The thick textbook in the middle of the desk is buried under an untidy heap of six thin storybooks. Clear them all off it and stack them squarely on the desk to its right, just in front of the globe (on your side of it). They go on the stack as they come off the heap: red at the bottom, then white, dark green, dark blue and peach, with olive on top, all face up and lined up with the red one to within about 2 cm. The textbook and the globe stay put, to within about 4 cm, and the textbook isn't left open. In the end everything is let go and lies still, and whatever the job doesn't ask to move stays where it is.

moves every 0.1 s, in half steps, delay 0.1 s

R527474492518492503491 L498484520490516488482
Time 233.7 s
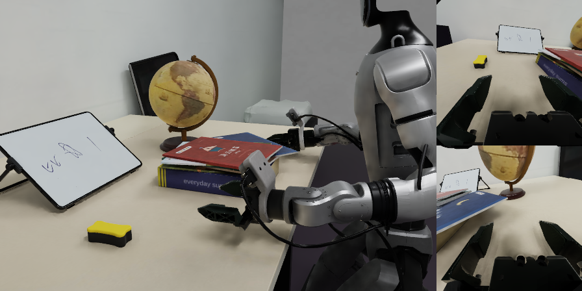C516 R535572520405513529531508595082e614558484 L494567415409510541540492591082e581558390

R553450482535484506491 L495466539480532477482
R562436469553478511484 L495456558474542470471
R553438461563474514489 L498462561478540469480
R541454450570472516483 L497476559481534470487
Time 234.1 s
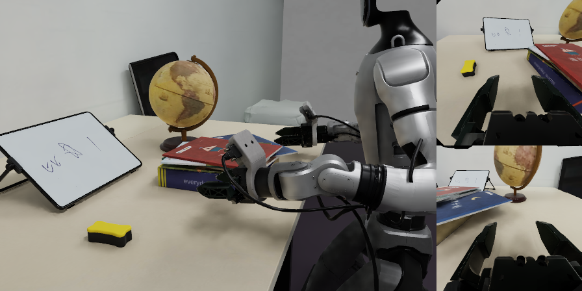C516 R543566517403506523522490597067e621555482 L493562423420525555556498583051e573555383

R538472440572470516489 L497484559481530472500
R535486437573470513483 L498494561482526476500
R537490435575468513488 L498500563485522477500
R536494439574468511487 L496506562485520479495
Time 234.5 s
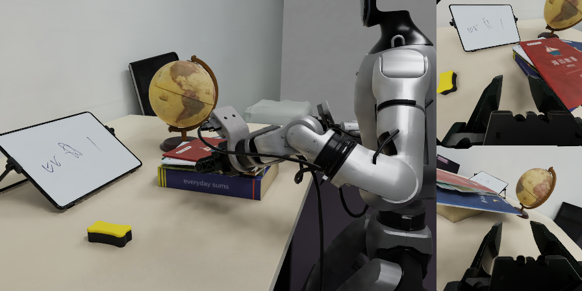C516 R550562507401490504508451587047e624553480 L493558435436541565571498570043e558550381

R535498443572470511493 L493508561485518479495
R533500450573470513500 L492510557484518482495
R533502457573470513500 L492508557484516482500
R532506461572470511500 L494510550487514483500
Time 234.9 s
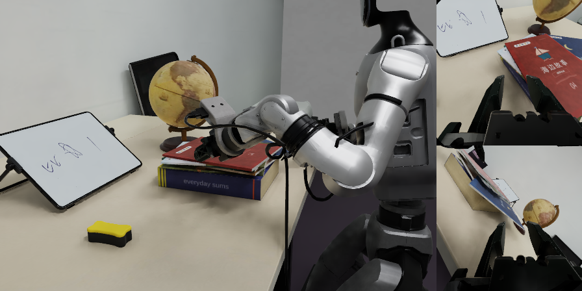C516 R556562497404486476499415553037e622554481 L492558448451553569580496560036e545547387

R531508465572472510500 L494512544490512486500
R532510467572472510500 L495516526493508490500
R532512467574470509500 L494516514496504495500
R523512478549480504500 L493516504
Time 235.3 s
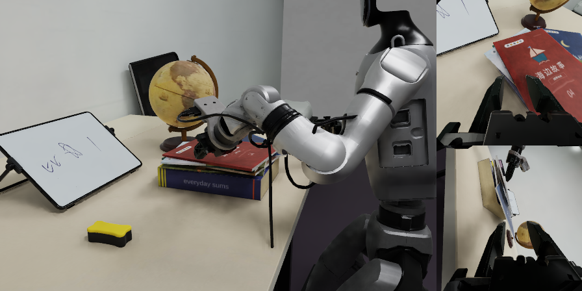C516 R560563491411493455502401512037e620556483 L493562454460560569583493555036e540545391

R514510492523492499500 L490512503
R506502500e522482510 L492514500
R504498501e527478513 L492512500
R501496502 L493508498
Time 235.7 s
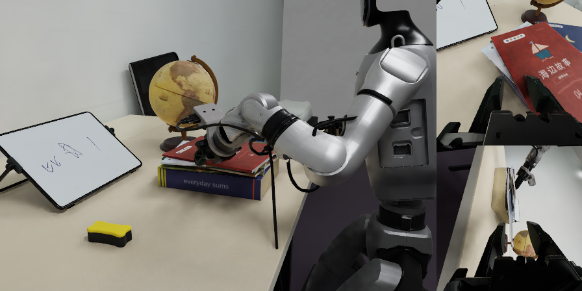C516 R562565490414501450499400500037e622554484 L493564455459559570584494554036e540545391

R497490503496502507500 L494508495
R501496504 L496506495
R501502504 L496506495
R501504502 L496506495
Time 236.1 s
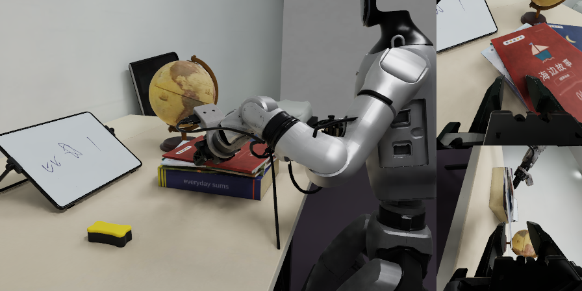C516 R562564490413497450503400502037e624552485 L493565455459558571584494554036e540546391

L496506495
L496504495
L498504494
L498504494
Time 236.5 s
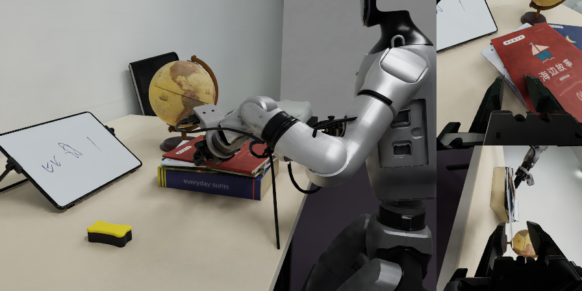C516 R562564490413497451502400502037e624552485 L492565455459558571584493554036e540546392

L499502496
L499502496
L499502496
L499502496
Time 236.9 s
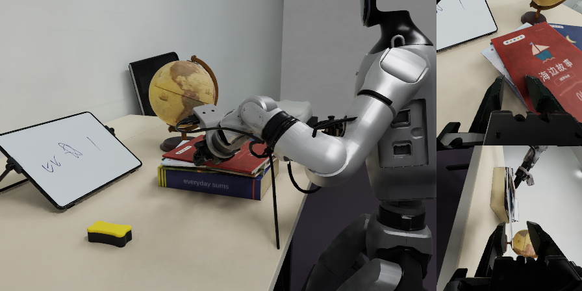C516 R562564490413497451502400502037e624552485 L492565455459558570584493554036e540546392

L499502496
L499502496
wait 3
L506504505503494495500
L514506510505490490500
L530502524503494491500
L546500536503500495500
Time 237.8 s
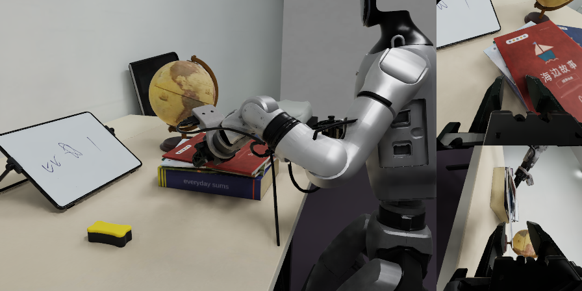C516 R562564490413497451502400502037e624552485 L492565455456559568580492559036e541547393

L560500545501506498500
L568500551503510495500
L569502548501510496500
L572502551503512495500
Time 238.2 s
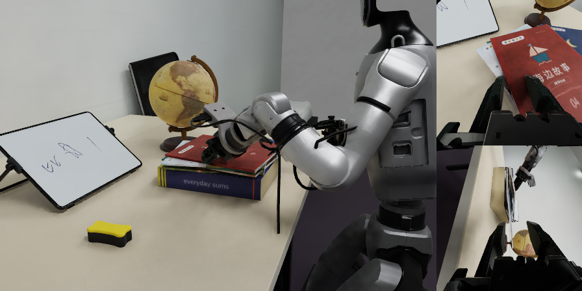C516 R562564490413497451502400502037e624552485 L498565460453559565578494562036e544552398

L569498548503510497500
L568500546503508495500
L570500544503508495500e523520533
L572502545503510495500e524518532
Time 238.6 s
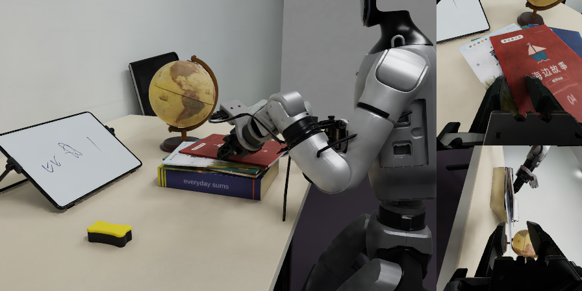C516 R562564490413497451502400502037e624552485 L505564465450558564577494564036e548556405

L575504546502512493500
L578504550502512493500
L561506536502514493500
L547506525502516493500
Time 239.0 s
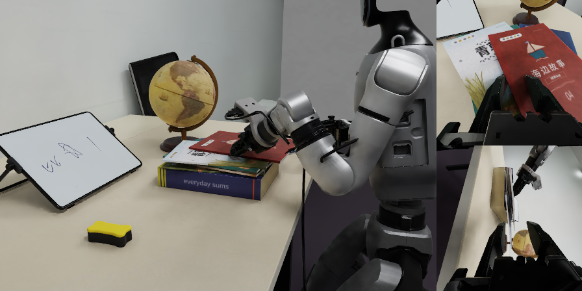C516 R562564490413497451502400502037e624552485 L512564469449558563575494566036e551558409

L534502521503514495500
L529504520503512495500
L528504517502512493500
L526506517502512493500
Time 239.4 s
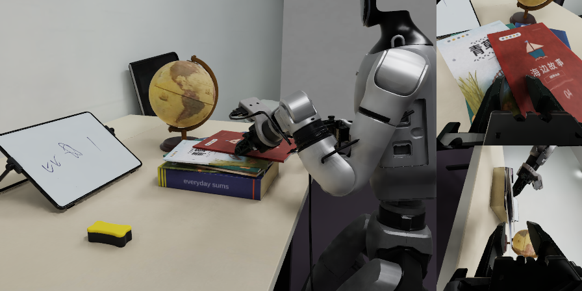C516 R562564490413497451502400502037e624552485 L513564470449558564576495565036e552558409

L527506515502512493500
L526504515503512495500
L526504517503512495500
L526504517502512493500
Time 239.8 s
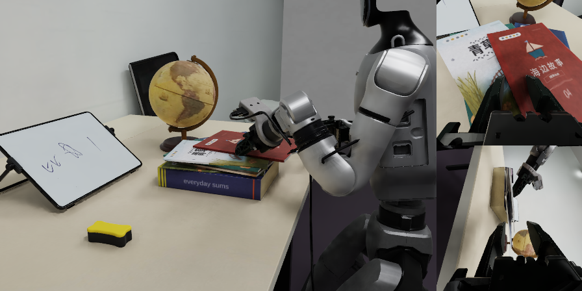C516 R562564490413497451502400502037e624552485 L514564470450558564576494565036e552558410

L526504517502512493500
L526506515500512494500
L525506513501512496500
L525506513501512496500
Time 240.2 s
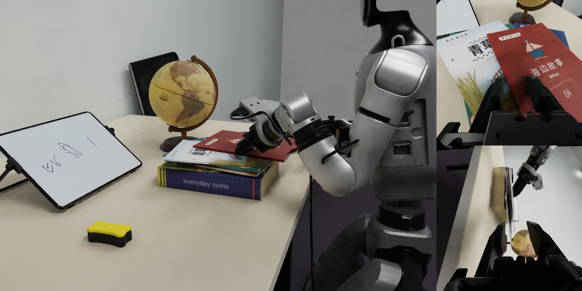C516 R562564490413497451502400502037e624552485 L514564470450558564576494565036e552558410

L526504517503512495500
L526506517502512493500
L524506516502512493500
L524506516502512493500
R475502487499498498500 L526504515502512493500
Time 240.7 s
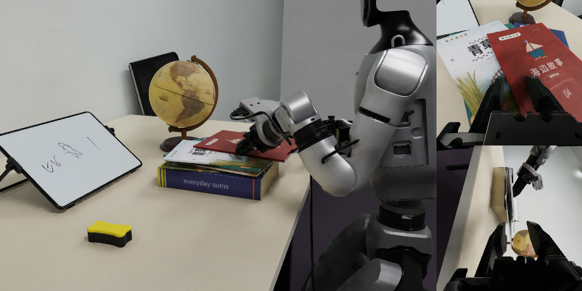C516 R562564490413497451502400502037e623553485 L514564470450558564576494565036e552558409

R450506473499494498500 L524504516503512495500
R443502469 L524504516501512496500
R451502471e490504509 L524504516501512496500
R459500475e496500507 L524504516500512494500e492496488
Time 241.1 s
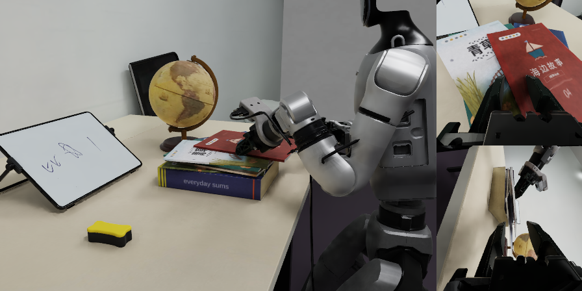C516 R554565486414498448501400502037e620555486 L514564470450558565576494564036e551558409

R460498477 L523506514500510494500e488494483
R472496483499500504463 L526504517502512493500
R486494490501500504463 L524504516504510493500
R496496495503500503476 L524504516503510495500
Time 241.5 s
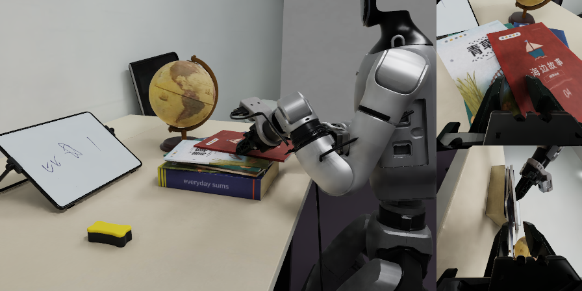C516 R550565484414498449501400502005e620555486 L514564470450558564577494564036e550557407

R497496497 L524504516503510495500
R497498497 L524506516503512495500e489492478
R497498497 L526506515502512493500e486488473
R501484502499498504497 L512482492502512493500
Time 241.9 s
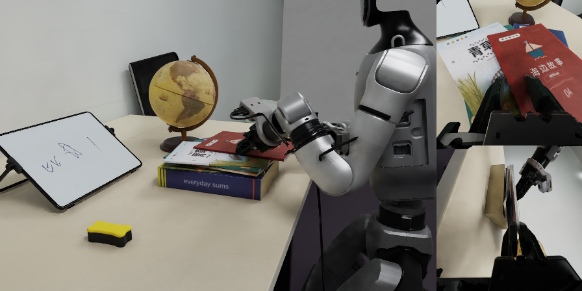C516 R549565484414498449502400501004e620555486 L514564470450558565577495564036e549557405

R504472507497498505497 L499458469504510493500
R512464526495502506497e518480526 L473456439505510494500
R519458542492506509497e523474528 L449456428510508497500e474446416
R528466577494516508497 L434464422510508499500e483432396
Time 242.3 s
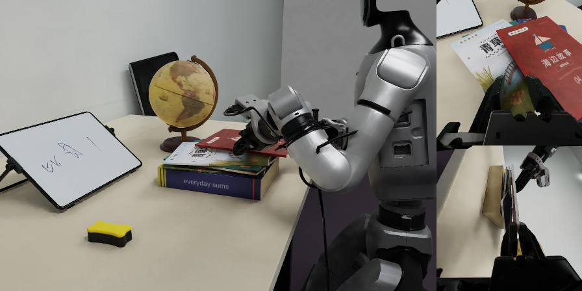C516 R551561487415498448502400501004e622553489 L511562459456563564580495560036e545550395

R534474607495522506497 L424466421511506503500
R545484626499526502497 L424466429516508504500
R549486634499528504497 L419466426515508508500
R550490637501530504497 L446470460513508509500
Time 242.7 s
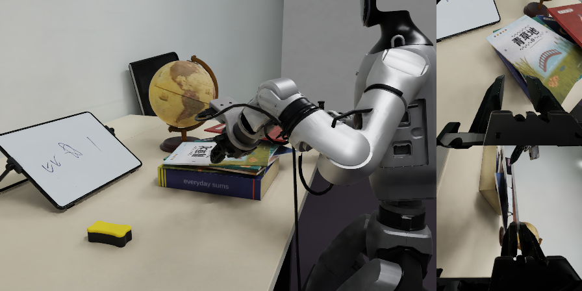C516 R558559505408496460503400503004e624547496 L498560441458564564580493559036e544539380

R553494639500530500497e501448558 L472474492511506509500
R547494628502526499497e498442561 L494476516512508505500
R542498617503524497497 L496476516510506505500
R532510591505522496497 L496478514508506506500
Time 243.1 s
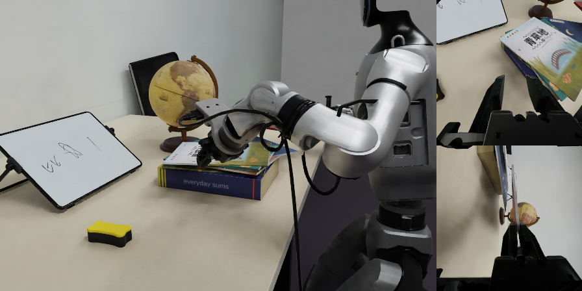C516 R566560525404499473501400502004e623540505 L495560438459563565581493558036e544536377

R524514572506518494497 L494474516509504508500
R513522544509510489497 L495480512506504506500
R506526527512506486497 L498486509506502505500
R499530511512502484497 L500490506
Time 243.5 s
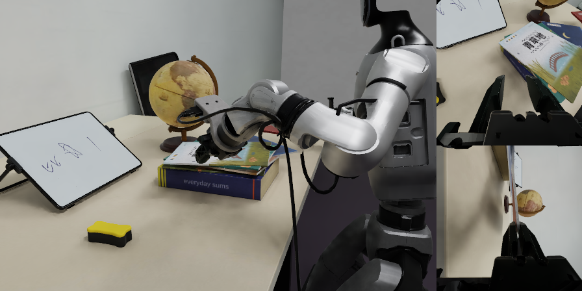C516 R569564532402507480493400500004e621537509 L494558440458560568582494557036e544536378

R493530504514500483497 L501494504
R492518502509500489497
R495502506507500496497
R497490509
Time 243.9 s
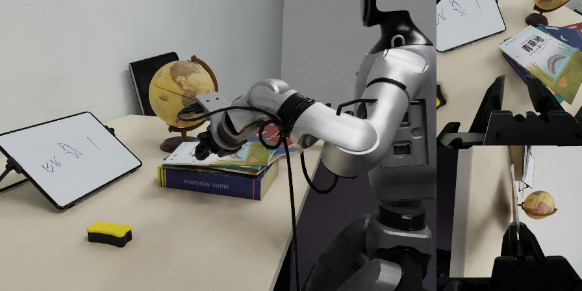C516 R569569532404516479484401495004e621538509 L494557440457559568582494556036e544536378

R495486512504502505497
R495486512504502505497
R497486511504502505497
R498488509
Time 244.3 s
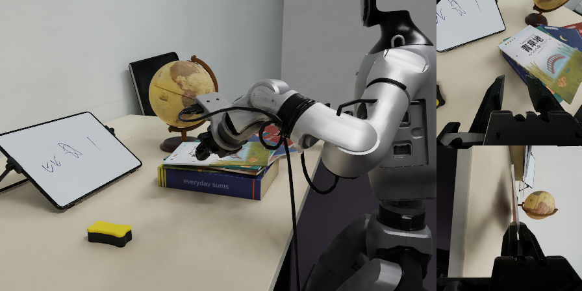C516 R568569532403516479485401495004e620538509 L495557440458559569582494556036e544536378

R500492506
R499496504
hold
hold
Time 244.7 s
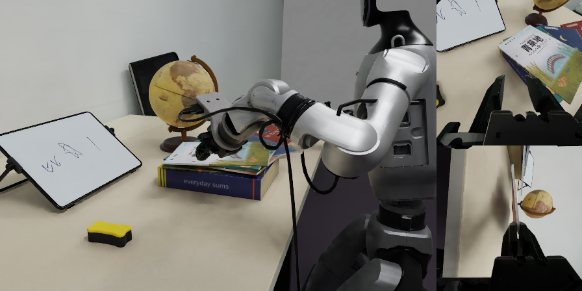C516 R568568533403515480486401494004e621539508 L495557440458559569582494556036e544537379

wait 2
R482500481 L490514535503486495500
R462500464 L479528569504470493500
R447492449 L481538577503470489500
R444490448 L485544553497472490500
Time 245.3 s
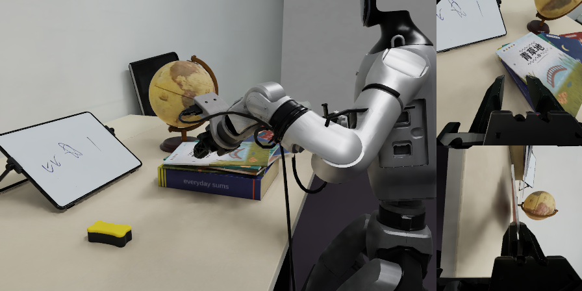C516 R563569529403516481484401494004e621542505 L491559451451557566575488565036e542542385

R453490456501496502497 L490540522494484494500
R462492465 L497532511497492497500
R478496482503498497497 L496526499
R487502485501500496497 L498524501
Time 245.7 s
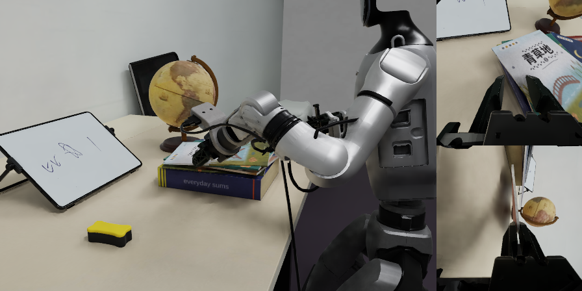C516 R557569523404518479484402492004e621546502 L489565453448559561569487571036e541547392

R493502490502500493497 L512516519496504501500
R493504492502500493497 L526508536497508503500
R494508494498500488519 L535504548495512504500
R494512494497500482519 L538502549493514504500
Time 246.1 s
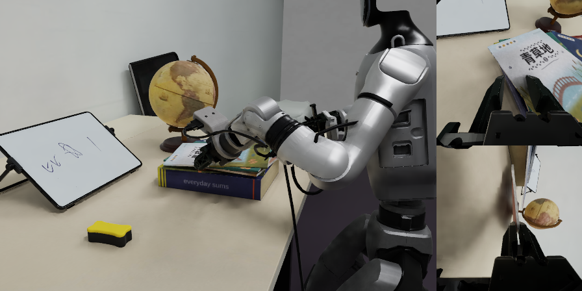C516 R556569523405522480480403490006e621546501 L491566457447559562569488571036e542548393

R494518494495500476536 L542502550492514502500
R494518494495500476524 L547502551494514502500
R494520494495502476536 L550504548496514501500
R494520494493502477524 L551504545496514501500
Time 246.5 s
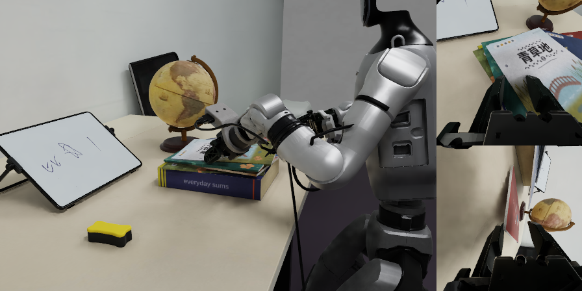C516 R555571523408535480466406491052e622544503 L498565465449558563574491567036e542551399

R518514499495500485514 L555506544498514499500
R542508502496500493500 L557506543497514497500
R561506507 L559508543497514497500
R563504508e525476494 L561508542496516499500
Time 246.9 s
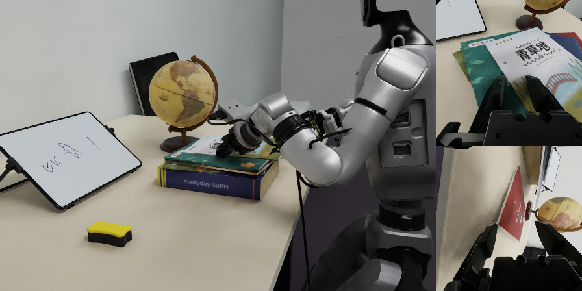C516 R559572524410540481461408493066e624542503 L505565472452558566576491564036e543553403

R553482482496494507500e531478484 L544508528496514499500e500502508
R542460458493490519500 L530510516496510499500e495496497
R515454420491486532500 L519510509495508497500
R500464396490484536500 L515510508497506497500
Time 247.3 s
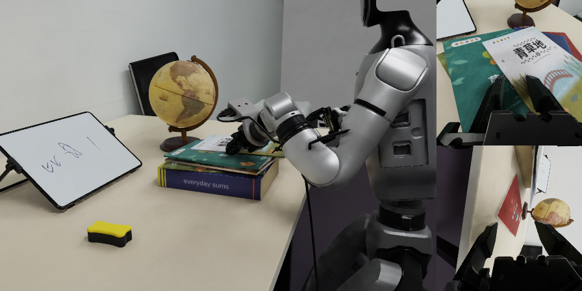C516 R566568520408532478469405495066e628540500 L509565474454558567578492561036e544553404

R486480385490484536486 L512508507498506499500
R483488388491484534486 L512508505498506499500
R481498395492484530475e497528442 L509508503498506499500
R479506398491482526483e495522449 L507506502
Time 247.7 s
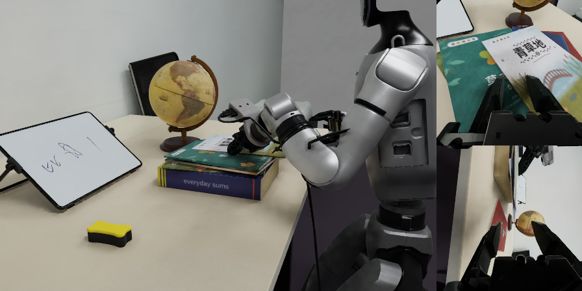C516 R564564504405507470493400499050e629547488 L510565475455558568579492560036e544553404

R487510431494488514490 L506506500
R493510462495494506500 L504506499
R499506484 L504506499
R500504487 L502504499
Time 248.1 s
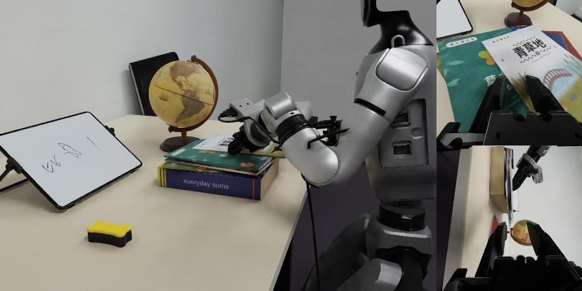C516 R562565494407497465503400501037e628549483 L510565475456558568580492559036e543553404

R500504487 L502504499
R500504487 L501504498
R502504491 L501504498
R501504496 L501504498
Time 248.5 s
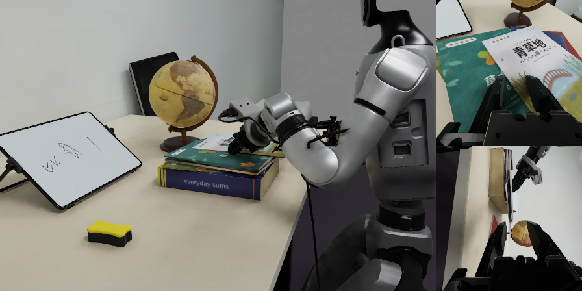C516 R561565493407497464503400501037e628549483 L510565475456558568580491559036e543553404

L501504498
L501504498
L501504498
L501504498
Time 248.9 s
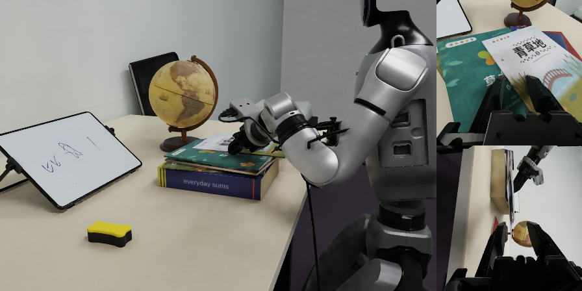C516 R561565493407498464502400502037e627550483 L510565475456558568580491559036e543553404

L501504498
R470502503 L501504498
R441506505500504500500 L501504498
R432504504 L501504498
R441504499 L501504498
R452504492 L501504498
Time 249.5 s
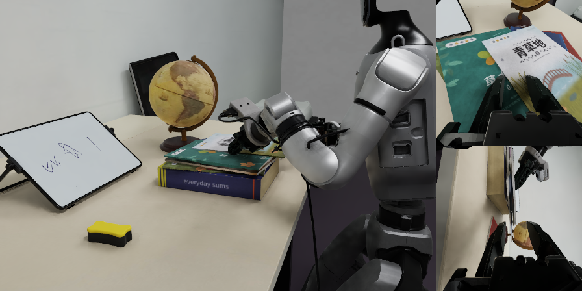C516 R552566493406498465502400501037e623553484 L510565475456558568580491559036e543553404

R454502487 L501504498
R472498490500500500463 L501504498
R486494494503500503463 L501504498
R495494497503498503477 L501504498
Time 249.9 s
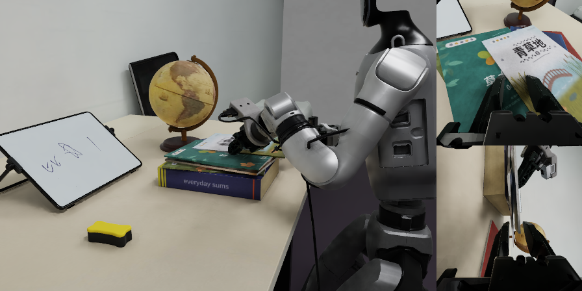C516 R547566492406499466501400502004e620556483 L510565475456558568580492559036e543553404

R496496499
R498498499505498503500 Le494494494
R498498499505500503500 L499504498e493494492
R499484504501500504500 L492480473
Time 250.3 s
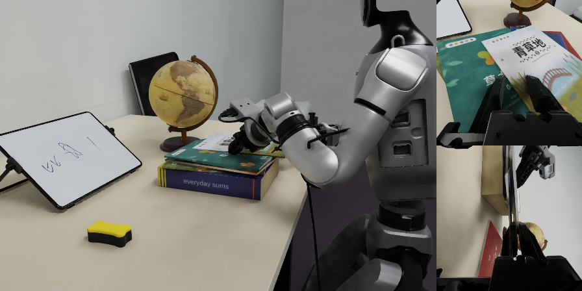C516 R547566492406497466503400501004e620556484 L511565475456558569580491559036e543552402

R503472510 L481456449
R512462526495504506497 L464454417
R521456542494510508497 L446452406504498505500
R537462572494522508497 L437458402509500508500e501438399
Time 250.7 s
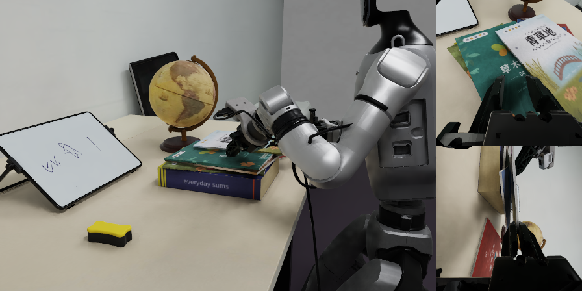C516 R548563494406498467502400501004e621554485 L509564464459564565581492558036e541548396

R549470598497532505497 L433460403509502510500e509434405
R559474620497540505497 L426462401510502512500
R562472628500544506497 L427462405510502514500
R562476628502542506497 L442460438511500515500
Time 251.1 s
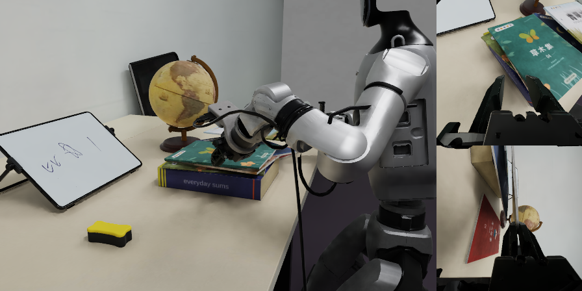C516 R557560511401499487501400502004e626550487 L499563443462565566582490556036e543538380

R561480624503542503497 L461462476509500516500
R552490603504534501497 L476464503508500514500
R545498587506530498497 L479470500506498513500
R529512560508520493497 L479470500506498513500
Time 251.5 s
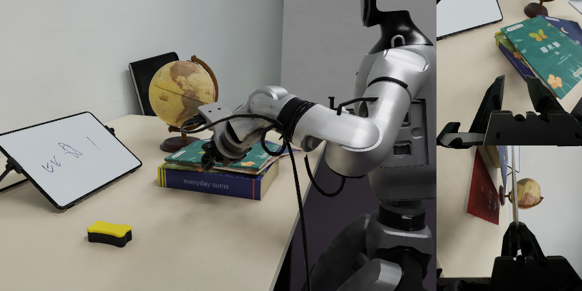C516 R565560527400500506500400501004e628547490 L497562440462563568582490556036e545535377

R517524543511514488497 L480470502504498513500
R504532522514506485497 L484476501503498510500
R498538509516502483497 L489484499502498508500
R497524505511500488497 L494492500
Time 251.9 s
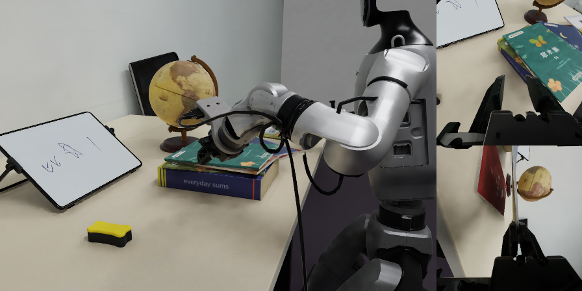C516 R567567532401511512489401495004e627547491 L495559440459560569583492556036e544535377

R499508502505500496497 L498496499
R499492504
R500488506504500505497
R500488506504500505497
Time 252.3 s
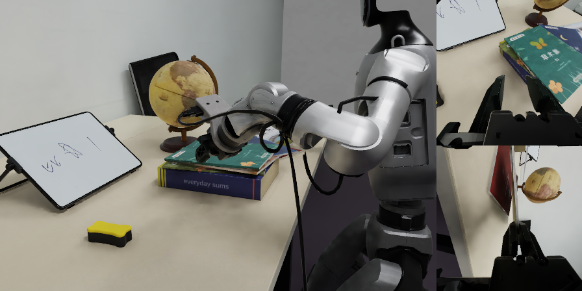C516 R567569531402514512485401494004e627548491 L494558440458559569582493556036e544535377

R500488506504502505497
R500490506
R500490506
R499494502
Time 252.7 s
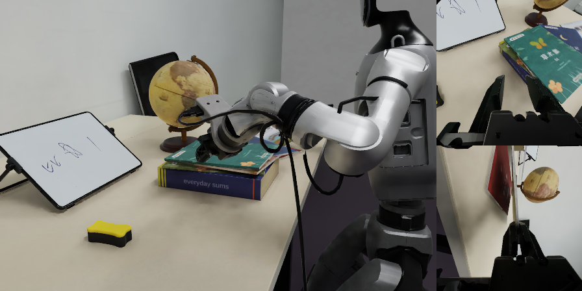C516 R567569532402512512487401493004e627548491 L495558440458559569583493556036e544535377

R501496502
Re506492505
hold
hold
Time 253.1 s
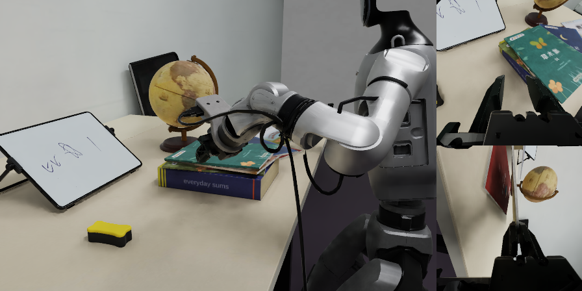C516 R567568533402511513488401492004e627547491 L495558440458559569583493556036e544535377

R499502496
hold
hold
hold
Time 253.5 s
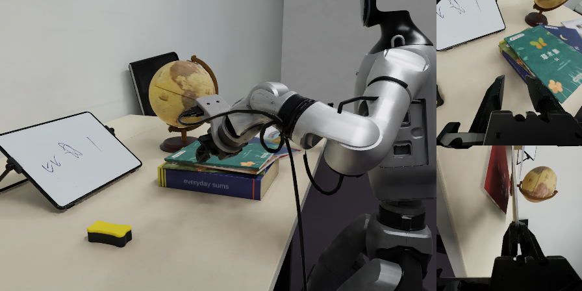C516 R567568532401511513488401493004e627547492 L495558440458559569583493556036e544535377

hold
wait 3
R482500482 L495512539501498496500
R462500464 L492524576504496493500
R447498449 L492536592505498488500
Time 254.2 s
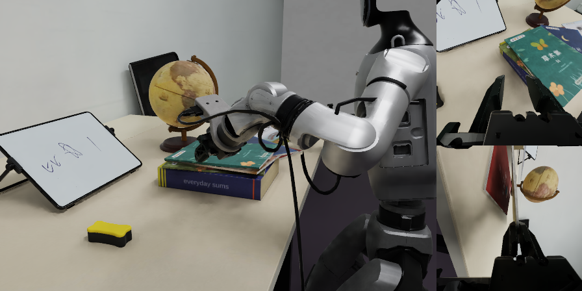C516 R565569530402512513487401494004e627548489 L493558446457558570582492557036e542537380

R440494447 L496546576501496489500
R449494457 L497540547498498492500
R460496466504496499497 L499536525
R475502480503496495497 L498528509
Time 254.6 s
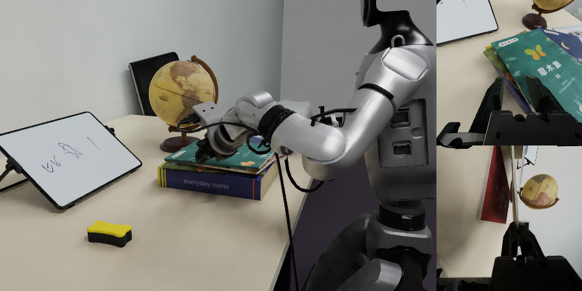C516 R557568522402512513487401493004e625552484 L493565455460560569580487558036e539542388

R486506488504498493497 L499524511
R491508492504498493497 L517516522501504502500
R492506494504498493497 L534508536499506504500
R491510497498500486519 L547502544495508506500
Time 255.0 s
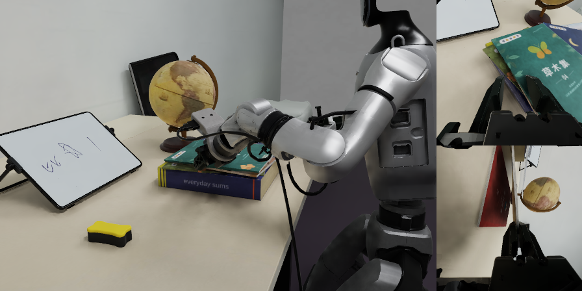C516 R556569521402516513483402492004e625552483 L493567458457559569580490559036e539543390

R489512499490500480519 L550500548495510506500
R487512500484502476537 L554502546497510503500
R485512500482500474525 L556502548498512501500
R487512500482502474536 L558502545498510501500
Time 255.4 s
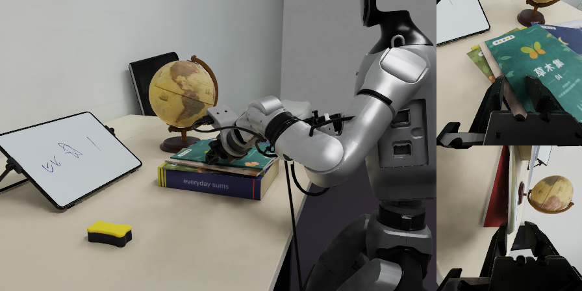C516 R554570522405530513470405499042e624552485 L500567464457559568582495557036e540547393

R488514502482502474524 L559504543498508499500
R515510495487502483513 L558502541499508498500
R539506490493500492500 L560504538499508498500
R557502489 L560504538499508498500
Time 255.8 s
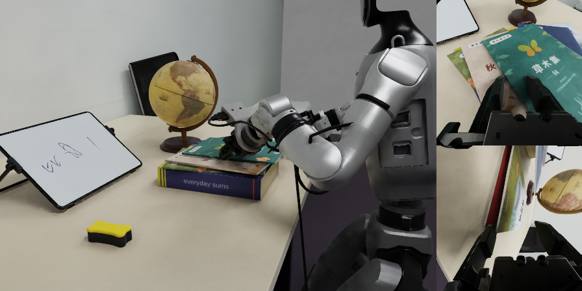C516 R555571522409541512460409507065e625551487 L507566469457559568583496556036e542550397

R557496489 L563506542499508496500
R543476468502486512500 L547506530499508496500
R530460447499478523500 L531506518499506496500
R509462418498468534500 L519506509499506498500
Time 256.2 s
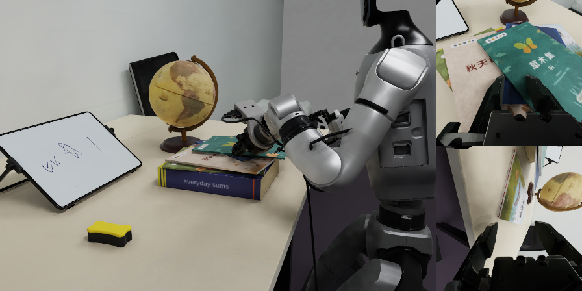C516 R565568518407535507465406505065e631547482 L513566474457558569583496555036e544553402

R495476399497464539500 L519506509499506498500
R488496393498462536486 L517506507499506498500
R485504394500462534486 L515506508499506498500
R484510400499466530476 L514506506499506496500
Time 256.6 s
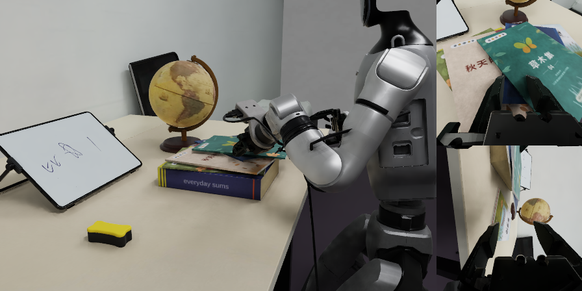C516 R563564502401509488491400501053e629549476 L514566474457558569583496555036e544553402

R484514405499468525483 L512506505
R489516436500478513490e492506488 L507504502
R495514464501486502500e504496501 L504504501e494494494
R498510486499494498500 L502504501e496494493
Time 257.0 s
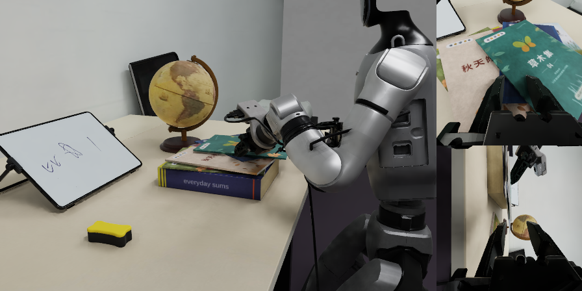C516 R561565492403497475503400501037e626552472 L515566475459559570584495553036e544553402

R498508492
R500508492
R500508492
R498506494
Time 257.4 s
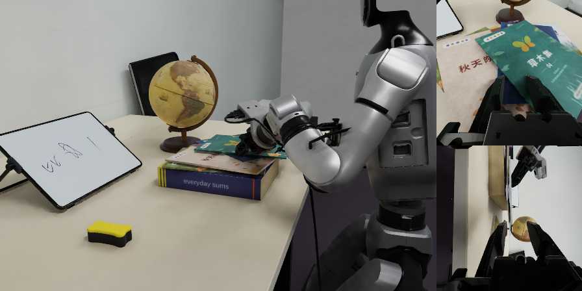C516 R561565491403497474503400501037e626551473 L515566475460559570585494553036e544552401

R499504496
R499504498
hold
hold
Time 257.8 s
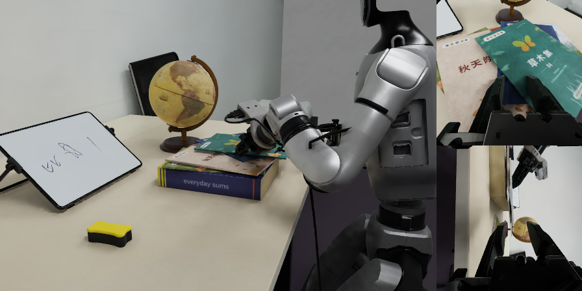C516 R561566491404498474502400501037e626552473 L516566475460558571585494553036e544552401

L497500497
L499500496
L499502496
L499502496
L499502496
R476504516500494500500 L499502496
R451508532500490500500 L499502496
R441504526498492501500
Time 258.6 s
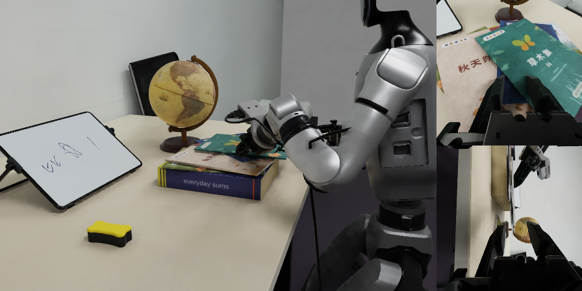C516 R557567493404498470502400500037e624553476 L516566475461559571585494552036e544552401

R450504513
R456500499
R456498492e480510508
R471494494499498502463e490506507
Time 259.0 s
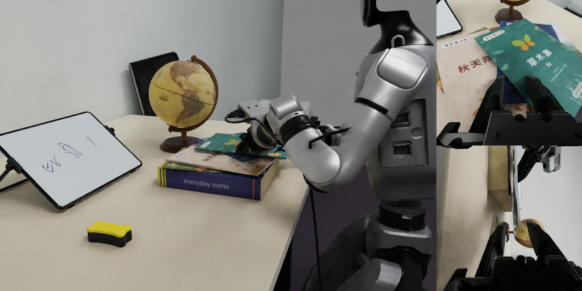C516 R549568494405499470500400502037e619556481 L516566475461559571585494552036e544552401

R486492496501498504463
R496490499504498505477
R498492501504500505500
R500494500506498505500
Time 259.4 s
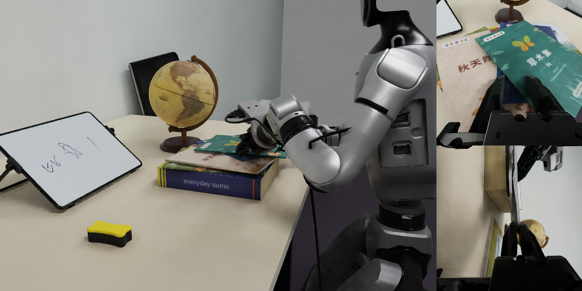C516 R547568494405498469502400501004e618557481 L516566475461559571585494552036e544552401

R498494501
R498494501 L497484489
R498494501 L496468478
R500496500 L494472466492506509463
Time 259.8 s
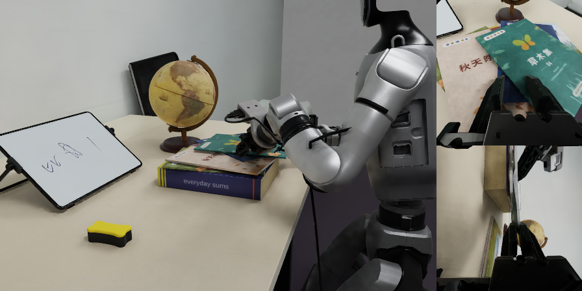C516 R547567494405498469502400500004e618557481 L516566473461561569585495553036e543551399

R500496500 L493478464490514514463e478464454
L494492481496512514478e483468457
L503502503504508507500
L506506519511504503500
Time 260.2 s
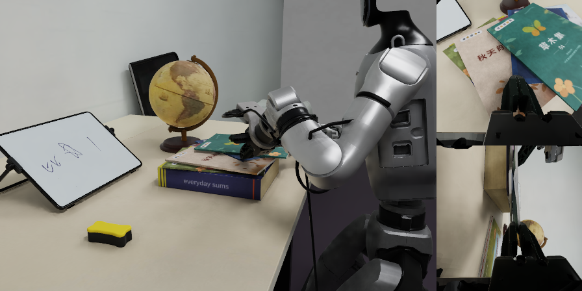C516 R547567494405498469503400499004e618557481 L515568467461564566587503549000e541548394

L500510513507502504500
R504486505496500501497 L500508508
R505474511495500504497 L501508504
R514466527493506504497 L502508499
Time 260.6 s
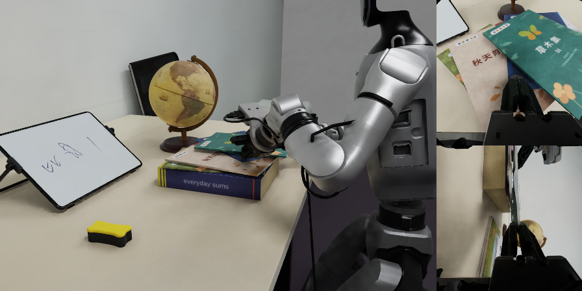C516 R547566495405497469503400500004e619556482 L514567468460560569587503549000e542548393

R522466539493512504497 L502506499
R539474572494524502497 L504506499
R549478598496534501497 L504506499
R560484622498544501497 L504508499
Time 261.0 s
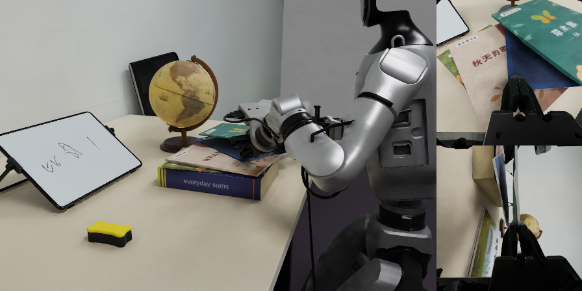C516 R553562504402496478503400502004e622554484 L514567469459560569587503549000e542548393

R567484630499548502497 L504508499
R569486632501548502497 L504508499
R569486630500548500497 L504506499
R555494607503540495497 L504506499
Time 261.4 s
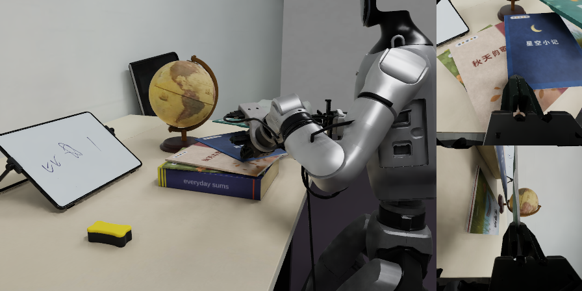C516 R562560523400497504503400501004e625551487 L514567469459560569587503549000e542548393

R544502585504532493497 L504506499
R525518549509518487497 L504508499
R514528525511510482497 L504508499
R503534510514504477497 L504508499
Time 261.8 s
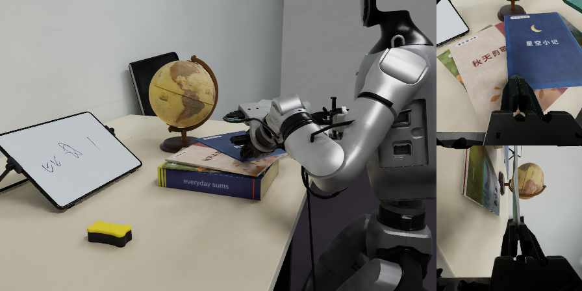C516 R567562532401502515498400499004e626549489 L514567469459560569587503549000e542548393

R498534501514502477497 L504506499
R499524502510502484497 L504506499
R501514504504502493497 L504506499
R504502505 L504508499
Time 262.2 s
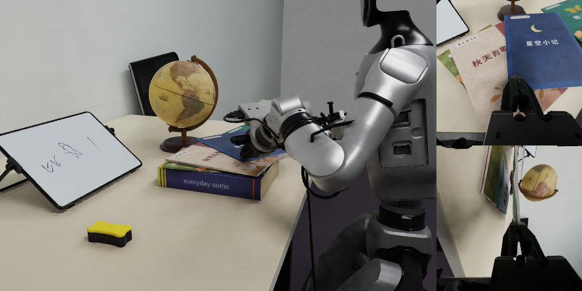C516 R566567532402512515487401492004e626550489 L514567469460560569587503549000e542548393

R504500507 L504508499
R506498506 L504508499
R506498506 L504506499
R504498505 L504506499
R504498505 L504506499
R503498503 L504508499
L504508499
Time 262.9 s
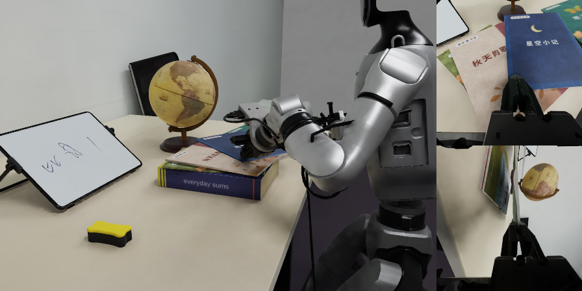C516 R566567532402512516487401492004e626550489 L514567469460560569587503549000e542548393

L504508499
L504506499
L504506499
Re519478509 L504508499
Re533454519 L504508499
R498500499e536438531 L504508499
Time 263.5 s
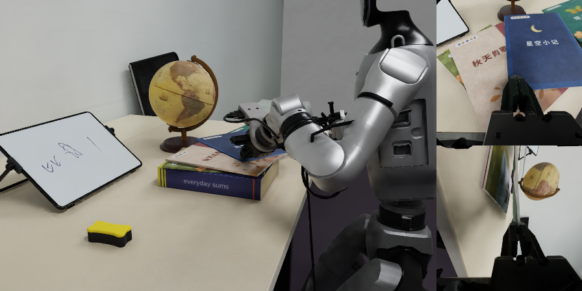C516 R567567533402513517485401492004e627548490 L514567469460560569587503549000e542548393

R493500498e527438536 L504506499
Re521430542 L504506499
R504506499 L504506499
R508508498 L504508499
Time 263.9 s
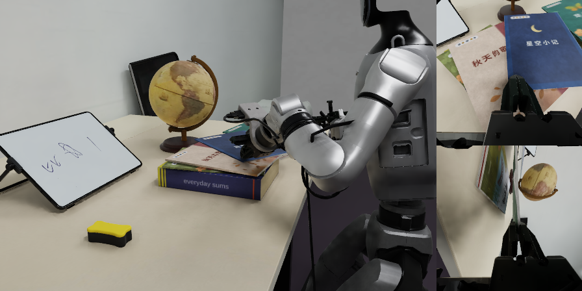C516 R566566533402511516487401491004e632539495 L514567469460560569587503549000e542548393

R508508500 L504508499
R506506500 L504508499
R504506501 L504506499
L504506499
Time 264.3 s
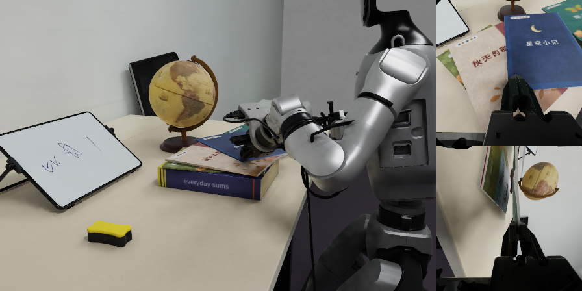C516 R566567532402512517487401492004e633536496 L514567469460560569587503549000e542548393

L504508499
L504508499
L504508499
L504506499
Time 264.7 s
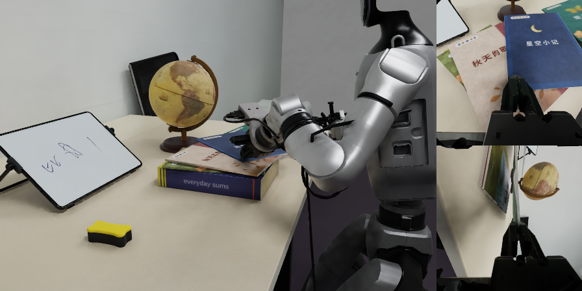C516 R567567533402512517487401492004e633535496 L514567469460560569587503549000e542548393

L504506499
L504506499
L506508498
R482500481 L504508499
R463502461 L504508499
R446502447 L504508499
R441502443502500499497 L504506499
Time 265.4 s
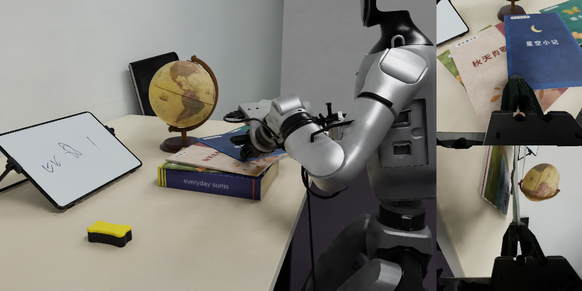C516 R562567528402512518486401493004e633537494 L514567469460560569587503549000e542548393

R453502454 L504508499
R464502463 L506508498
R477502478505498494497 L504508499
R485502486505498494497 L504506499
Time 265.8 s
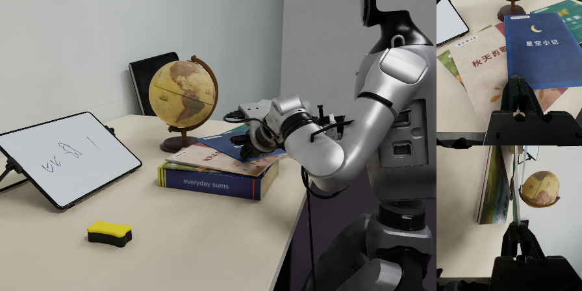C516 R556568523403513519485401492004e632541492 L514567469460560569587503549000e542548393

R491500490505498494497 L504508499
R491502492503498495497 L506508498
R490506495495498489519 L506508498
R489510497488500481519 L506508498
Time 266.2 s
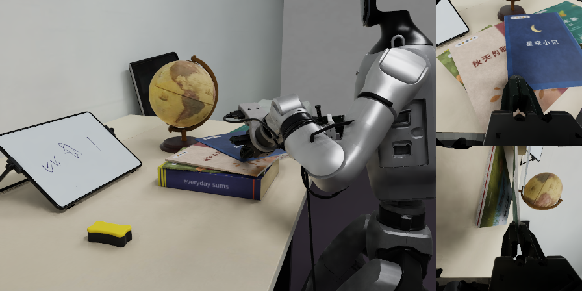C516 R555569522403518519481402491007e632541492 L514567469460560569587503549000e542548393

R487510498480502477536 L506508498
R488508502480502475524 L504508499
R490510501480502475536 L504508499
R490510501480502475524 L504508499
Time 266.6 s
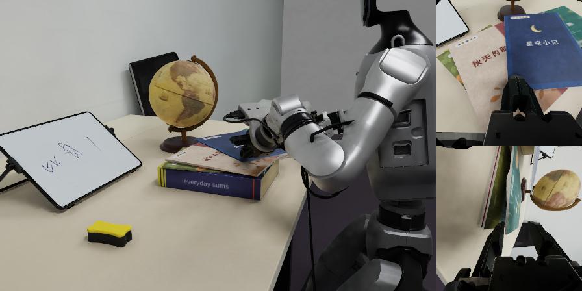C516 R554570522407532517468405502047e632540494 L514567469460560569587503549000e542548393

R513506496487502483514 L506508498
R537502491493502492500 L506506498
R554500486 L504508499
R556496483 L504508499
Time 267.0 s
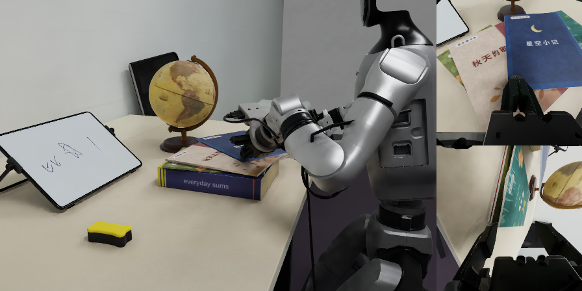C516 R558571522411542517459409510066e633536495 L514567469460560569587503549000e542548393

R535474462502492514500 L504508499
R518456442505486524500 L504508499
R483462411505480532500 L506508498
R462478388507478536500 L506508498
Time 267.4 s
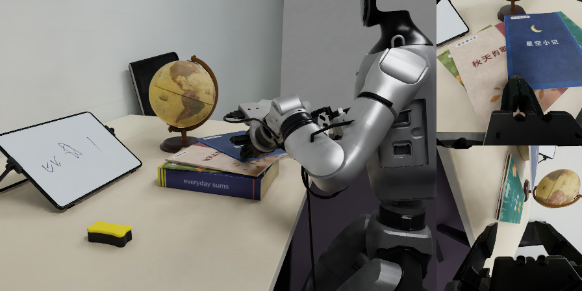C516 R564565515406530514471405507066e637534486 L514567469460560569587503549000e542548393

R447498374505478536490 L504506499
R443504369505476536490 L504508499
R442510371504476532481 L504508499
R441516374503476530486 L504508499
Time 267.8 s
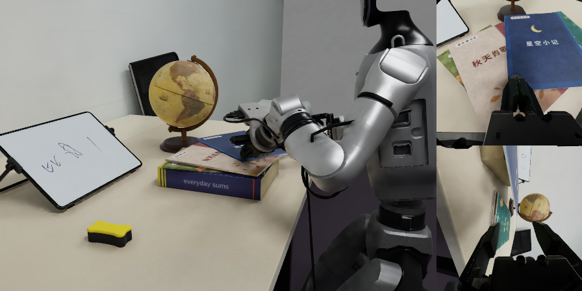C516 R555565496400506505494400502052e635541477 L514567469460560569587503549000e542548393

R461516412501484518492 L506508498
R480510448500490506500 L506506498
R494504475500494500500 L504508499
R495500483 L504508499
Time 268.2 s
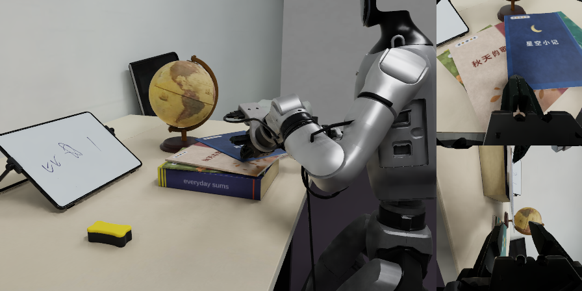C516 R550567487400499499501400500044e632546473 L514567469460560569587503549000e542548393

R495500485 L504508499
R495500485 L506508498
R497500489 L506506498
R498498492 L504508499
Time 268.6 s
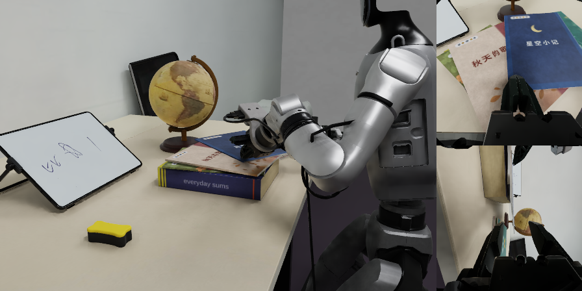C516 R550567486400498498502400501044e631546473 L514567469460560569587503549000e542548393

R499498496 L504508499
L504508499
L506508498
L506508498
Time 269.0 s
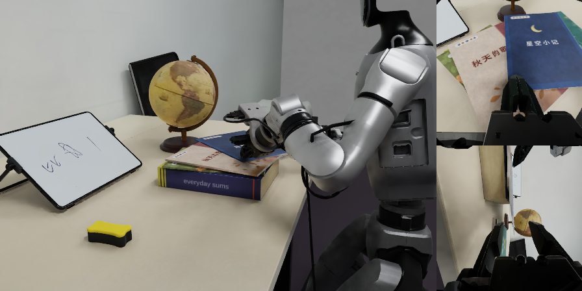C516 R550567486400498498502400500044e631547472 L514567469460560569587503548000e542548393

L506508498
R477502499 L504508499
R455504497 L504508499
R451504498 L506508498
R462508499 L506508498
R468508499 L506508498
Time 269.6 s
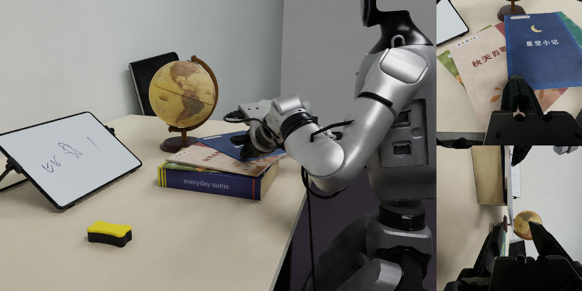C516 R543567485400498497502400500044e626551473 L514567469460560569587503548000e542548393

R466506500 L504508499
R479504500501500498460 L504508499
R492502500501500498460 L506508498
R498500501501500498469 L506508498
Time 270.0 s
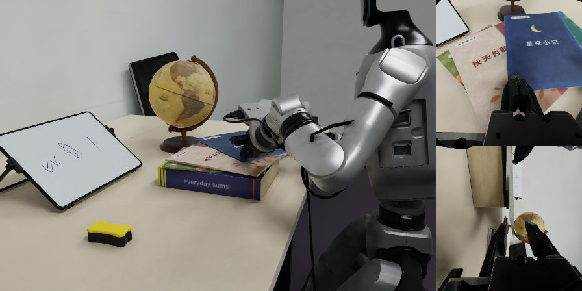C516 R539568485400500497500400500012e624554474 L514567469460560569587503548000e542548393

R499496498502500499489 L506508498
L506508498
R499498498504500499500 L506508498
L506508498
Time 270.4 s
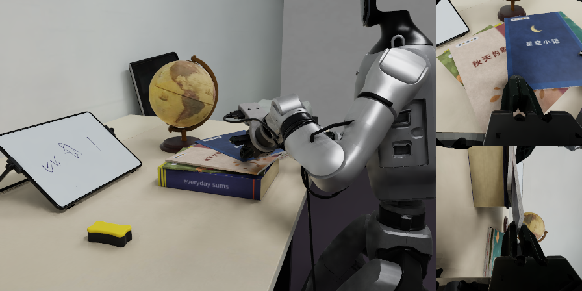C516 R539567485400500497500400498004e624554474 L514567469459560569587503549000e542548393

R500498500 L504508499
R505488503499500502496 L484484482
R511476503496500507496 L463460467
R517466522495498510496 L445456442503496495514
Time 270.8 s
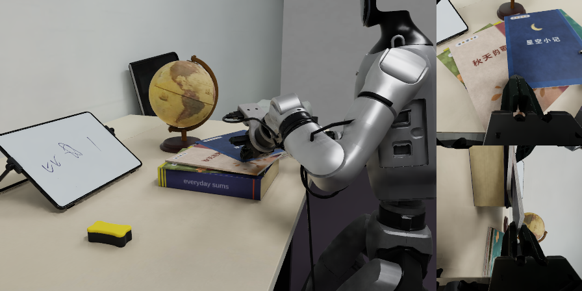C516 R539567485400501497499400498004e624553474 L514567467461562568588503548000e542547392

R518462538495496512496 L439458431511492497512
R521468575499490511496 L436460425518490499520
R523476604498488509496 L431460425520488502512
R527484630499486504496 L429460423520488504518
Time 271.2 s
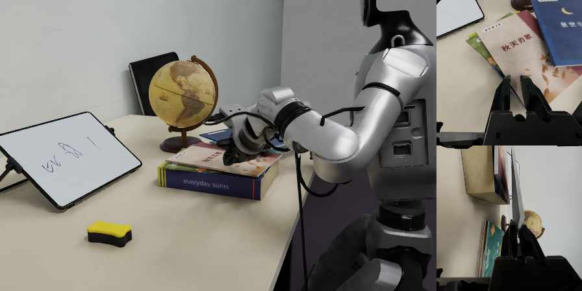C516 R543564492400498492502400500004e626550482 L505566452463566565586497552019e542540383

R527480644497488505496 L428460421520488504513
R525480639499490498497 L446462452515494508507
R523478631505492494496 L464464484512498511500
R515476610512494484497 L481468506510500512500
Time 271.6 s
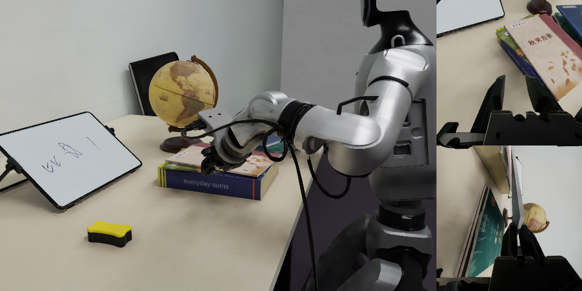C516 R548565515402505480495400499004e623542503 L497565439461564567582491556034e545535376

R509476598518496476496 L483470507507500510500
R503474564512500486496 L485470507507500510500
R497474539508504500496 L485472507507500510500
R494472521503506510496 L489476505505500509500
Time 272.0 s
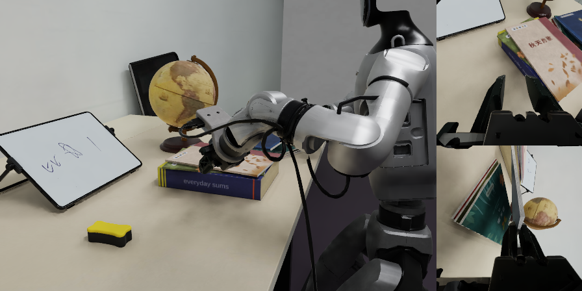C516 R551565525405520476481402493004e620535511 L495563439459561568582492557034e545534376

R491470519505504509496 L493484504504500505500
R491470519505504509496 L497492503
R491472519505504509496 L498496501
R493476517502504508496
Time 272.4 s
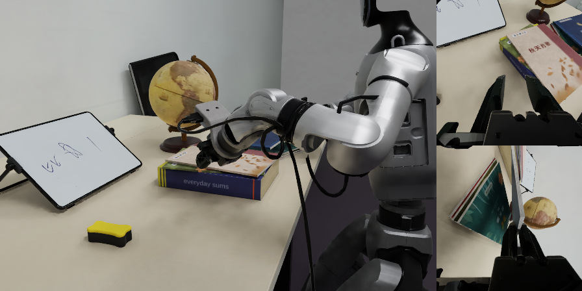C516 R550563526404518477483402492004e620535511 L494561440458560568582493557034e545534376

R497484511502502506496
R497490505
R499496502
hold
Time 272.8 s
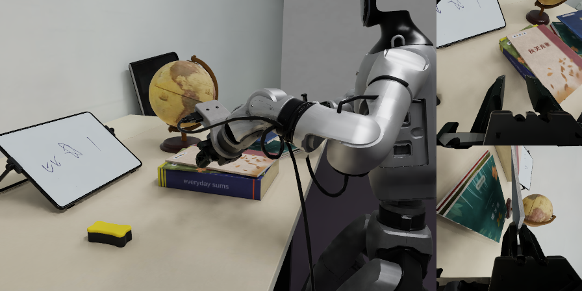C516 R550561528404516479485401492004e620535511 L494561440458559569582493557034e545534376

hold
hold
hold
hold
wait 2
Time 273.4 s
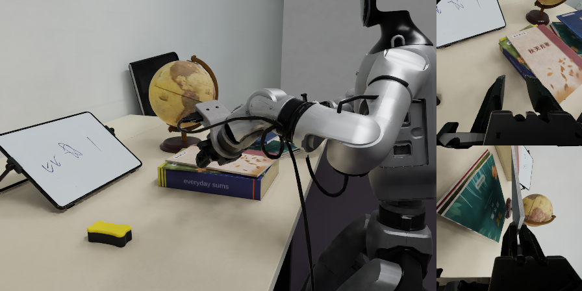C516 R549561528404516479485401492004e619535511 L494561440458559569582493556034e545535377

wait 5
R498512499503500495496 L515512535
R493524498504498493496 L528524571500502500500
R491532498505498490496 L536532583
R492536500505498488496 L535536569498506499500
R494532502503500482518 L524534537
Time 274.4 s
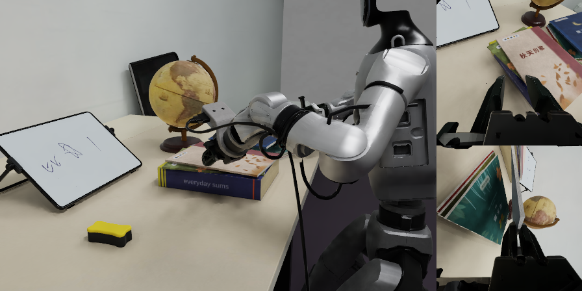C516 R548564527405519477483402490004e618535512 L497563450458558570583493556034e543539381

R496526501499500477518 L515530521
R497518503497502476536 L506526506
R494514500495504476525 L506528506
R494516500495504476536 L518522519499500498500
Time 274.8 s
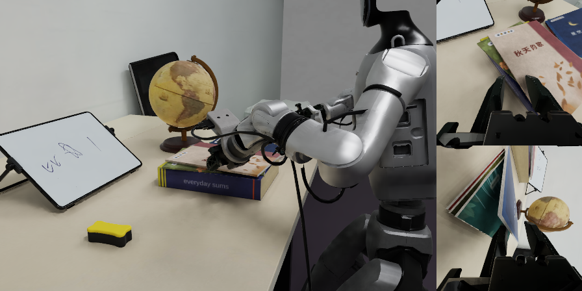C516 R547568528408533477469405489042e616534514 L499568453458559569583494556034e543543384

R494514500495504476524 L530512537499498498500
R518512505495502483514 L541508546
R540506509496502493500 L548508548499498496500
R558504514 L551508549499498496500
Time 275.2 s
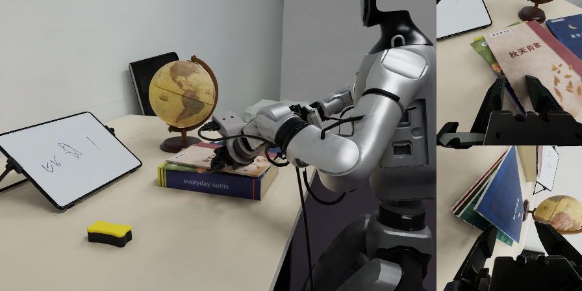C516 R549569528411541477460409493066e617532514 L502569459454558567581495559034e544546388

R562500517 L553508551499498496500
R553482490498498507500 L552508547497498497500
R541464464497496518500 L553508544497498497500
R514464423494492529500 L541508531
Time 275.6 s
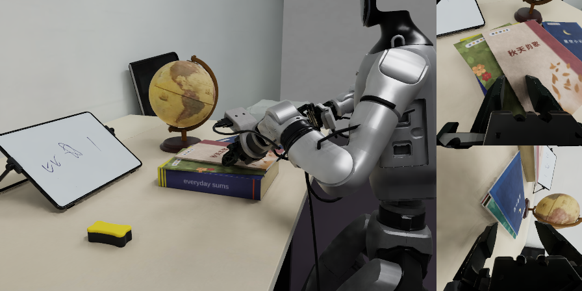C516 R558566527410536477465407494066e622531511 L508569467451558565578495563034e545551393

R494476397493492533500 L529506519
R485492388493492531500 L519508507
R483502388494492527500 L519508507
R485512394494492523489 L519508507499506496500
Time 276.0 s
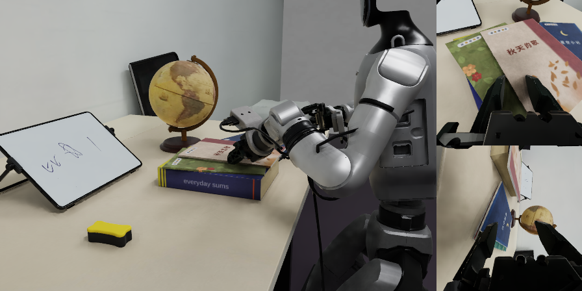C516 R557563512405516472484401498066e628536502 L509568468451558565578495563034e546552396

R482516399496492520489 L519508507499506496500
R481520403495492518486 L516508506499504496500
R482522405495492518492 L514508504
R490518434497494509500 L511508503
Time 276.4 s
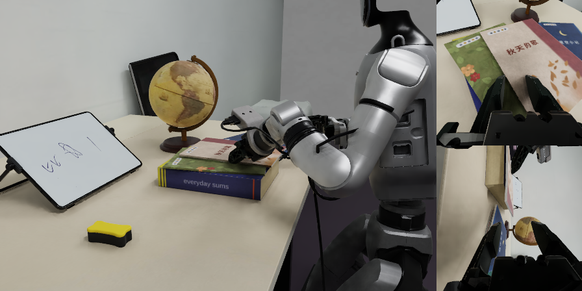C516 R553565496405501469499400501051e629544493 L510568469451558565578495563034e546552396

R497512463 L509508502
R501506483 L506506500
R503506489 L504506499
R503506489 L504506499
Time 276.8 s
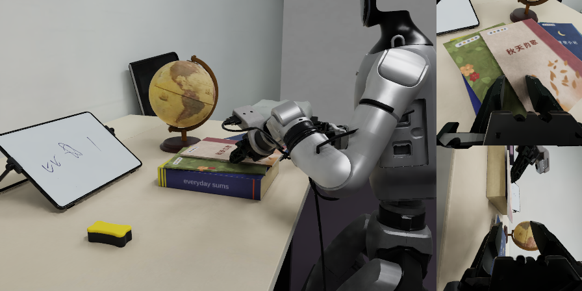C516 R552566491406498467502400501049e628546490 L511568469452558566578494562035e546553396

R503506489 L504506499
R502504491 L504506499
R502504493 L502504499
R501504498 L502504499
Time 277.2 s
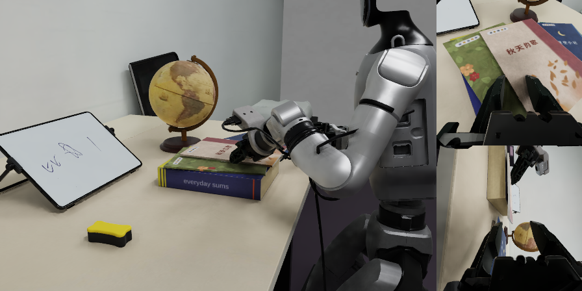C516 R552567490406498466502400501049e629546490 L511568469452558566578494562035e546553396

L502504499
L502504499
L502504499
L502504499
R492492528513494479475 L502504499
R486484557525488457475 L502504499
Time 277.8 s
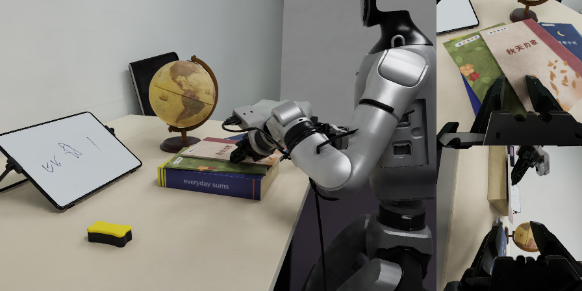C516 R552567490406501466499400500044e628545491 L511568469452558566578494562035e546553396

R469472570530482447461 L501504498
R457470565530482447474 L501504498
R438482552528484448487 L501504498
R427496547529486445500 L501504498
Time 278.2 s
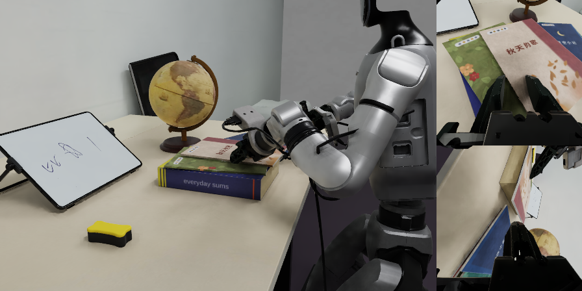C516 R548564501418538458468408478000e622536508 L511568469452558566578494562035e546553396

R410512534529488443500 L501504498
R406528527530488439500 L501504498
R408544522530490434500 L501504498
R418558519531490430500 L501504498
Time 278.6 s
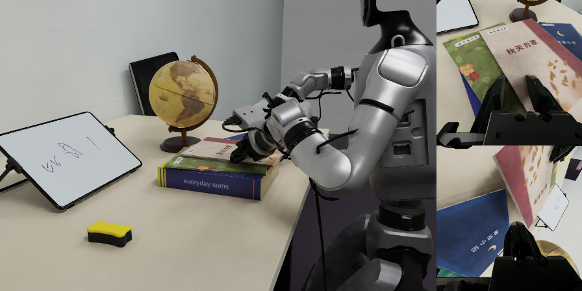C516 R526563505442572461445431454000e594528520 L511568469452558566578493562035e546553396

R434564516529488437500 L501504498
R441560520527492446500 L501504498
R463554522521496466500 L501504498
R478546517513500481500 L501504498
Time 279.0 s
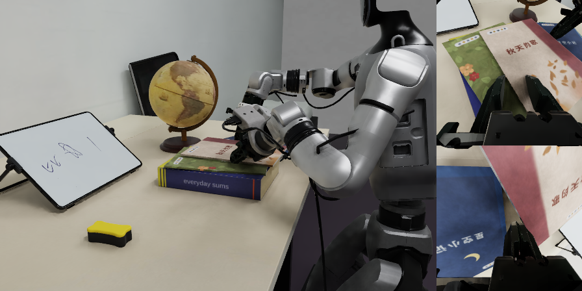C516 R514571504470590468432456441000e569530515 L511568469452558566578494562035e546553396

R488530510 L501504498
R486514510 L501504498
R494498516502502508500 L501504498
R504490522504502505500 L501504498
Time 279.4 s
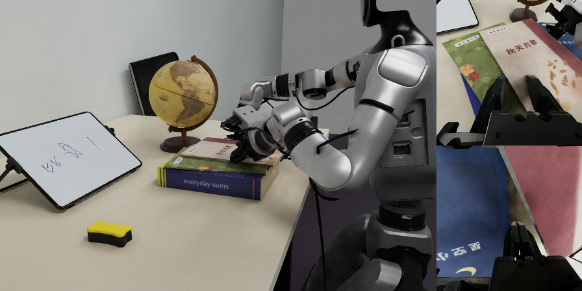C516 R513578505476592470430462439000e563530511 L511568469452558566578494562035e546553396

R509484524 L501504498
R512486526 L501504498
R504484520 L501504498
R498486513 L499504498
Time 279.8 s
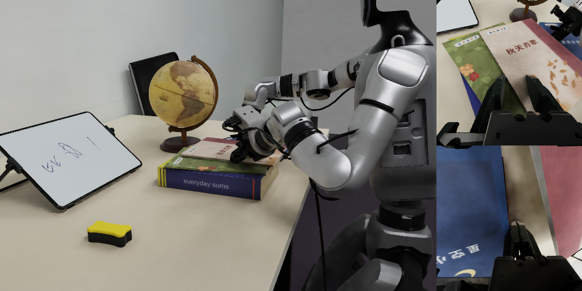C516 R516579508475592471431462439000e566531513 L511568469452558566578494562035e546553396

R496460507500502506500 L499504498
R500432508498502509500 L501504498
R525422501489508526514 L499504498
R545424490479514542507 L499504498
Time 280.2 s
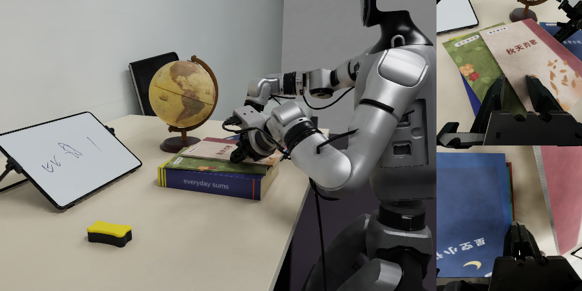C516 R521575510473592470430460441002e575530516 L511568469452558566578494562035e546553396

R563424481474518558507 L501504498
R558416470469518570500 L499504498
R555410473471518576506 L499504498
R542402475472516581505 L499504498
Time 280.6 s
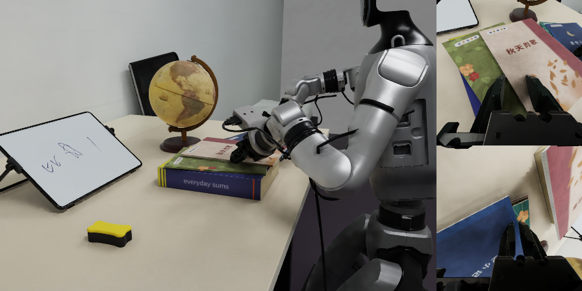C516 R543573507449576461433436462010e603527519 L511568469452558566578494562035e546553396

R524404476478518586510 L499504498
R513412479481520589508 L499504498
R508444470485520580519 L499504498
R514478456481518568515 L499504498
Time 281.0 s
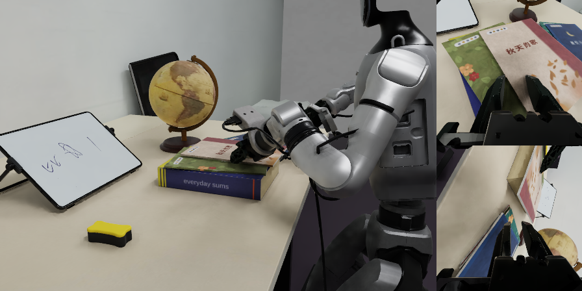C516 R550565502418543461460410483022e623528511 L511568469452558566578494562035e546553396

R509502441477518563523 L499504498
R507516433475518562516 L499504498
R504516451486508538509 L499504498
R502510472496500516500 L499504498
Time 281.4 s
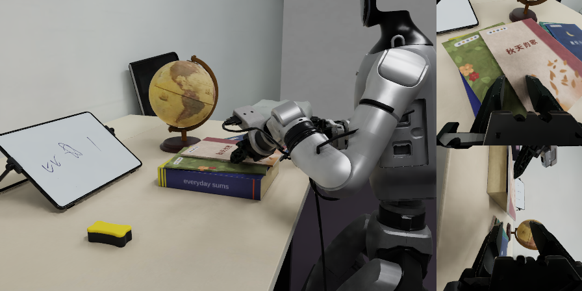C516 R551567491404500471500400503048e630542495 L511568469452558566578493562035e546553396

R502502491503496503500 L499504498
L499504498
L499504498
R498496501 L499504498
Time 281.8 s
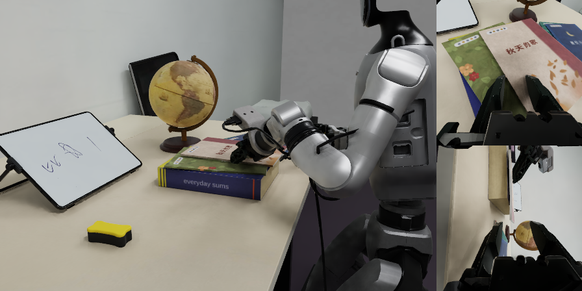C516 R551567490405499470501400502048e629544492 L511568469452558566578493562035e546553396

R498496501 L499504498
L499504498
L499504498
L499504498
L499504498
L499504498
L499504498
R515492537503502489483 L499504498
R530486572504506478483 L499504498
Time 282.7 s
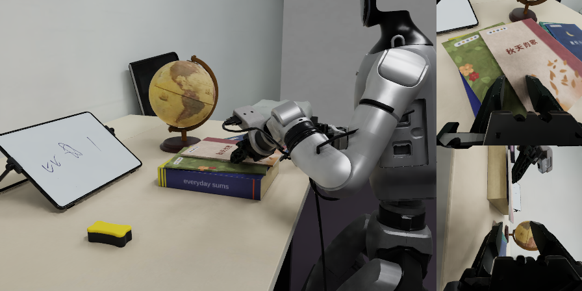C516 R551567491405500470500400500042e630541494 L511568469452558566578493562035e546553396

R540480599503508470471 L499504498
R540476605503512470480 L499504498
R534482613505512467476 L499504498
R527486615506514465485 L499504498
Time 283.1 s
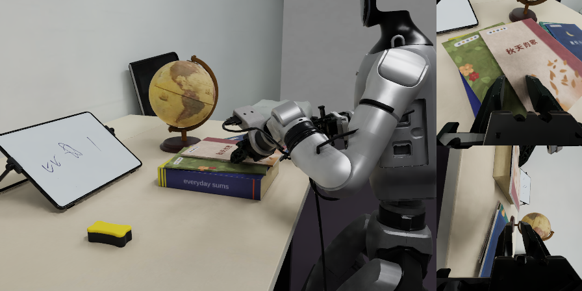C516 R558564505406518473482402497010e631531501 L511568469452558566578493562035e546553396

R516496621507514462500 L499504498
R508502623507516460500 L499504498
R501510627509518460500 L499504498
R500514630510520457500 L499504498
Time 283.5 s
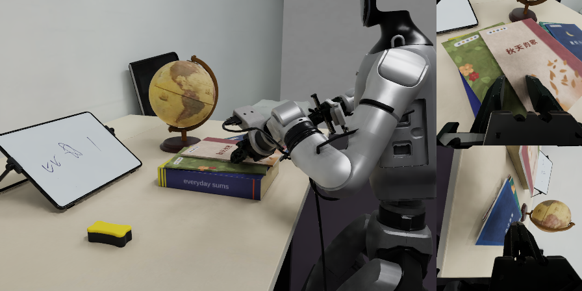C516 R561564526414546479455411493000e623519512 L511568469453558566578493562035e546553396

R499518628510520457500 L499504498
R502522623508518456500 L499504498
R509530600506518465500 L499504498
R523546577503518468500 L499504498
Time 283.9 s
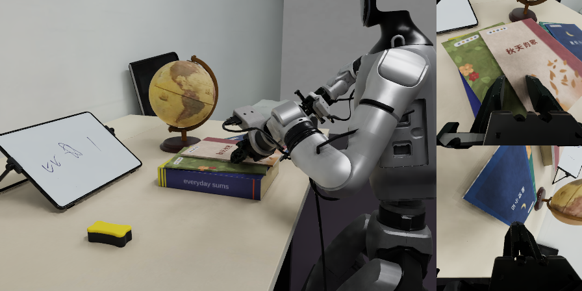C516 R555564544423563487438422491000e611517519 L511568469453558566578493562035e546553396

R530564537499514475500 L499504496
R526566517501506481500 L499504498
R521560506503504489500 L499504496
R507548508505504494500 L499504496
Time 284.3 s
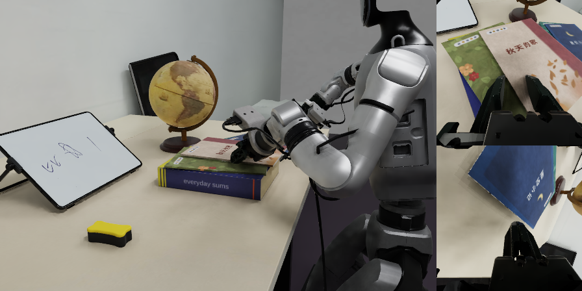C516 R558575546430570488430429495000e605523521 L511568469453558566578493562035e546553396

R503528510503504497500 L499504498
R502510512 L499504496
R504500513 L499504496
R503498511 L499504496
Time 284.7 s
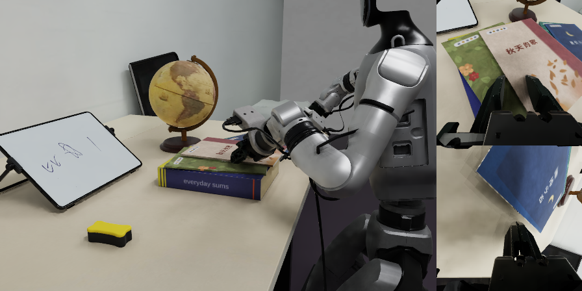C516 R558579546431571489429430494000e605526521 L511568469453558566578493562035e546553396

R503496510 L499504496
R503496510 L499504496
R502496508 L499504496
R500496506 L499504496
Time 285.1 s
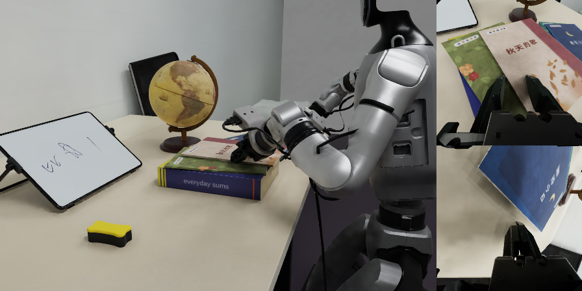C516 R558579547431571490429430495000e604526521 L511568469453558566578493562035e546553396

R499496504 L499504496
R499496502 L499504496
L499504496
L499504496
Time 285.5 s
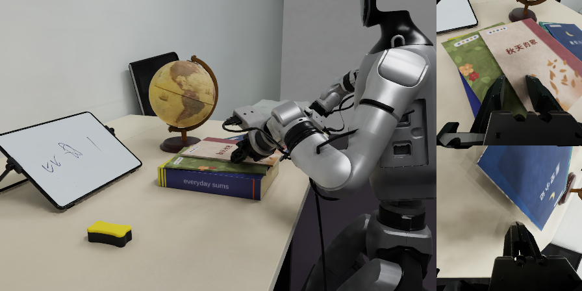C516 R558579547430571490429430495000e605526521 L511568469453558566578493562035e546553396

L499504496
L499504496
R491500490 L499504496
R481500479 L499504496
R470498469 L499504496
R463494467 L499504496
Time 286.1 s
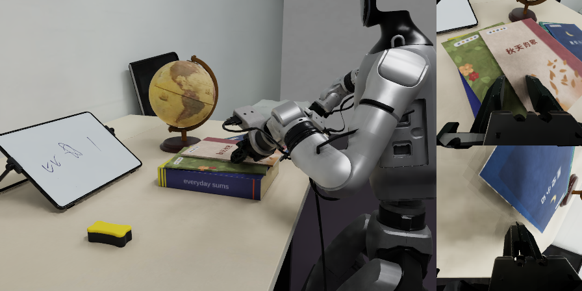C516 R557579544432573490428431495000e606525520 L511568469453558566578493562035e546553396

R463492467 L499504496
R463492467 L499504496
R469492472 L499504496
R474494477 L499504496
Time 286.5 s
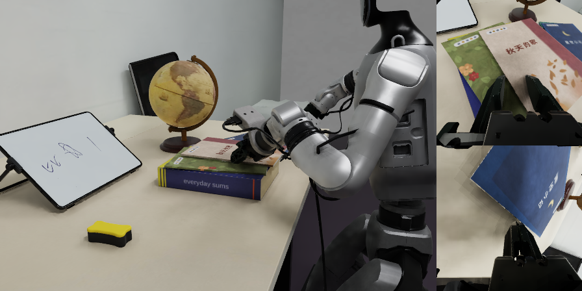C516 R552579539431572491428431495000e608524520 L511568469453558566578493562035e546553396

R483496486 L499504496
R489496493 L499504496
R502494506 L499504496
R509490516 L499504496
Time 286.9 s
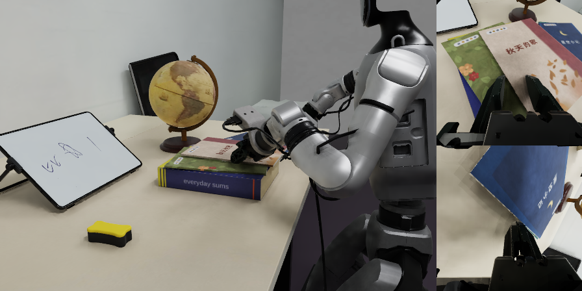C516 R550579538432572491428431495000e609523520 L511568469453558566578493562035e546553396

R518474511 L499504496
R524462503 L499504496
R520448492 L499504496
R507440489499498511500 L499504496
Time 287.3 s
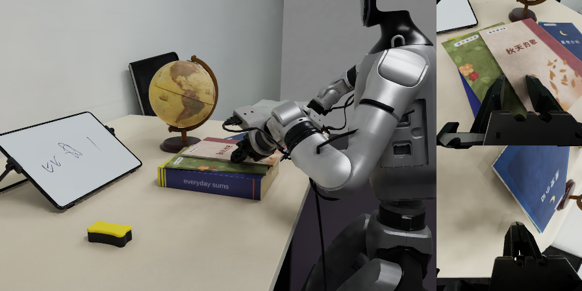C516 R558575539434575491425434495000e611518519 L511568469453558566578493562035e546553396

R492450494502500512500 L499504496
R481462499502500514500 L499504496
R481480499501500510500 L499504496
R497494503 L499504496
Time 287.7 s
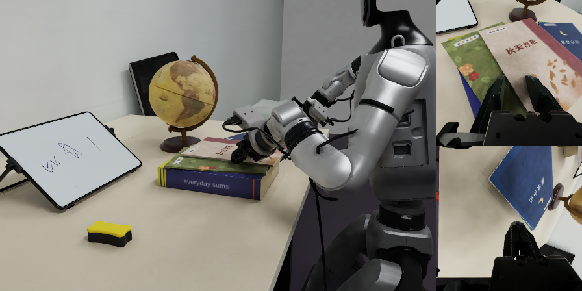C516 R557570538431572491428431494000e613513519 L511568469453558566578493562035e546553396

L499504496
L497504497
L499504496
L499504496
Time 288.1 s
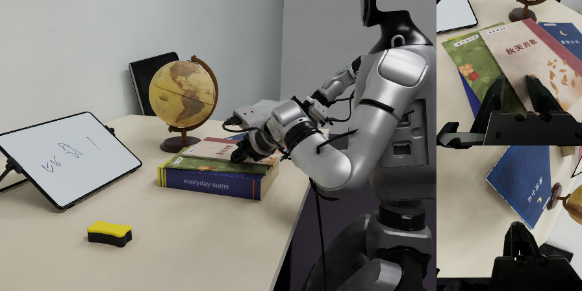C516 R557569538431571491429430494000e613513518 L511568469453558566578493562035e546553396

L499504496
L497504497
L497504497
L499504496
L497504497
R507488462497496518514 L499504496
R515474426494490535509 L499504496
R513458398494484548515 L497504497
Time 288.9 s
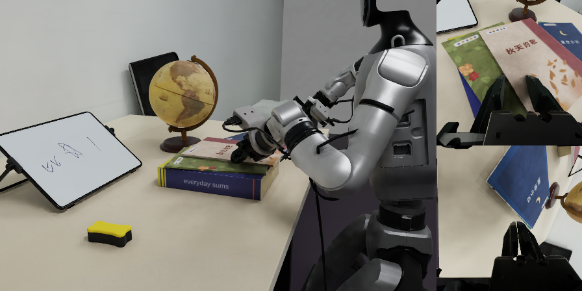C516 R561570534425565490434425499010e618515515 L511568469453558566578493562035e546553396

R499448392497480553508 L497504497
R496460390496482549514 L499504496
R497474392497482545509 L499504496
R489488395496482543513 L497504497
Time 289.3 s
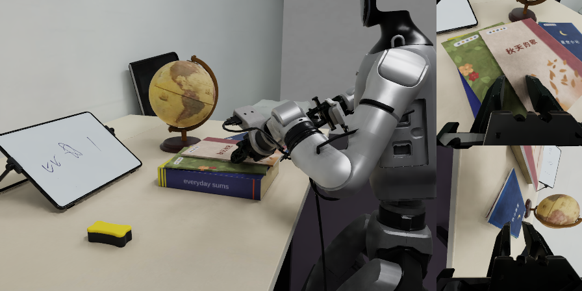C516 R561563519410541483459409498022e630521507 L511568469453558567578493562035e546553396

R481498395493482540509 L497504497
R471510398493484538513 L497504497
R467516399494484535509 L497504497
R465522400493484533512 L497504497
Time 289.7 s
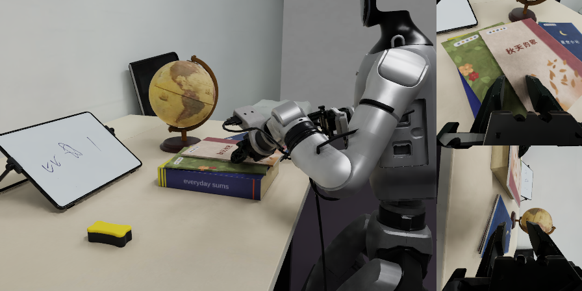C516 R556564503404513476487401499040e632533499 L511568469453558567579493562035e546553396

R465522398493484533508 L497504497
R477518425494488521505 L497504497
R492512454498492507500 L497504497
R501504477500492500500 L497504497
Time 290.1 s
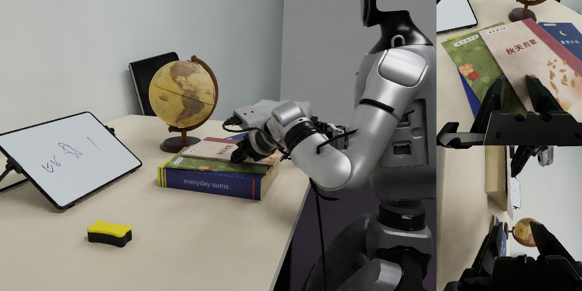C516 R551567492404499471501400501048e629543494 L511568469453558567579493562035e546553396

R501498483 L497504497
R501496483498494501500 L497504497
R501496483 L497504497
R500496485 L497504497
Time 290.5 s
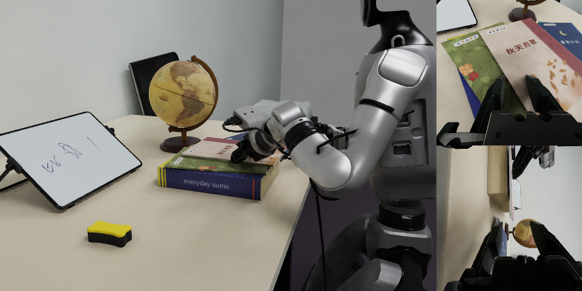C516 R551567491404498471502400501048e629543494 L511568469453558567579493562035e546553396

R502500491 L497504497
R501500496 L497504497
L497504497
L497504497
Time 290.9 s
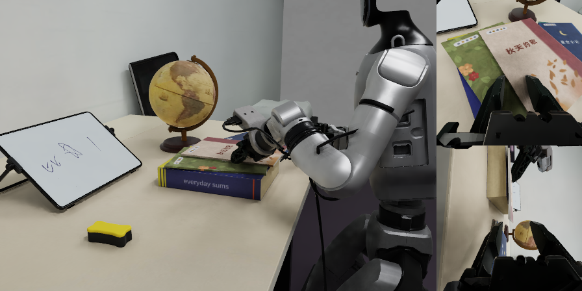C516 R551567490405498469501400501048e629543494 L511568469453558567579493562035e546553396

L497504497
L497504497
R479502492 L497504497
R458504486 L497504497
R452502485 L497504497
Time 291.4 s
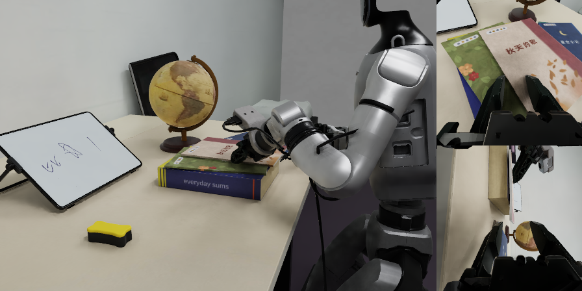C516 R548568489405499468501400501048e628544494 L511568469453558567579493562035e546553396

R459502489 L497504497
R466500491 L497504497
R466500491 L497504497
R477498494500502500460 L497504497
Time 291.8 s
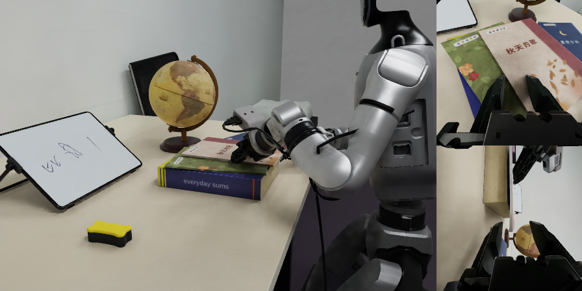C516 R542568487405499468500400501048e624548494 L511568469453558567579493561035e546553396

R489498497501502502460 L497504497
R496496501502502501465 L497504497
R496494499503500503484 L497502497
R498490499506500505495 L494502495
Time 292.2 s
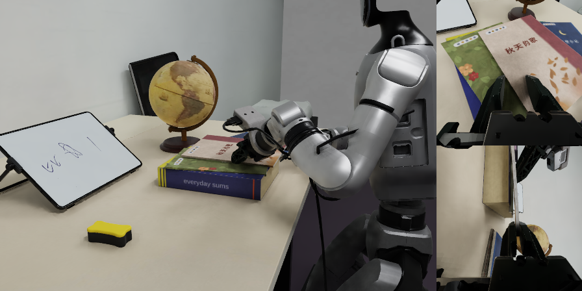C516 R541569487405501469499400499005e623549494 L512568470453558567579493561035e546553396

R498492499506500505495 L494504495
R498492499506500505495 L494504495
R498492499505500503495 L494504495
R501484504499500504496 L485480471
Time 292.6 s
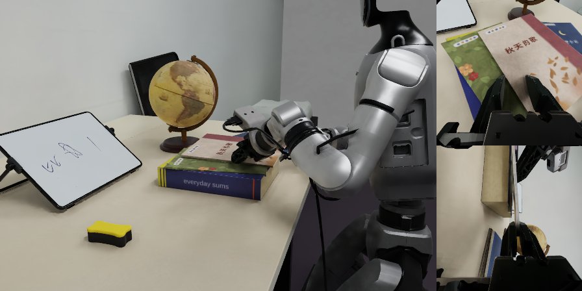C516 R541568487405501469501400496005e623549494 L512568470453558567579493561035e546552395

R502476508492500507496 L476456447
R510474526488506508496 L457456421497500503500
R517472543488512508496 L435456417502500508500
R530472577492526507496 L426458420509502510500
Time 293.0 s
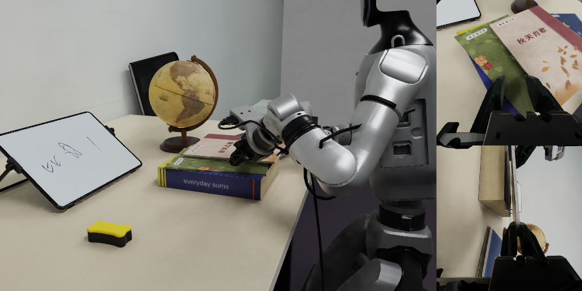C516 R543566490404499472501400500004e625547494 L510567458460564565581493558035e545547389

R539474601495536504496 L417464419509498510500
R543472621499544498496 L414464417510500512500
R541468628502546493496 L412462418510500514500
R539462628502546485496 L433464445507498517500
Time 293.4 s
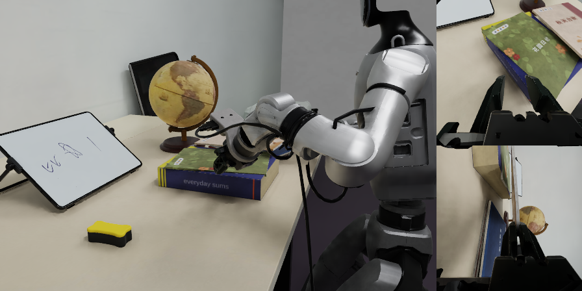C516 R550565504401503490497400502004e630542494 L502566445463564567582490556035e545540379

R536456625502544480496 L455468476507498515500
R519462584501530489496 L474470495505498515500
R506470546502516499496 L474472495502496514500
R499482517502506506496 L474470497503496516500
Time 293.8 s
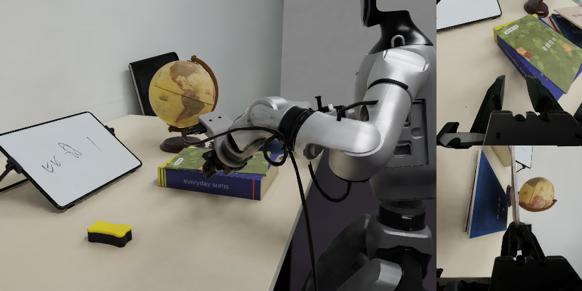C516 R555560520402515512485401504004e634536495 L498566440463563568583488555035e546537377

R499486511504502505496 L474470497503496516500
R498488509 L477474499504496513500
R498488509 L485482500503498510500
R498490507 L492490500
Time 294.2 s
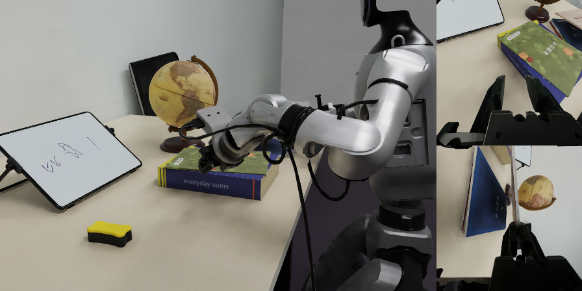C516 R555560521402514512486401503004e634536495 L495563440459560569583492556035e546536377

R499494504 L496496499
R501496502
hold
hold
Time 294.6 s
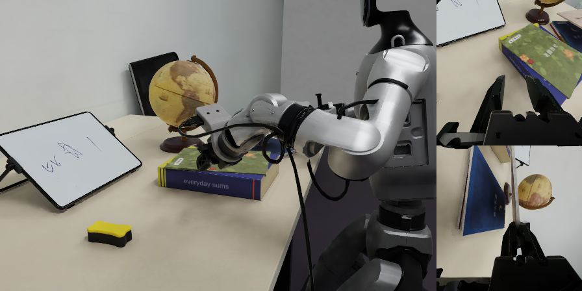C516 R555559522402513513487401502004e634536495 L495562440458559569582493556035e545537377

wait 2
R498512501499500496496 L495510537499492498500
R496524499498502494496 L489520574499482498500
R496534499497502490496 L494534590499480496500
R498542499498502488496 L500542577496482495500
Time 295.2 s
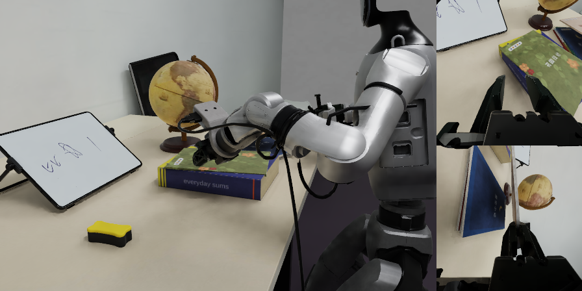C516 R554561521402514513486401503004e633536495 L492563451451557566578493563035e542541384

R496536501497502482518 L501540544494488495500
R496530501497500476518 L503536524495494497500
R496526501495500470536 L502534508
R494522500495500470525 L505530509
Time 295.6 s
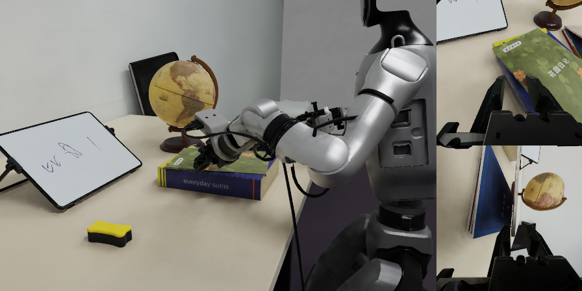C516 R553565521404523513477403504025e632537496 L490568456448559562573494568035e541545390

R494522502495502470536 L516522524499506498500
R496522501495502470524 L526512544501510498500
R522516497496500480513 L538512555499512496500
R548510494499500490500 L540512555497512497500
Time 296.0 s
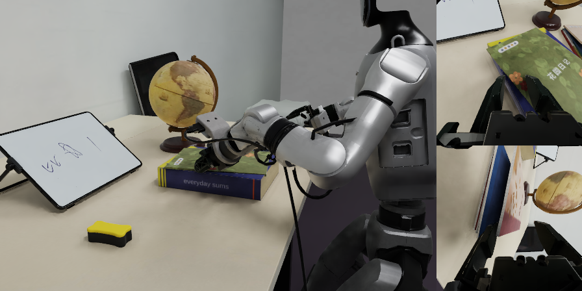C516 R553567521408538512462408507064e632535499 L491570460448558563574494567035e541547393

R565504493 L545512553496512495500
R564500489 L547512553496514495500
R543480470501486510500 L551512549496516495500
R527464450499476519500 L552512549498518494500
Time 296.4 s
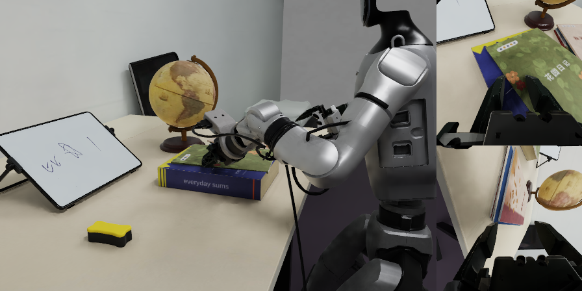C516 R563566519408538511463407507065e636530494 L496570468450558565577495564035e540549398

R498470423498464528500 L542512535499514496500
R478488406497458532500 L532512522499510496500
R464510396495456533500 L524512511497508497500
R466526393495458531500 L522512510498506494500
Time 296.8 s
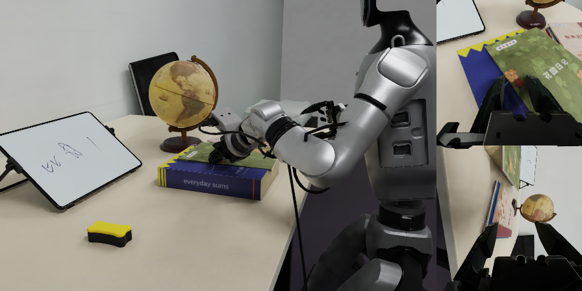C516 R559561507402516489484401500065e636532493 L499570471452558566579495561035e540549399

R464536396494460527495 L522512510498506494500
R465544398495460525495 L519512509498506494500
R481538431495474512500 L519512507496506495500
R499530461498486499500 L514510504497504497500
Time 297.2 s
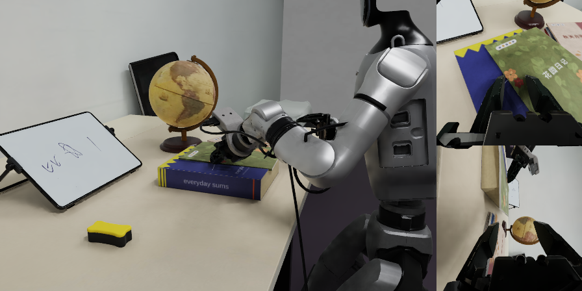C516 R552565493405496468504400500061e631542493 L500569472453557567580495560035e540550400

R506520484498496494500 L511510501
R503514491498498494500 L508510500
R503512491 L508508500
R504510493 L506508500
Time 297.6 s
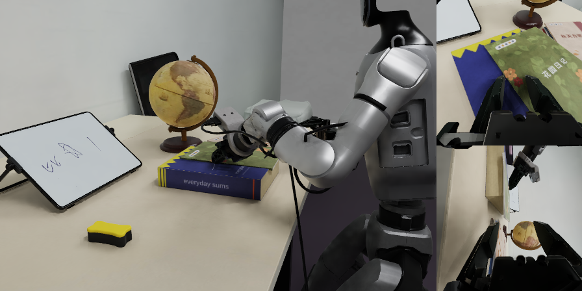C516 R552566491406497467503400501061e629543493 L501569473454557567580495559035e541550400

R503510495 L506508498
R501506496 L503508497
R501504498 L503508497
L503508497
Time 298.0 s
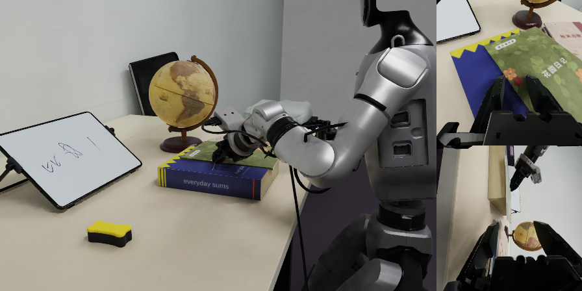C516 R553567491406498467501400501061e629543493 L501569473454557568580495559035e541550400

L503508497
L501508498
L501508498
L501508496
L501508496
L501508496
R471502500 L501508496
R443502498 L501508496
R436502496 L501508496
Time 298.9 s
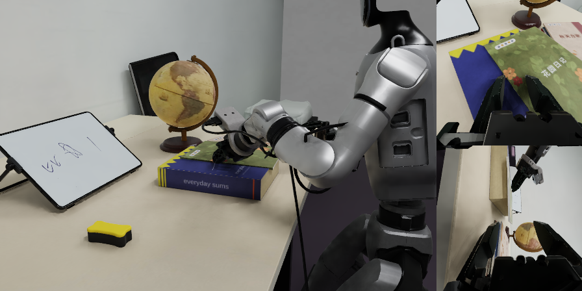C516 R550567490406499466501400501061e628545493 L501569473454557568581494559035e541550400

R448504495 L501506496
R460504491 L501506496
R461500489 L501506496
R475498493500500500460 L501506496
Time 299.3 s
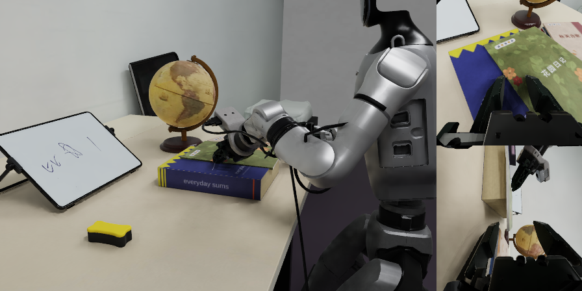C516 R541568488406499466500400501061e622550494 L502569473455558568581494559035e541550400

R487498498502500501460 L501506496
R496496499504500501460 L499506496
R496496499507500502471 L499506496
R498490499507498504483 L498508494
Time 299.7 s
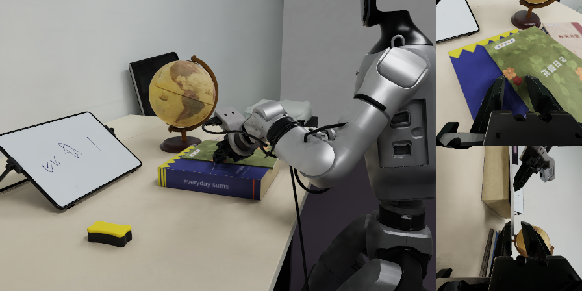C516 R540569488406502467499400499011e621551494 L502569473455557568581494559035e541550400

R498488499507498504500 L500510494
R498490499509498503500 L500510494
R498490499509498502500 L500510494
R498492499509498502496 L500510494
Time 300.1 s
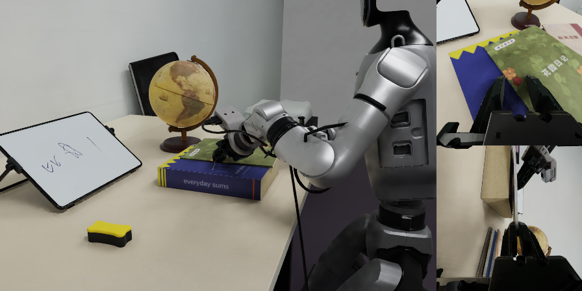C516 R539568488406502467499400495005e621551494 L501569473454557569581494559035e541550400

R498494499509498502496 L500512494
R501488504499498504496 L493488469
R503482510490498507496 L485464444
R512476526484504509496 L478460415498500499516
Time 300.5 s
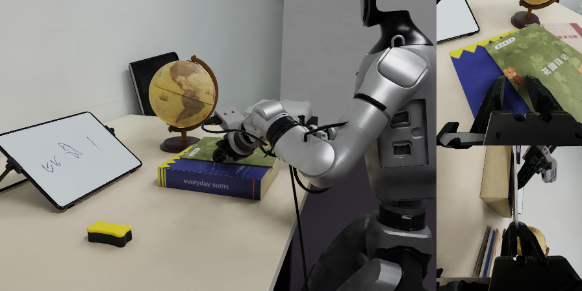C516 R540568489406502466500400494004e622550494 L502569469457561567581494558035e541548397

R519472542481512512496 L470456409503500503516
R533470574488528508496 L466452414511502507524
R542472598493538504496 L465450419513504509516
R547466615499546498496 L462452415512502511524
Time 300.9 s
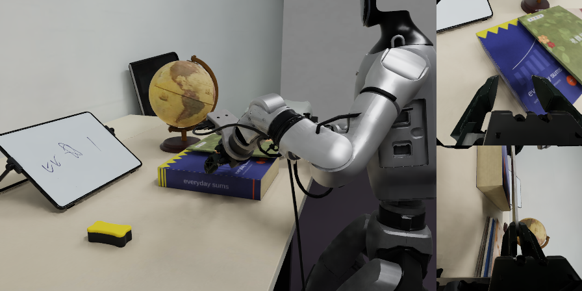C516 R545566496403500476500400502004e625548494 L500568453461565565581492557061e542543386

R545456620503548495496 L456452411510500514517
R540448619504546486496 L462456445511500515509
R538444618502544480496 L468460478509500516500
R521452577501528489496 L476464503508500514500
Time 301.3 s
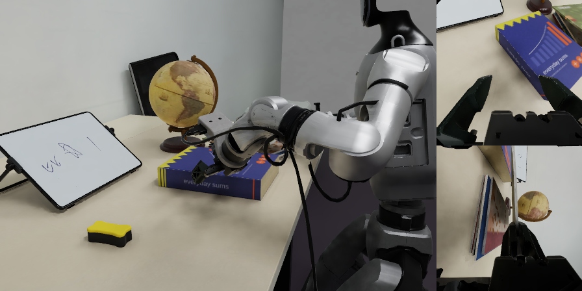C516 R554562516401513506487401503004e632540492 L497566440462563568582489556081e546537377

R506466540502514499496 L477468501504498513500
R497478511502504506496 L477468501505498515500
R496486507 L477470501504498513500
R496486507 L482474501503498511500
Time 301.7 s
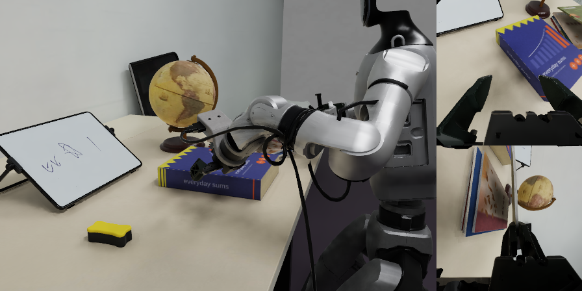C516 R555559520402515512485401504004e634538493 L496564440460561568582491556081e545536377

R498486507 L490484501502500506500
R500488506 L494492500
R499492504 L496496499
R498494501
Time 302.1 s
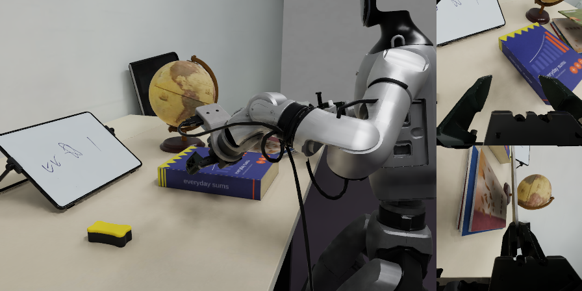C516 R555558521402513513487401503004e634538493 L494562440458560569582493556081e545536377

hold
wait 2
R498512499499500498496
R498522499500500494496
R497534497499500490496
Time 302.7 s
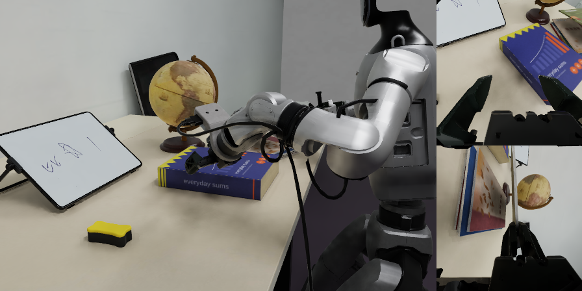C516 R554558521402513513487401503004e633538493 L494562440458560569582493556081e545536377

R499540498498502488496
R498538499499502482518
R498530499497502476518
R496528499495500470536
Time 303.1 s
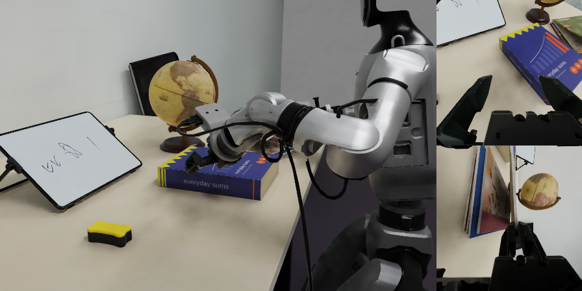C516 R554563521403521514479402504019e632539494 L494562440458560569583493556081e545536377

R495524497493500471525
R496524499495500470536
R496524499495500470524
R520518496496500480513
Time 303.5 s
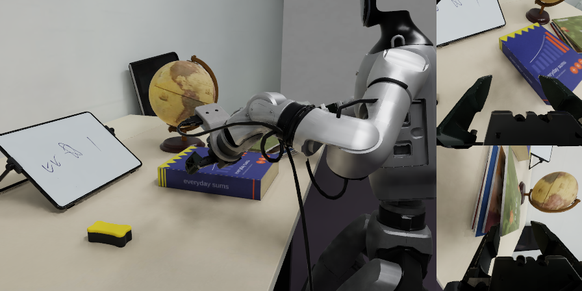C516 R553565521407535512465406506058e632537496 L494562440458560569583493556081e545536377

R546512492497502489500
R562506492
R562500490
R545482490501494510509
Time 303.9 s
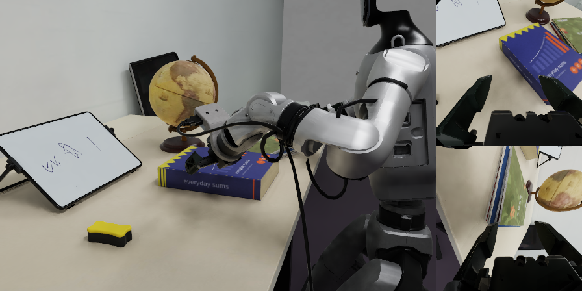C516 R561565520409540513460408508065e635533494 L494562440458560569583493556081e545536377

R532468495504492520509
R522458497504488526513
R524458497504490526509
R520476498502492514505
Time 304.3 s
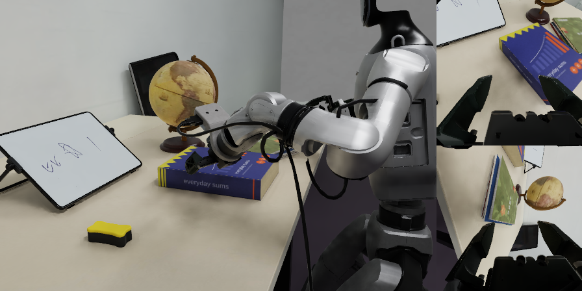C516 R565558519403524508476403504080e638529491 L494562440458560569583493556081e545536377

R514494498
R509508502
R509512502
R509512502500502494500
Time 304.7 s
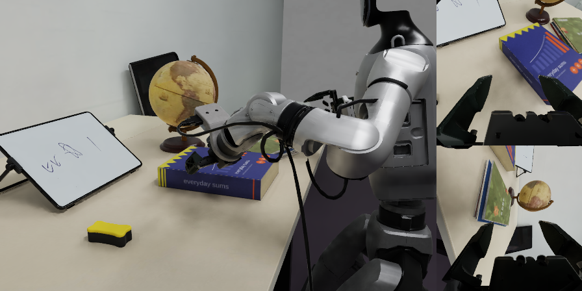C516 R565556519402520506480402503081e638529490 L494562440458560569583493556081e545536377

R509512502
R506510500
R504508501
R502506501
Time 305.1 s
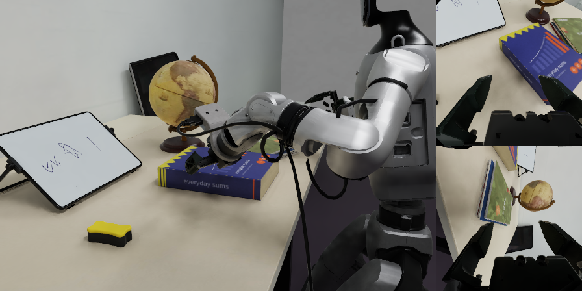C516 R566557519403522506478403502081e638529490 L494562440458560569583493556081e545536377

hold
hold
hold
hold
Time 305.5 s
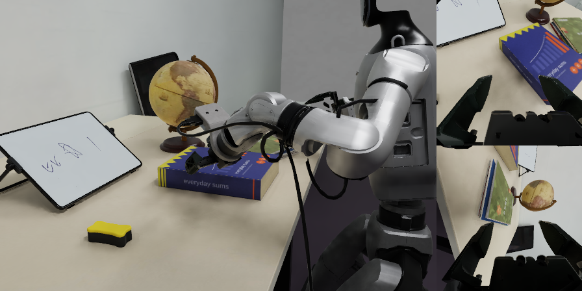C516 R566557519403523506477403503081e638529490 L494562440458560569583493556081e545536377

hold
hold
hold
hold
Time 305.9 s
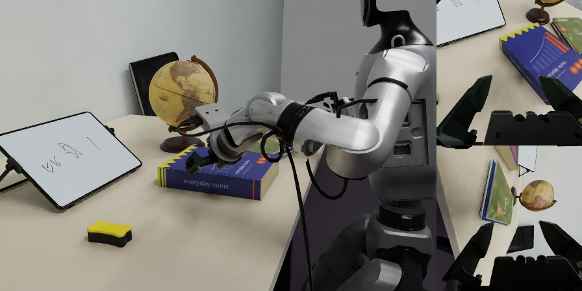C516 R566558519403523506477403503081e638529490 L494562440458560569583493556081e545536377

hold
hold
hold
hold
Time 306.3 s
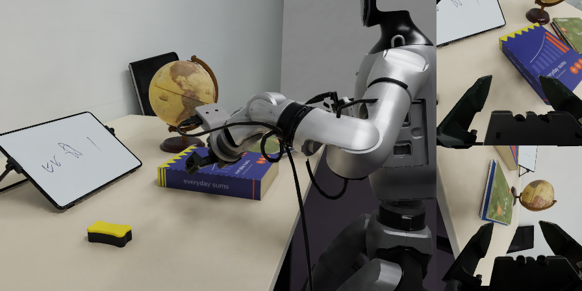C516 R566558519403523506477403503081e638529490 L494562440458560569583493556081e545536377

done
